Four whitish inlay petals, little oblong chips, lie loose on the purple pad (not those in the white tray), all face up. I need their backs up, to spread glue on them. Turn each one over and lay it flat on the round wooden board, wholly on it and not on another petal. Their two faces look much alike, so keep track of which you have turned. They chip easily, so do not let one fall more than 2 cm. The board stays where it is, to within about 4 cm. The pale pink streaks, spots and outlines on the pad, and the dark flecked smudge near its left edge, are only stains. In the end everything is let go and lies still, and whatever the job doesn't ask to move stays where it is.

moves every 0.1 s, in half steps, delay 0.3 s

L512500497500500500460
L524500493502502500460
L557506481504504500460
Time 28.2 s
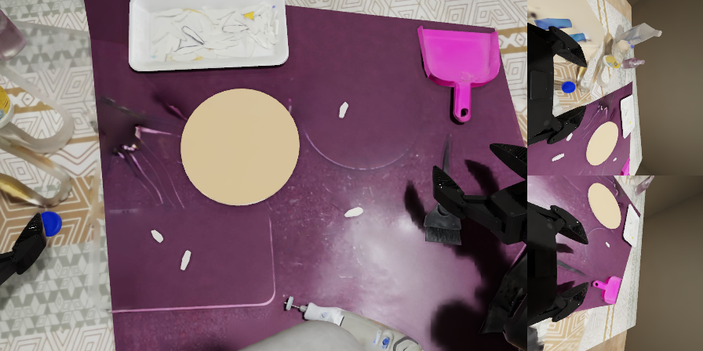C575 R572687309470560574593503536093e573676191 L407686289514558580599497485093e431676172

L582512473504506500472
L608522464504508498486e564460408
L616526463506508498493e559440393
L623538455504510496500
L625544455504510496500
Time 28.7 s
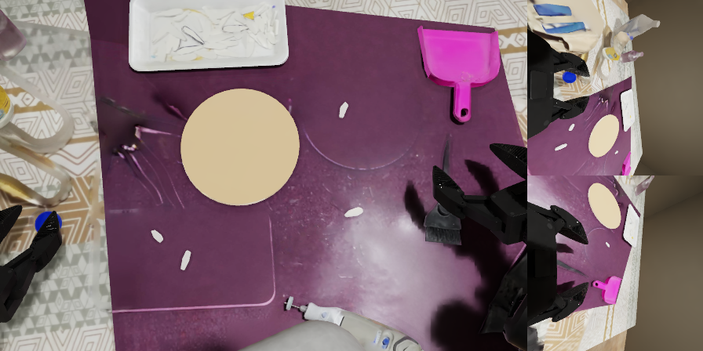C575 R572687309470560574593503536093e573676191 L421687286515554583598499482044e440671162

L625558455502510496500
L627570454502510496500
L617574457502510496500e465442452
L609574458500508496500e446464471
L578556469500508498500
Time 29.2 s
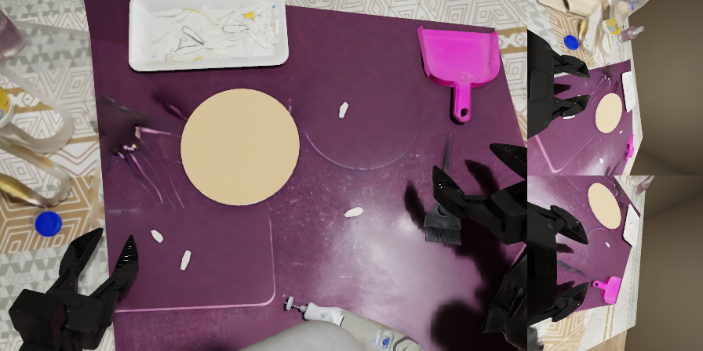C575 R572687309470560574593503536093e573676191 L449696277521548585597502476042e447655140

L555538477500506498500
L523520489e472500500
L510510495e472502502
L504502498
hold
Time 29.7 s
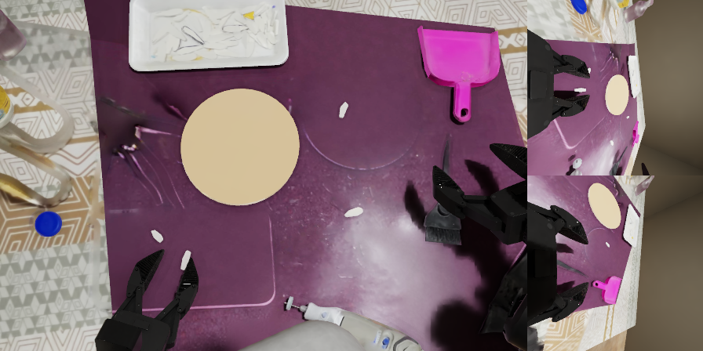C575 R572687309470560574593503536093e573676191 L466708271525547585596500472042e442649135

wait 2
L504514498500500498495
L506526496500498500495
L506534494498498500492e463510510
L508532496498498500492e451512513
L506524498500502502492
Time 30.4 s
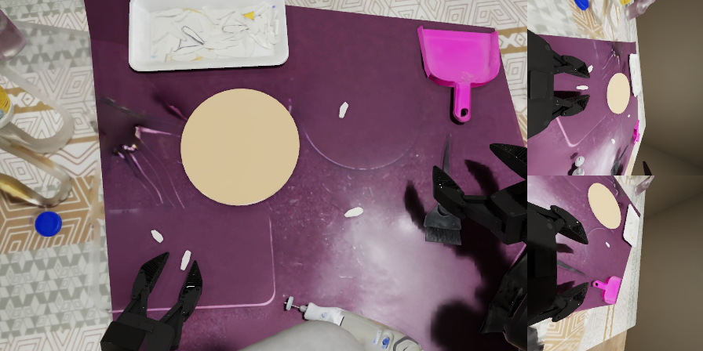C575 R572687309470560574593503536093e573676191 L466711271525547585596500472038e438649136

L506514498500502500492
L500512498500500500492e469504510
L498512496498500500492e461504510
L498512496498502502492
L498512496498500502492
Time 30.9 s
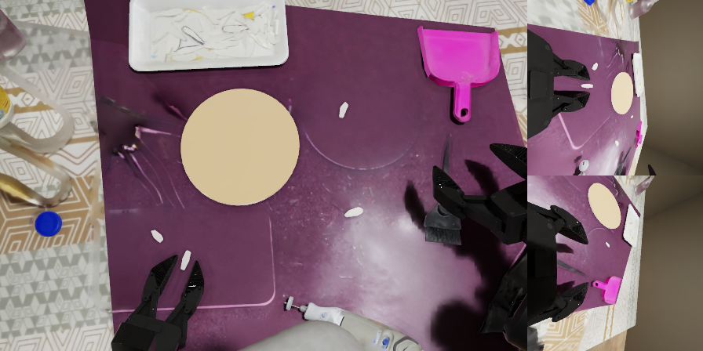C575 R572687309470560574593503536093e573676191 L468714271524546586596499473027e432651138

L496512496498500502492
L496514494498500502492
L496514496496500502492
L494514496496500502493
L494512494496500502494
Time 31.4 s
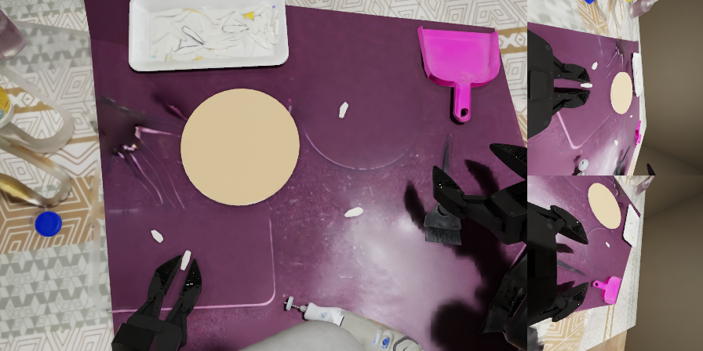C575 R572687309470560574593503536093e573676191 L468714271525545586596500472015e429651139

L494512494498500502495
L494514494498500502495
L494514494496500502495
L494514494496500502495
L494512494496500502506
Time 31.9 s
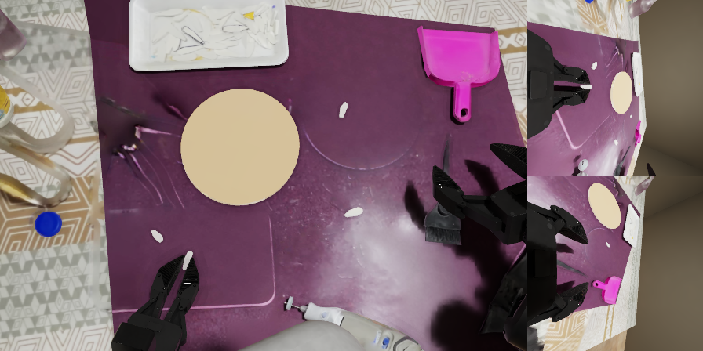C575 R572687309470560574593503536093e573676191 L468714271525545586596499472009e428651139

L496512494
L496514494
L496504494498498502509
L496496494
L498482494498500504500
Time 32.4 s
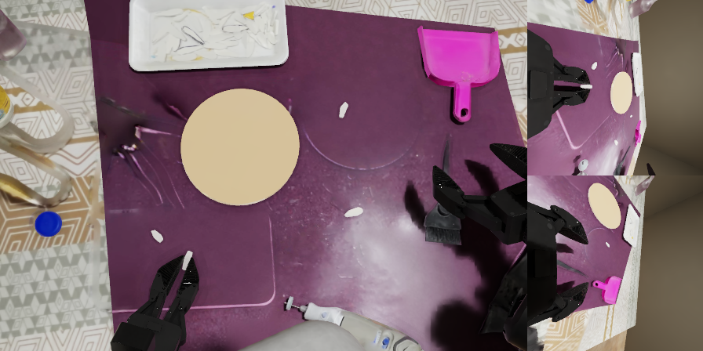C575 R572687309470560574593503536093e573676191 L468714271525545585596499472010e428651139

L500468500500502504500e476492501
L503458510503512516500e459500512
L507460516506520528500
L512460533515532547500
L518470541518542561500
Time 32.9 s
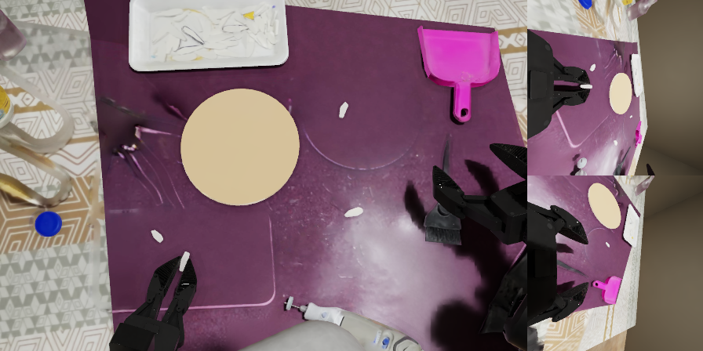C575 R572687309470560574593503536093e573676191 L467710271524548584595505470010e423651141

L523480551522556575500
L529486558525564586500
L528490562529568592500
L531496558529568590500
L527502558531570590500e444496627
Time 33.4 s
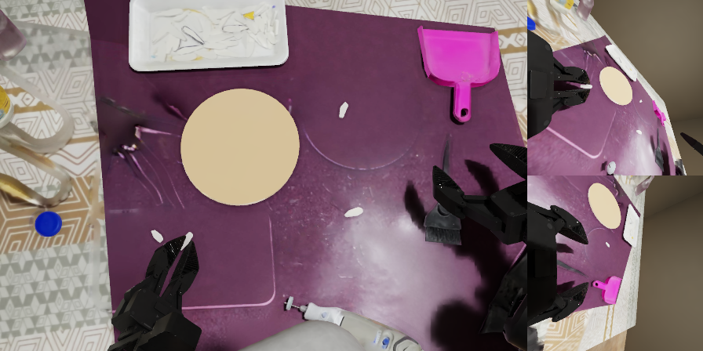C575 R572687309470560574593503536093e573676191 L469705281528551582556560443010e405657160

L522504559531570592500
L514506561533568590500
L514500565535570588500
L510500567537570588500
L508494571539570586500
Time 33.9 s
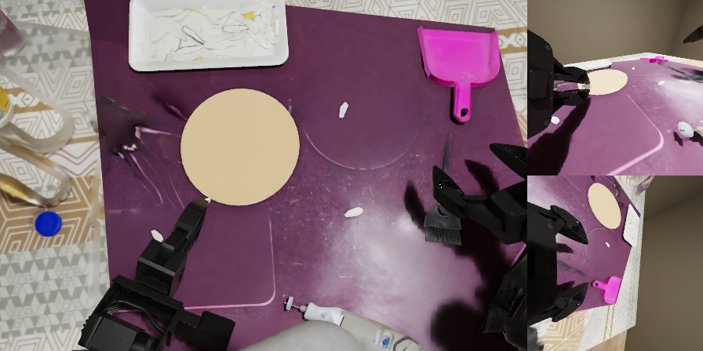C575 R572687309470560574593503536093e573676191 L477704295535555576459582460010e390658193

L508496567537568582500
L508494565537564576500
L509496555530554560500
L509502545525544548500
L506504530516528531500
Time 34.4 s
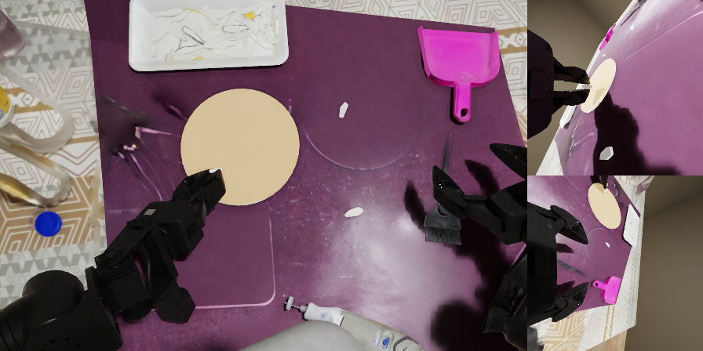C575 R572687309470560574593503536093e573676191 L480706309539559571408529526010e385650214

L507506518509516519500
L506502508506508508500
L502500502
hold
hold
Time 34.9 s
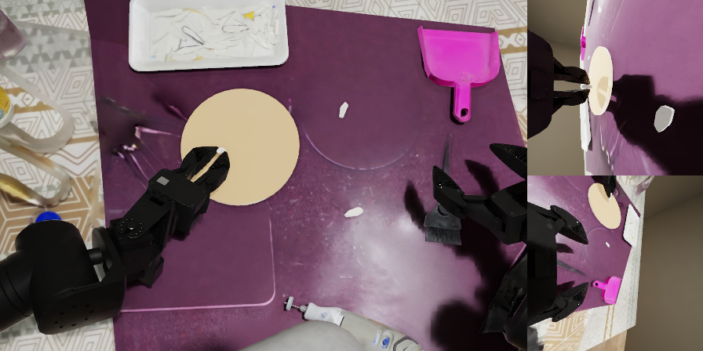C575 R572687309470560574593503536093e573676191 L482707316540560569413500549010e387647225

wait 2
L500504500
L500512498
L496522494
L495528488
L493526486
L489524483
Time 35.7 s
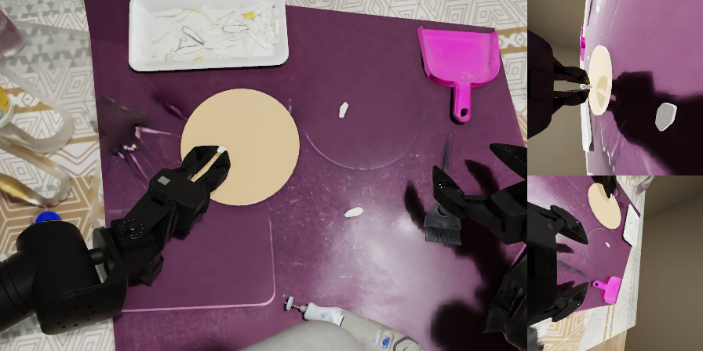C575 R572687309470560574593503536093e573676191 L482708315540559570413500550010e387647224

L489520483
L487520479
L491514481
L495508486
L497506490
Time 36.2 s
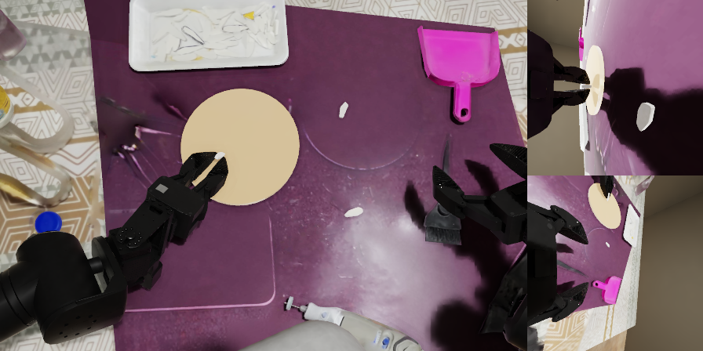C575 R572687309470560574593503536093e573676191 L480710313540558570413500550010e386648222

L498506492
L498506494
L498506496
L498506496
L498506496
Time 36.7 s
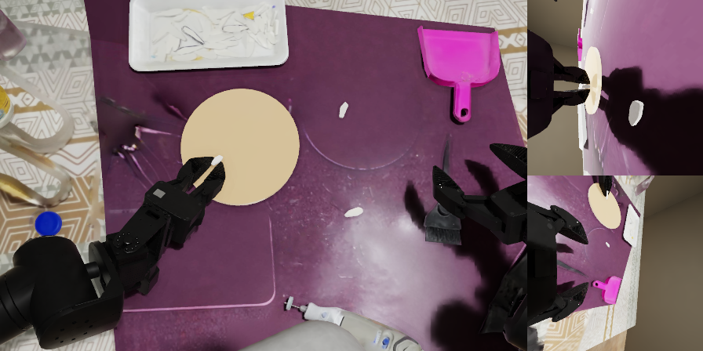C575 R572687309470560574593503536093e573676191 L480711312540560570413500550010e385647221

L498506496
L500506496
L500506496
L500506496
L500506496
L500506496
L500504498
hold
L500500498498500500532
L500498500498500500532
L498488502500500500525
L498476504502500500509
L508466504497494488500
L520458503491488477500
L538466496478480459500
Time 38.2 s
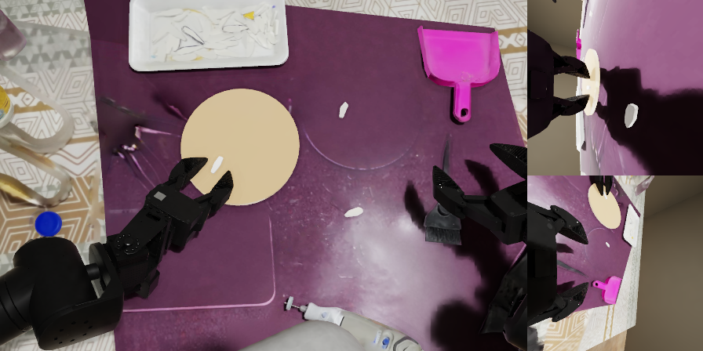C575 R572687309470560574593503536093e573676191 L480711310540561568413501550041e385648221

L555474487469474442500
L569486484456466429500
L575494478443462422500
L581494479435462422500
L581494479430462424500
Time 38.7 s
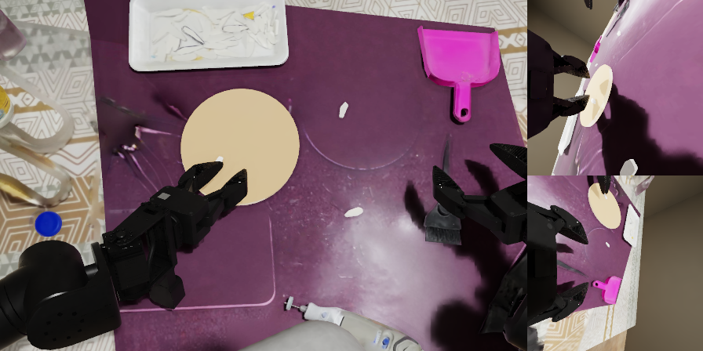C575 R572687309470560574593503536093e573676191 L491706306552559562416547526041e388652218

L581492481424462429500
L581494479420464433500
L581492483414464439500e584564477
L581498479409466444500e598564474
L581496483409468450500
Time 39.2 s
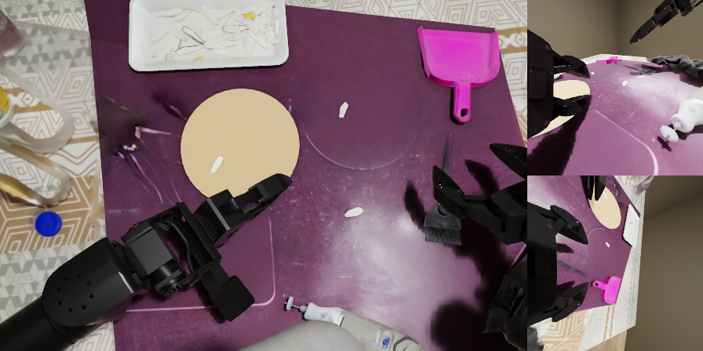C575 R572687309470560574593503536093e573676191 L512705299572553544466583455041e401665213

L577504483406470456500
L565506488418474467500
L555508489431480476500
L534506498455486485500
L522504501472492492500
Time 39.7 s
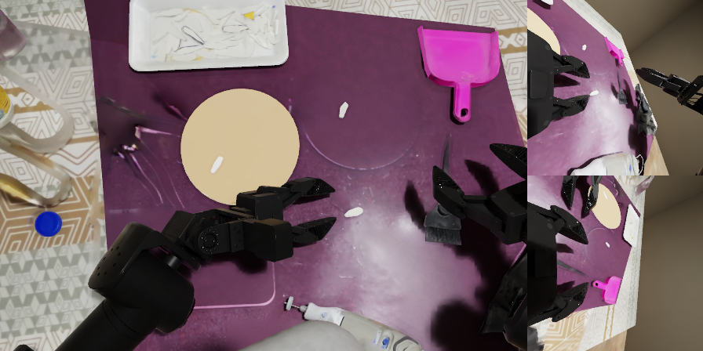C575 R572687309470560574593503536093e573676191 L532708291584549522511524404041e422677209

L508502504488496497500e503498514
L502498506e493496512
L493498510
L496498508
L496498508
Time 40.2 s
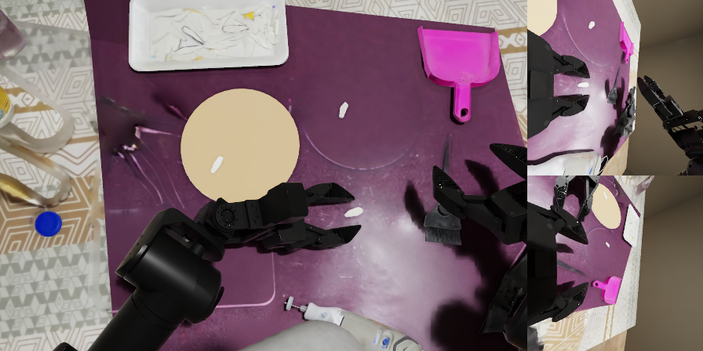C575 R572687309470560574593503536093e573676191 L538709290587547515518500402041e432679210

L496498508
L496498508
L496498506
L496498506
L498498504
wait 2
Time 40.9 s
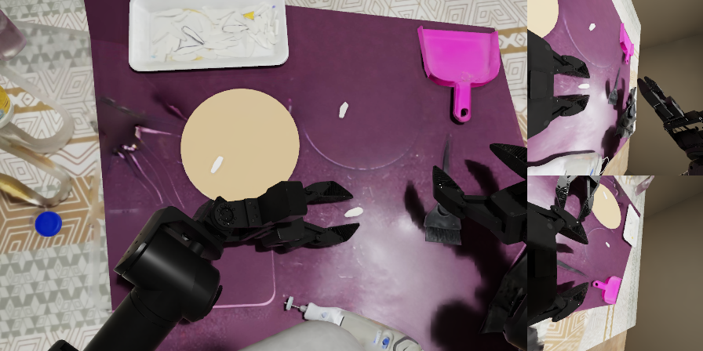C575 R572687309470560574593503536093e573676191 L538709290587547516518500402041e432679211

hold
L502508502500502500495
L504520502500506500495
L506526500498508500492
L508524500498508500492e488492525
L506516500500504498492e485492521
L498514502502502500492
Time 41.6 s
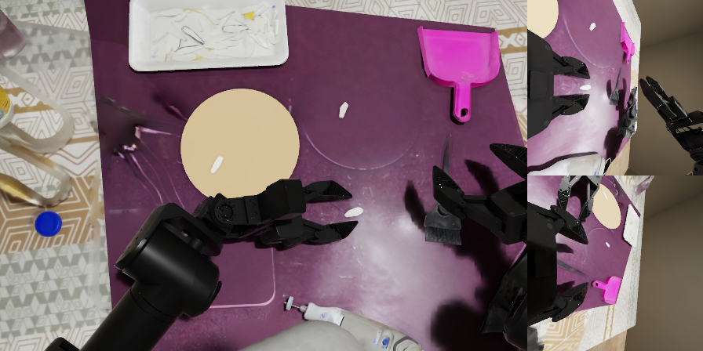C575 R572687309470560574593503536093e573676191 L538712291587547513515500401036e431678213

L498510496500500500492
L500508498500500502492
L500508498498500502492e492496508
L500508498498500502492e492496508
L496508498500500502492
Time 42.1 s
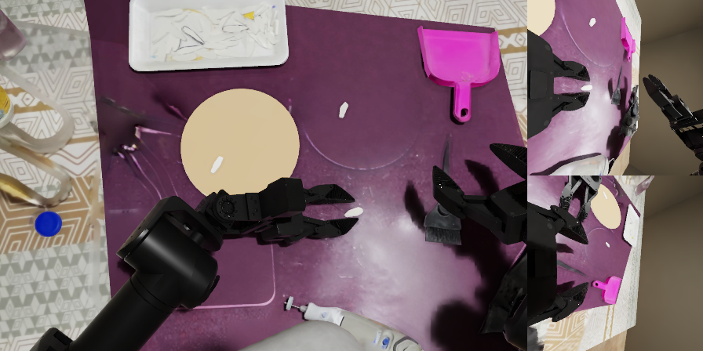C575 R572687309470560574593503536093e573676191 L539714291588546512513501401024e429677216

L496508498500500502492
L496508500500498500493
L498508500498498500494
L498508498498500502495
L498508496498500502495
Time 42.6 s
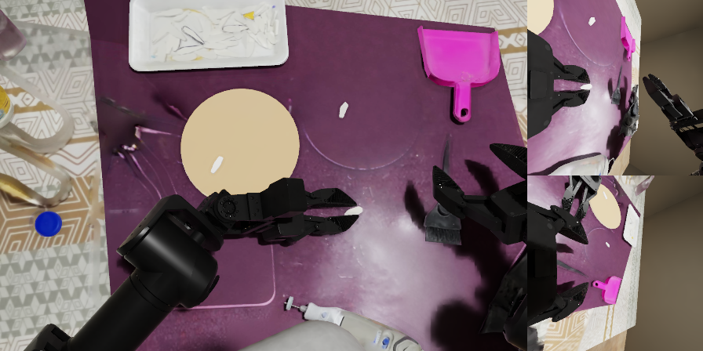C575 R572687309470560574593503536093e573676191 L539714291588546512513501401013e429677217

L498508498498500502495
L498508498498500502506
L498508498
L498508496
L498508496
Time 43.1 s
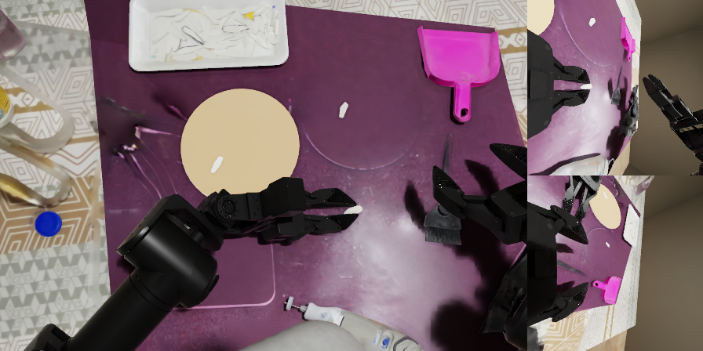C575 R572687309470560574593503536093e573676191 L539714291588547511513500401012e429677217

L498500498500500500509
L498490498
L496478498502500502500
L496466500504500500500
L483462515526500506500
L466464526545500511500e446486501
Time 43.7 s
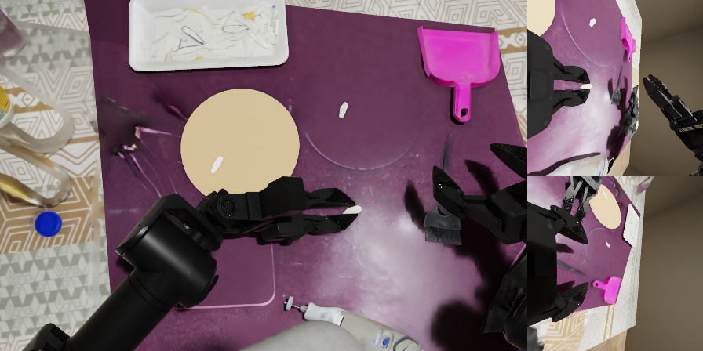C575 R572687309470560574593503536093e573676191 L538712291587547512513500401013e427676217

L446470537571504524500e424476501
L429480548588506537500
L421488551595510554500
L415498553594512566500
L417500555586516575500
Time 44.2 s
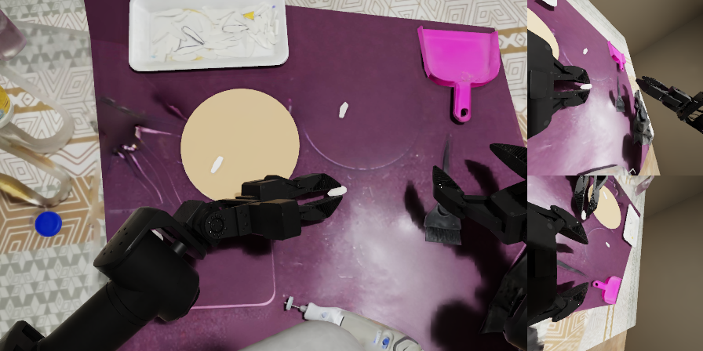C575 R572687309470560574593503536093e573676191 L527704301579550536508549413013e416672218

L417506555577514585500
L416502557564516594500
L417506555554516599500
L412502565544518603500e492458562
L412508563532518608500e500454566
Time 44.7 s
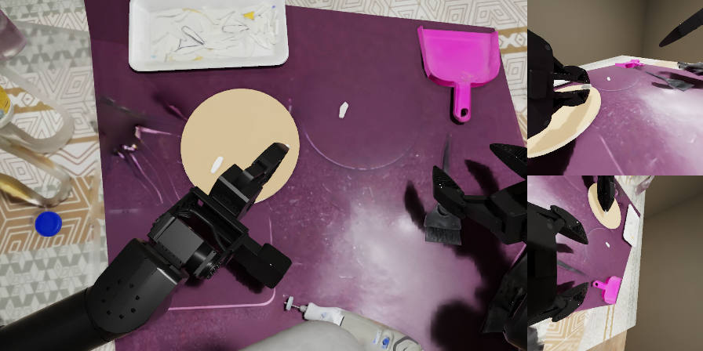C575 R572687309470560574593503536093e573676191 L504704317546556569447580471013e403662226

L422504561518516593500
L439504552509514577500
L458506536503510552500
L477506523500506532500
L491506510499502516500
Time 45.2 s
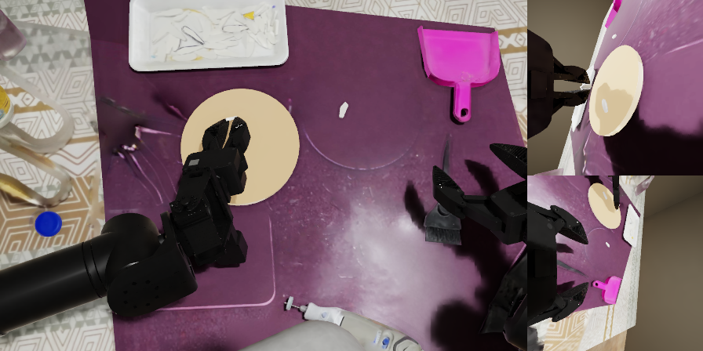C575 R572687309470560574593503536093e573676191 L483705331506560580401515497013e402652240

hold
L502502498
hold
hold
L502504498
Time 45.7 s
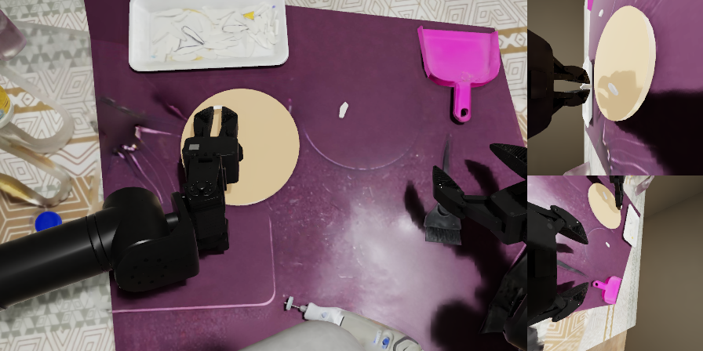C575 R572687309470560574593503536093e573676191 L480706334499560580400500499013e404649245

L502504498
L502502498
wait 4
L500510496
L500520496
L500526492
L501528486
L501526482
L501524482
L501518480
L499520476
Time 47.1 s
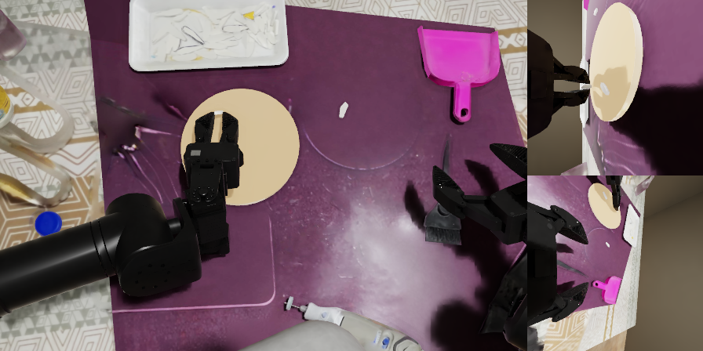C575 R572687309470560574593503536093e573676191 L480710333499560580400500499013e405650244

L499514478
L497508484
L499506490
L498504494
L498504496
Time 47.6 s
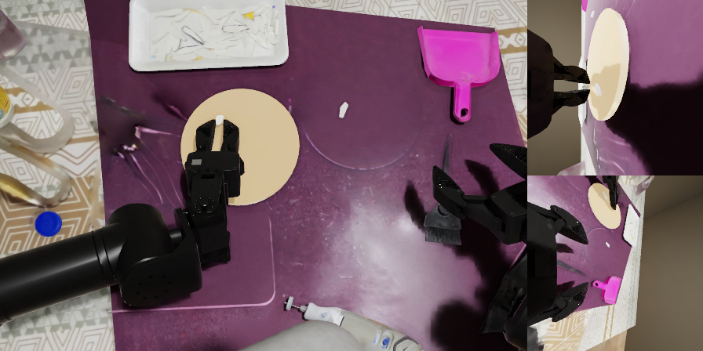C575 R572687309470560574593503536093e573676191 L480711330499560580400500499013e404651243

L500504496
L500504496
L498504496
L498504496
L500504496
L500504496
L500504496
L500504496
L500504496
L500504498
R500500500500500500460 L500502498500500500529
R500500500500500500460 L500500498500500500529
R500500500500500500460 L498488500500500500523
R500500500500500500467 L498478500500500500509
R500500500500500500483e516494495 L482458503
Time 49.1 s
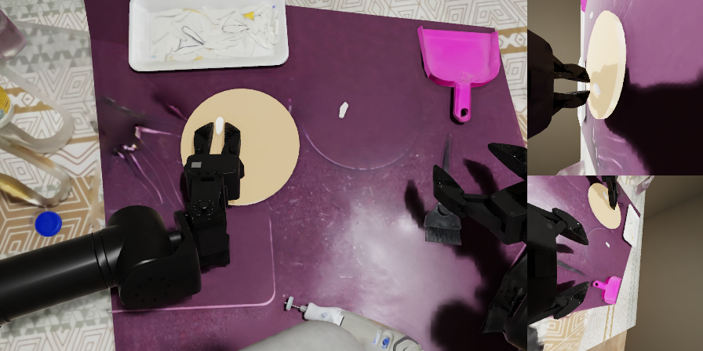C575 R572687309470560574593503536075e573675190 L480712329499560580400500499033e403650243

R500500500500500500492e518494493 L466444504502502498500
R504500498 L434436502502504500500
L414432499502506500500
L390434497502506500500
L380436497502506500500
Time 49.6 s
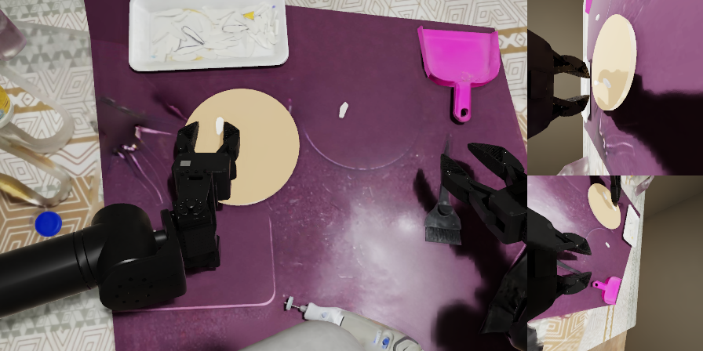C575 R572687309470560574593503536043e575675190 L474703327501561579400500502041e396644239

R485500511502508500500e494502502 L372442494502506502500
R470502524504518500500e473508508 L374444494502506500500
R429512546508530502500 L372452494502506500500
R402520566510544503500 L370454494502506502500
R373538575512546505500 L372462492502504502500
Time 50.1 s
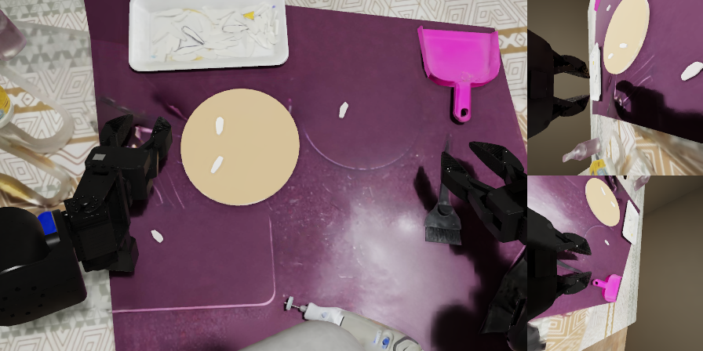C575 R571688311476559577596501529043e572675190 L447691325508562578400501509041e377627223

R379556581512556501500 L374464494502504502500
R365586586512566501500 L386476495502504502500
R349608587512574501500e465516582 L396480498502502502500
R358608566506564502500e466516594 L430490498
R377604545502552502500e470512598 L452492501502500502500
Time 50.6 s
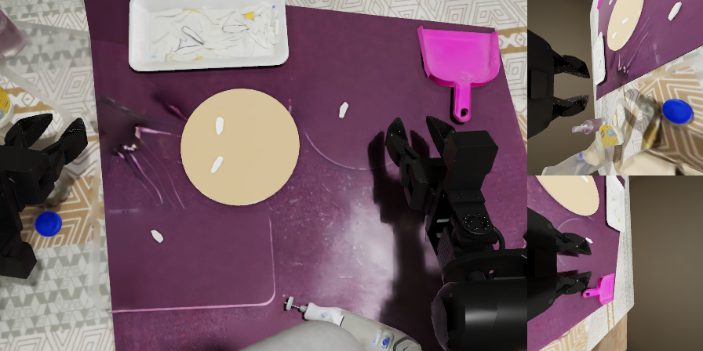C575 R554693328505550587600498496043e561678196 L418683322513562578401501516041e368613204

R415574519498530500500e480506567 L482492503
R454532503 L490494503
R498496504 L498494504
L498494504
L498494504
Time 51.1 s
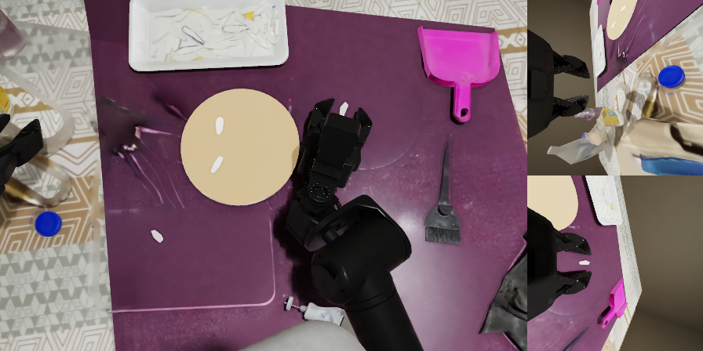C575 R535709337531547582594500465043e556680208 L408683321514562577401501517041e368609198

L498494504
L498496504
L498496504
hold
hold
hold
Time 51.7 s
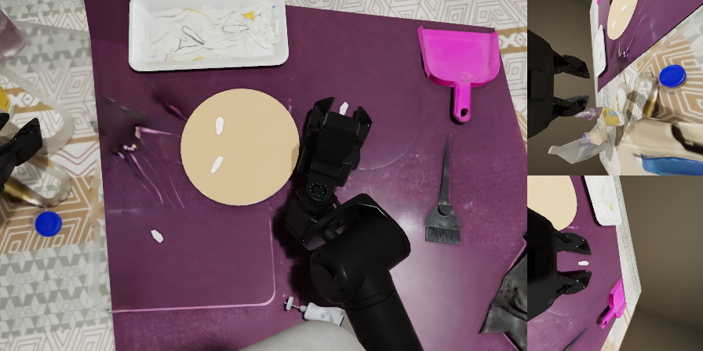C575 R535708337531547583594500465043e556680208 L408682321514562578401500517041e368609198

hold
R498512498500502500495
R496524496500504500495
R494532494498502500492e519500511
R494532494498502500492e531500516
R498522498500500498492
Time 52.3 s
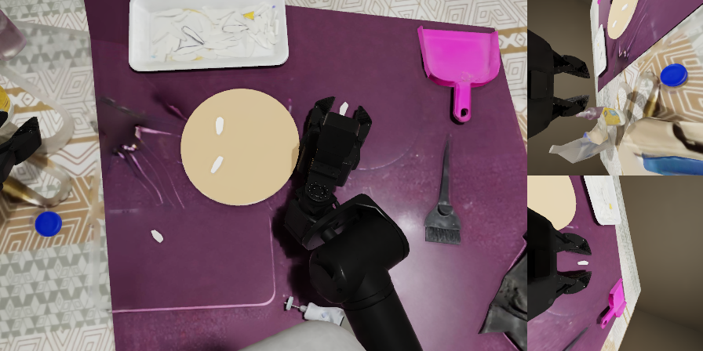C575 R535710337532546582593500463040e556680209 L408682322513561578401500517041e368609198

R494516498500498500492
R498510500500500500492
R500510498498500500492e535498524
R498510498498500500492e535498522
R498508498498498498492
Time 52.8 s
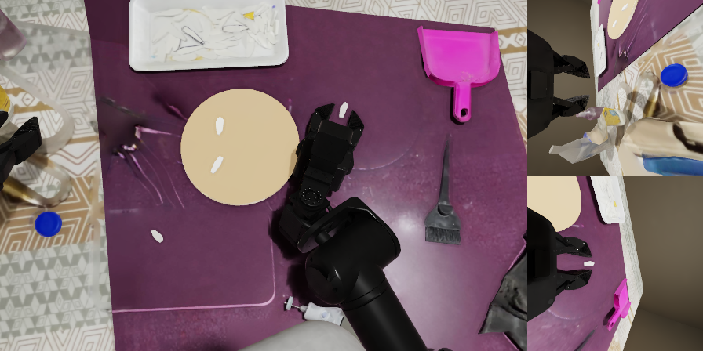C575 R534714337533546582593500462029e560680211 L408682322514561578401500517041e368609198

R496508496498498500492
R498510496496498500492
R498510496496500500492
R500510496498500502493
R500510496498500502494
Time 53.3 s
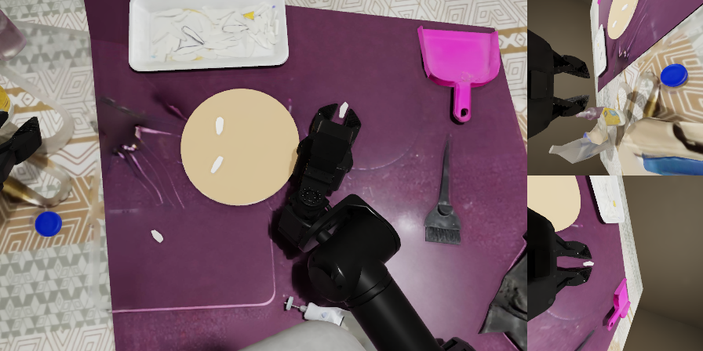C575 R534714337533546582593500463017e563680213 L408682322514561578401500517041e368609198

R500510496498500500495
R500510496498500500495
R500510496498500500495
R500510496496500500495
R500510496496500500506
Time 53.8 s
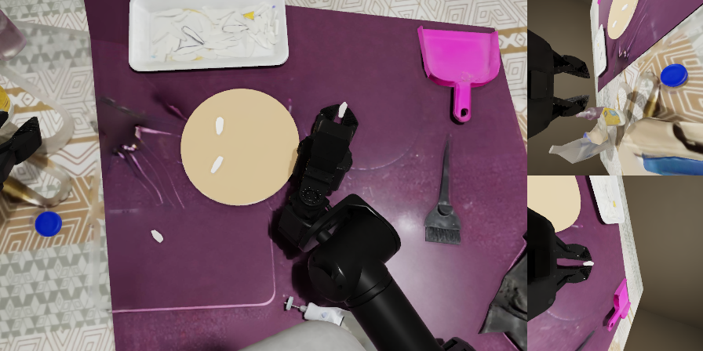C575 R534714337533546582593501462010e563680213 L408682322514561578401500517041e368609198

R500510496
R500510494
R500500496498500500509
R500492496
R498478496500500504500e529496516
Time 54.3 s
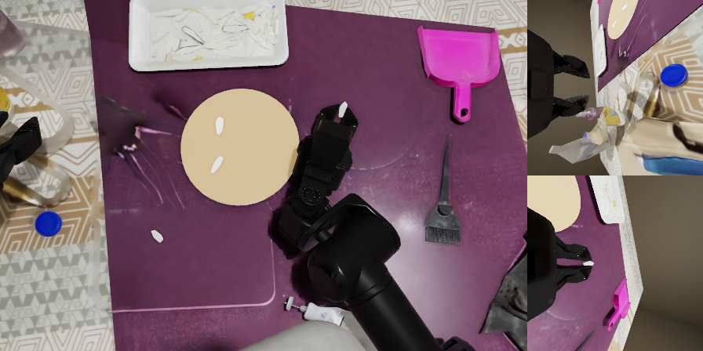C575 R534714337533546582593500462010e564680214 L408682322514561578401500517041e368609198

R498466500502500506500e537494520
R486456505511498525500
R472458500513500545500
R462472494514504573500
R450478493512506595500e501498446
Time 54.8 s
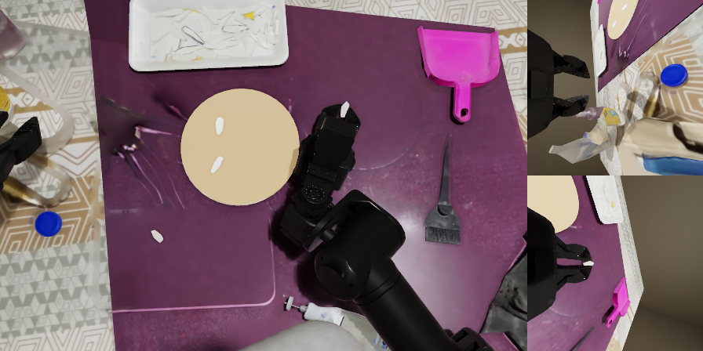C575 R533709337529548583592508463011e567679214 L408682322514561578401500517041e368609198

R451492489500510608500e495498452
R446498491491508614500
R446496493477514613500
R450498491465516610500
R448492497454518603500e463504516
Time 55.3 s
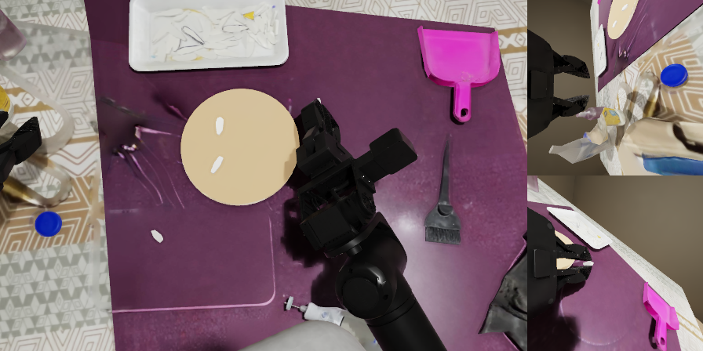C575 R518704335488553584551576460011e565679205 L408682322514561578401500517041e368609198

R450496497444518597500e486504539
R444494499433518586500
R442496499425518578500
R444492503434516562500e493498588
R454498503441514545500e499494584
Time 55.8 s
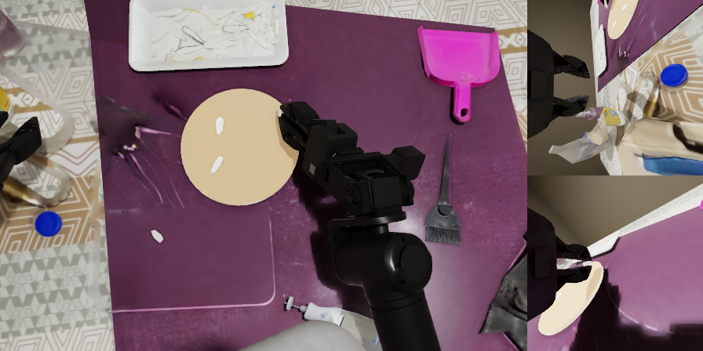C575 R504706331448559561472556422011e557680208 L408682322514561578401500517042e368609198

R470502502458508526500
R480500505475504515500
R492502502488504507500
Re511498509
Re514500505
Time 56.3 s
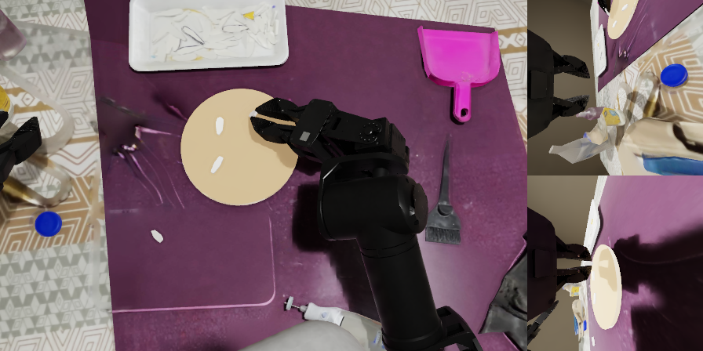C575 R494707331431560540451502413011e555679224 L408682322514561578401500517042e368609198

R502496502
R500496502
hold
hold
R502504500
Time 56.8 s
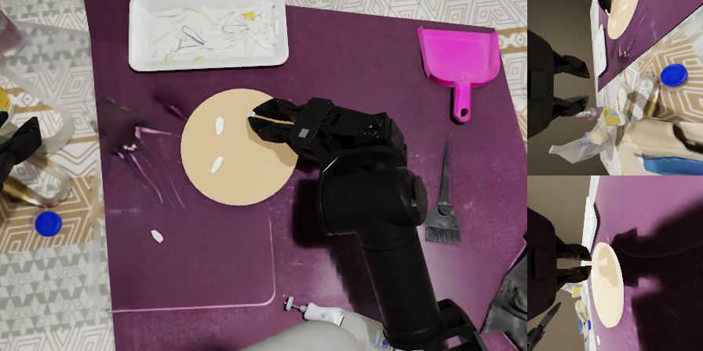C575 R494707331431560539450499413011e556679226 L408682322514561578401500517042e368609198

R502512500
R506522496e530500498
R512528495e542500499
R517526491
R513520489
R515518489
R519518489e544496499
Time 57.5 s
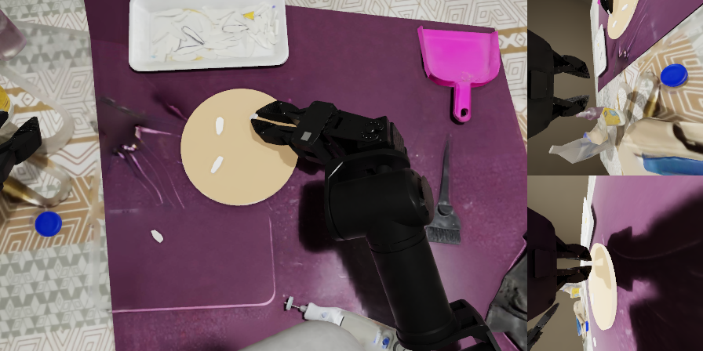C575 R495710331430560540451500413011e561679225 L408682322514561578401500517042e368609198

R517512491e548494505
R512504493
R502500496
hold
hold
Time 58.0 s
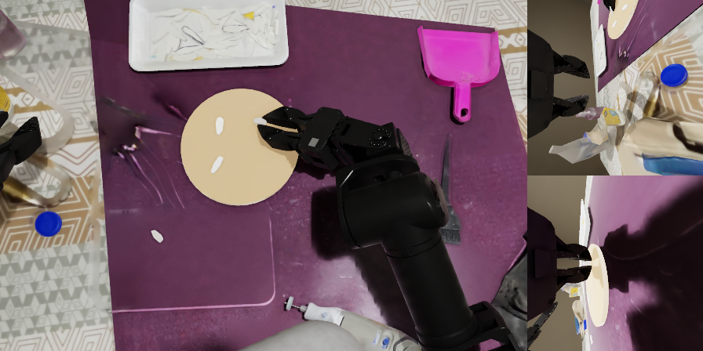C575 R498712329431560540450500413011e567678224 L408682322514561578401500517042e368609198

hold
R500498500500500500531
R500496500500500500531
R500488500500498500525
R500478500502498500510
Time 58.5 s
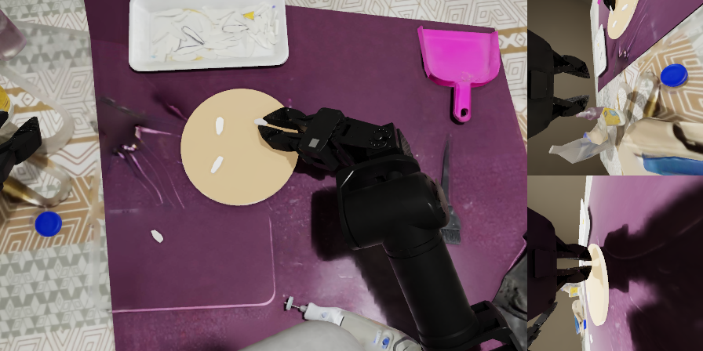C575 R498712329431560540450500413016e568678225 L408682322514561578401500517042e368609198

R494470496512492495500
R487470487519484491500e534494500
R474478470535472482500e555490489
R466484462548462475500
R453500441562448468500
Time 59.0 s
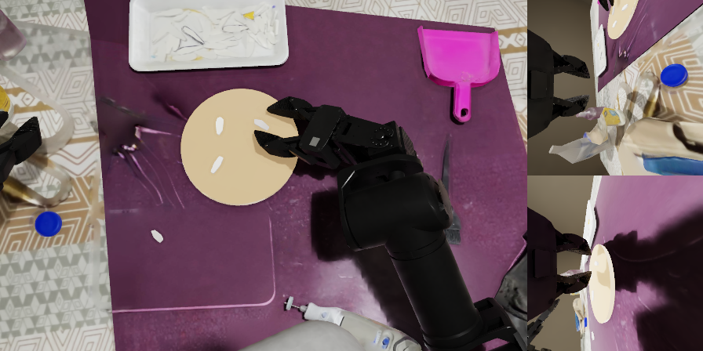C575 R497706328430560540456507411041e572677225 L408682322514561578401500517042e368609198

R450504437575440460500
R446514427577438457500
R442508428581436455500
R440506428583436455500e537476520
R442504430583438455500e521484523
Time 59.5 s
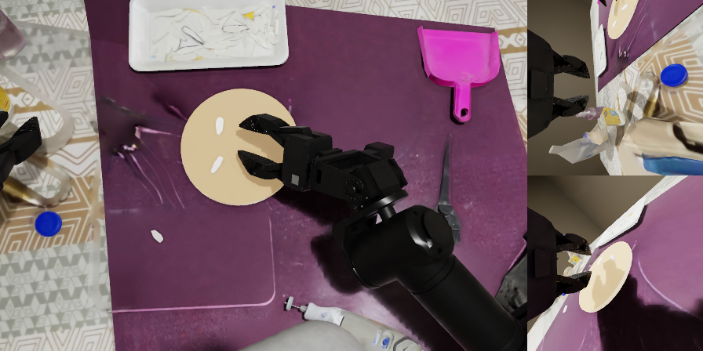C575 R486704316429556543507566425041e588672224 L408682322514561578401500517042e368609198

R442504432583440455500
R442500434583442453500
R440500432585442453500
R438500430585442453500
R442506434581444455500
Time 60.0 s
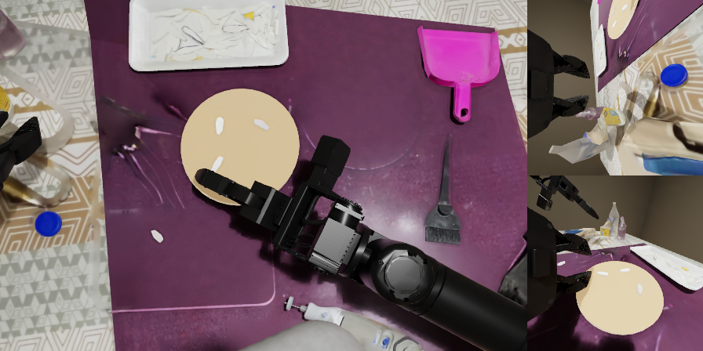C575 R471704299428553546562578507041e595667230 L408682322514561578401500517042e368609198

R444508439577448457500e470506530
R453512449564458464500e469510520
R458512457552468473500
R474510472533478482500
R481510479519486487500
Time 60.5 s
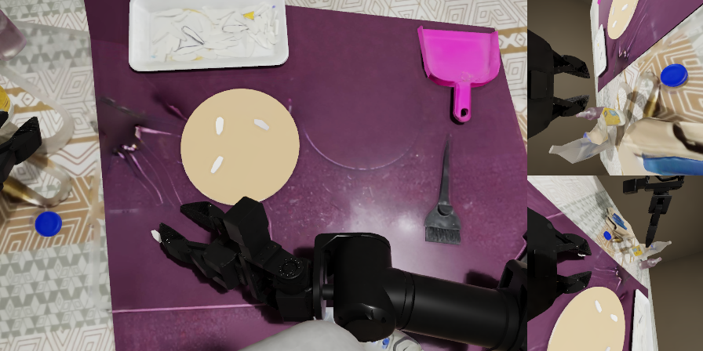C575 R458707284427548548563520575041e591666238 L408682322514561578401500517042e368609198

R492504496510494495500
R496502498
hold
hold
hold
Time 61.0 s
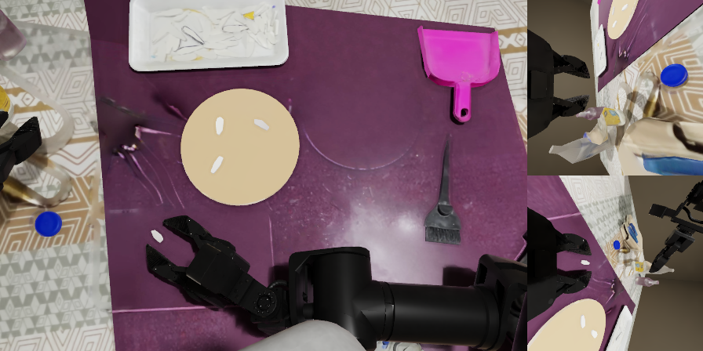C575 R454708280426547548555500584041e587667241 L408682322514561578401500517042e368609198

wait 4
R498510498500504500495
R498520496500506500495
R496528492498506500495
R498528494500506498492
R498520496500504498492
R498512496498502500492
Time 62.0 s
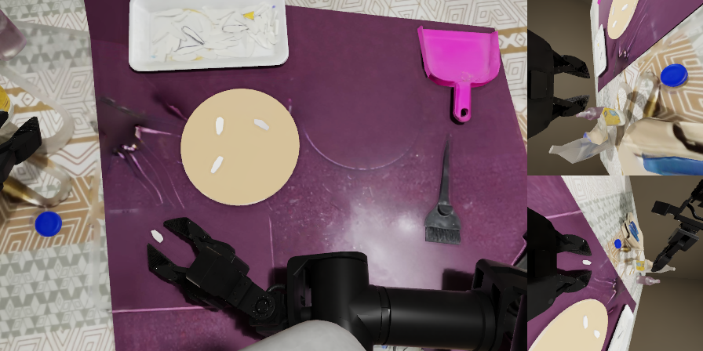C575 R454712280427547551557500582037e587668240 L408682322514561578401500517042e368609198

R500506500500500500492
R502506500500500500492
R502506500500500500492
R502506500500500498492
R504508498498500498492
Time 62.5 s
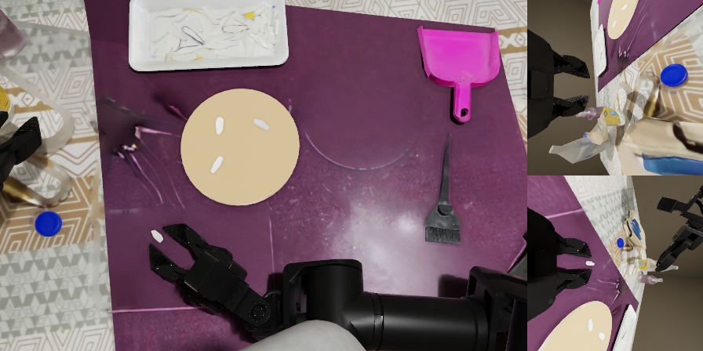C575 R454714279428546552558500581026e585669238 L408682322514561578401500517042e368609198

R504508498498500498492
R504506500500500498492
R504506500500500498493
R504508500500502498494
R504508500498502498495
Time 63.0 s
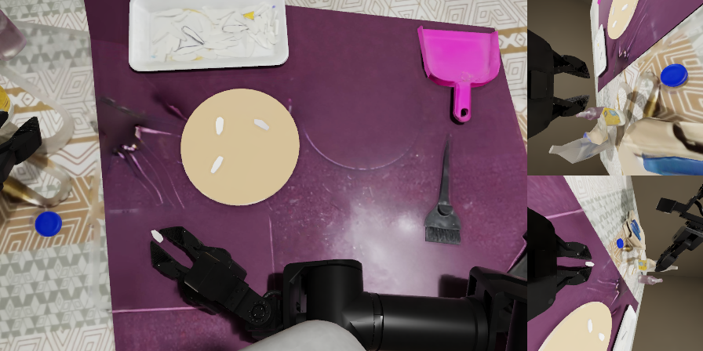C575 R453714279428546552558500581015e585669238 L408682322514561578401500517042e368609198

R504508498498500498495
R504506498498500498495
R504506498500500498495
R504508498500500498506
R504508498
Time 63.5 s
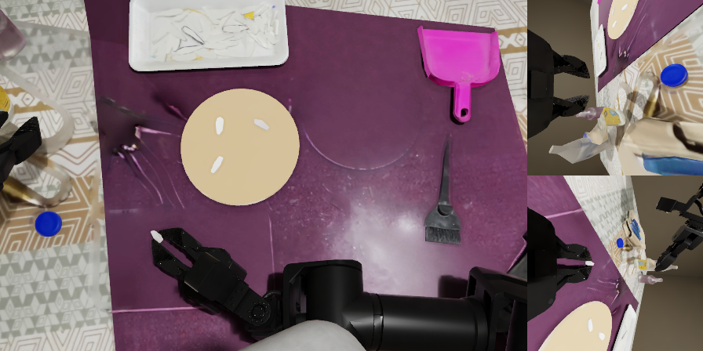C575 R454714279428546552559500581010e585669238 L408682322514561578401500517042e368609198

R504508498
R504498498498500498509
R504490498
R502476502498502500500
R502464506498502504500
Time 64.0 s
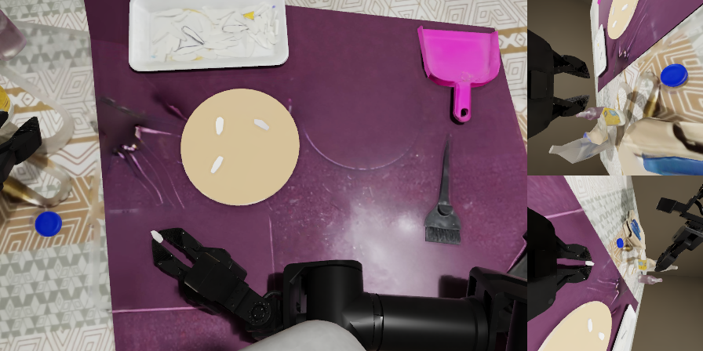C575 R454714279428547552558500581011e586669238 L408682322514561578401500517042e368609198

R507456512483506513500
R517460519469512520500
R528464532448522531500
R538470538434528538500
R551482551419536541500e529502452
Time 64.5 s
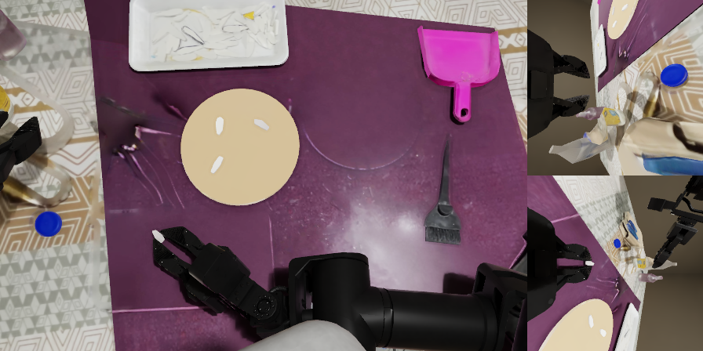C575 R456707280427549548561514578011e589668237 L408682322514561578401500517042e368609198

R557492554407540543500e519504451
R563498558402544538500
R563496560402544534500
R561498560404544528500
R561498560402544524500e479516485
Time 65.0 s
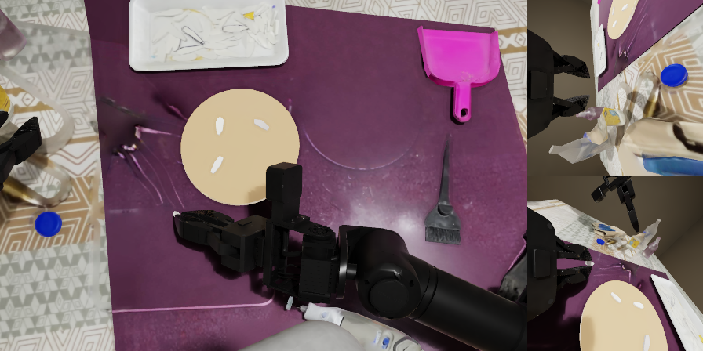C575 R467704289421553531559578519011e594668230 L408682322514561578401500517042e368609198

R557496556401546518500e465524484
R557496556401548516500
R551494549405546512500
R549494547407546506500
R538492542424538503500e439520520
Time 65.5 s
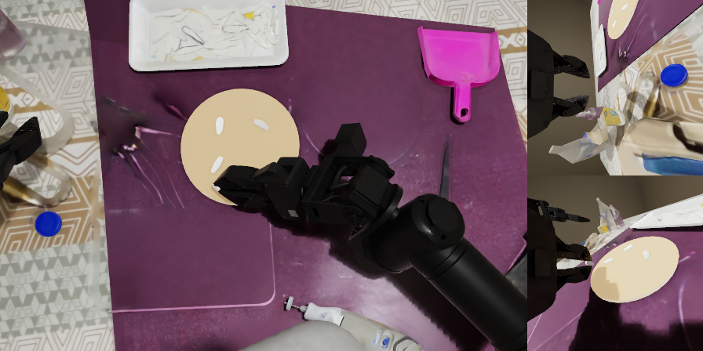C575 R482705302419558513533562428011e590671228 L408682322514561578401500517042e368609198

R530494536440532502500e442514527
R518498527460524502500
R513496519478514503500
R504496508490504501500
R500496504
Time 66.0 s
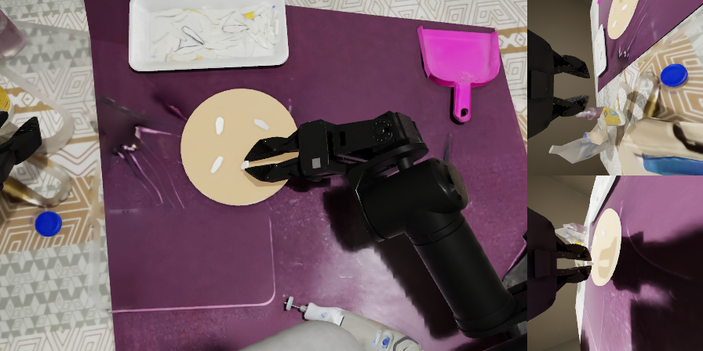C575 R492707310421561500503504400011e579674231 L408682322514561578401500517042e368609198

R496494502
R498496500
R498496500
R498496500
R498496500
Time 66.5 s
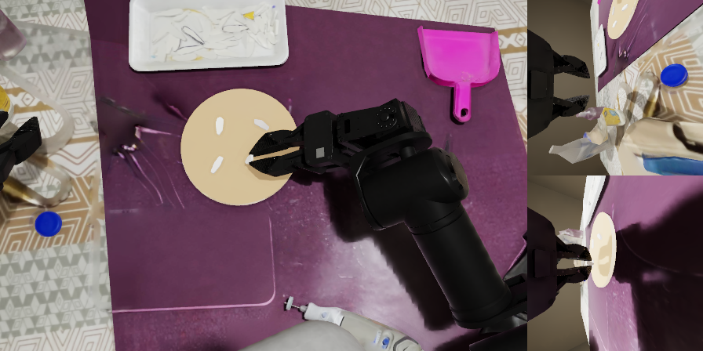C575 R493707311420561499501500400011e578674233 L408682322514561578401500517042e368609198

R498496500
R498496500
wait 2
R500504502
R502512500
R508520500
R512526501
R518526501
R520522501
R520518501
R522516501
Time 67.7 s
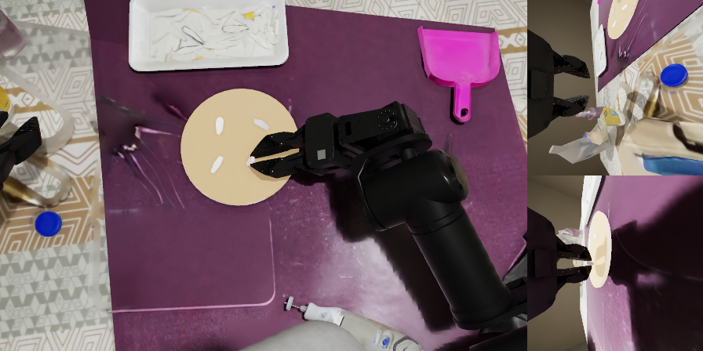C575 R494710311420560499502500400011e578674232 L408682322514561578401500517042e368609198

R518510499
R512504499
R506502498
hold
hold
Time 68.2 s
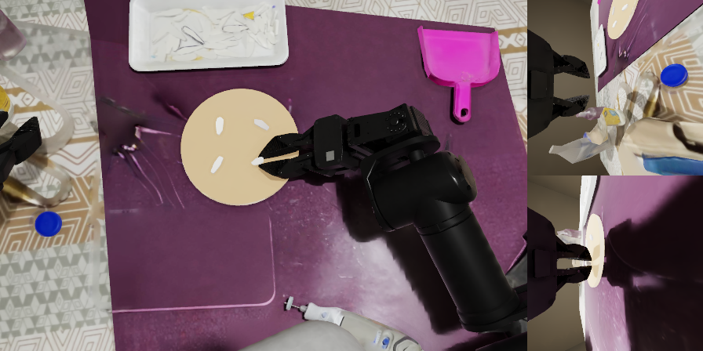C575 R497711311420560499501500400011e580674231 L408682322514561578401500517042e368609198

hold
R502500500500500500531
R502498500500500500531
R500486500500500500525
R500476500500500500511
R514454501
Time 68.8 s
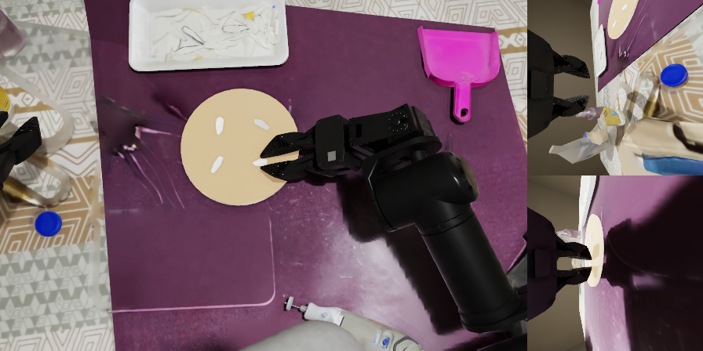C575 R498711311420560499501500400031e581674231 L408682322514561578401500517042e368609198

R530438502
R546434507
R552438505
R556454505
R556466503
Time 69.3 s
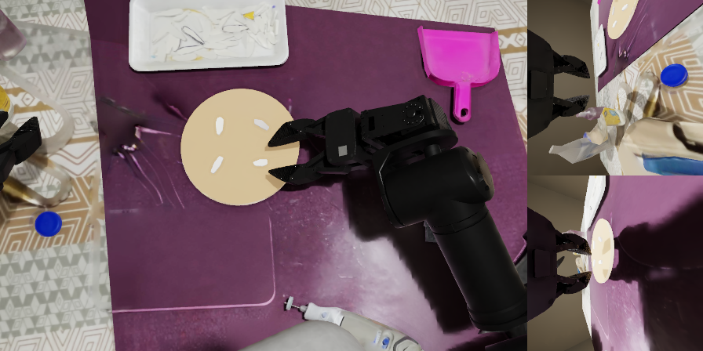C575 R503700310420560498501499400042e584672232 L408682322514561578401500517042e368609198

R544482503
R532490502
R514498499
R506500500
hold
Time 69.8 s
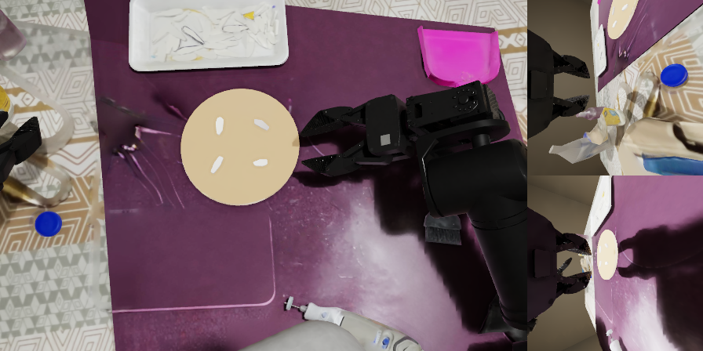C575 R515693311420560499501500400042e590670232 L408682322514561578401500517042e368609198

hold
hold
hold
hold
hold
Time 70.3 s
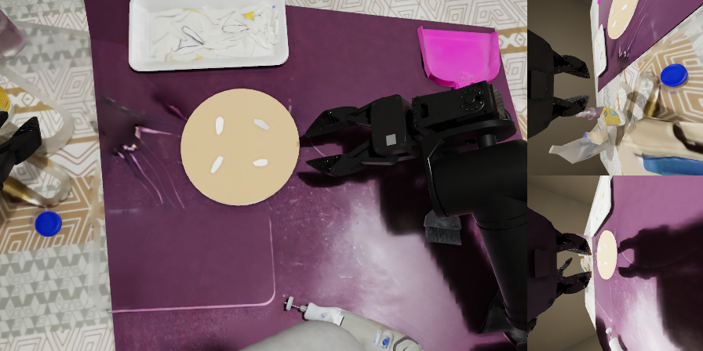C575 R515693311420560499501500400042e590669231 L408682322514561578401500517042e368609198

hold
hold
hold
hold
hold
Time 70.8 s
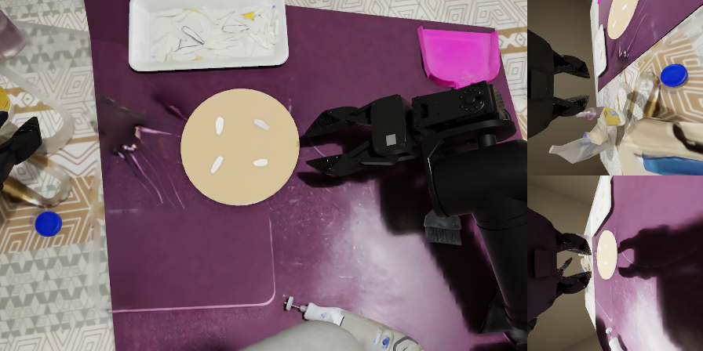C575 R515693311420560499501500400042e590669231 L408682322514561578401500517042e368609198

hold
hold
hold
hold
hold
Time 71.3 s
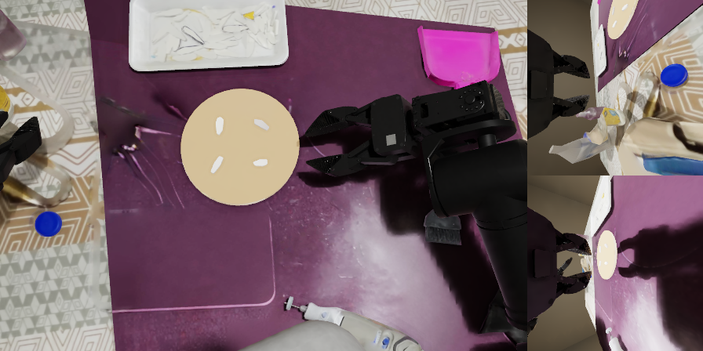C575 R515693311420560499501500400042e590669231 L408682322514561578401500517042e368609198

done
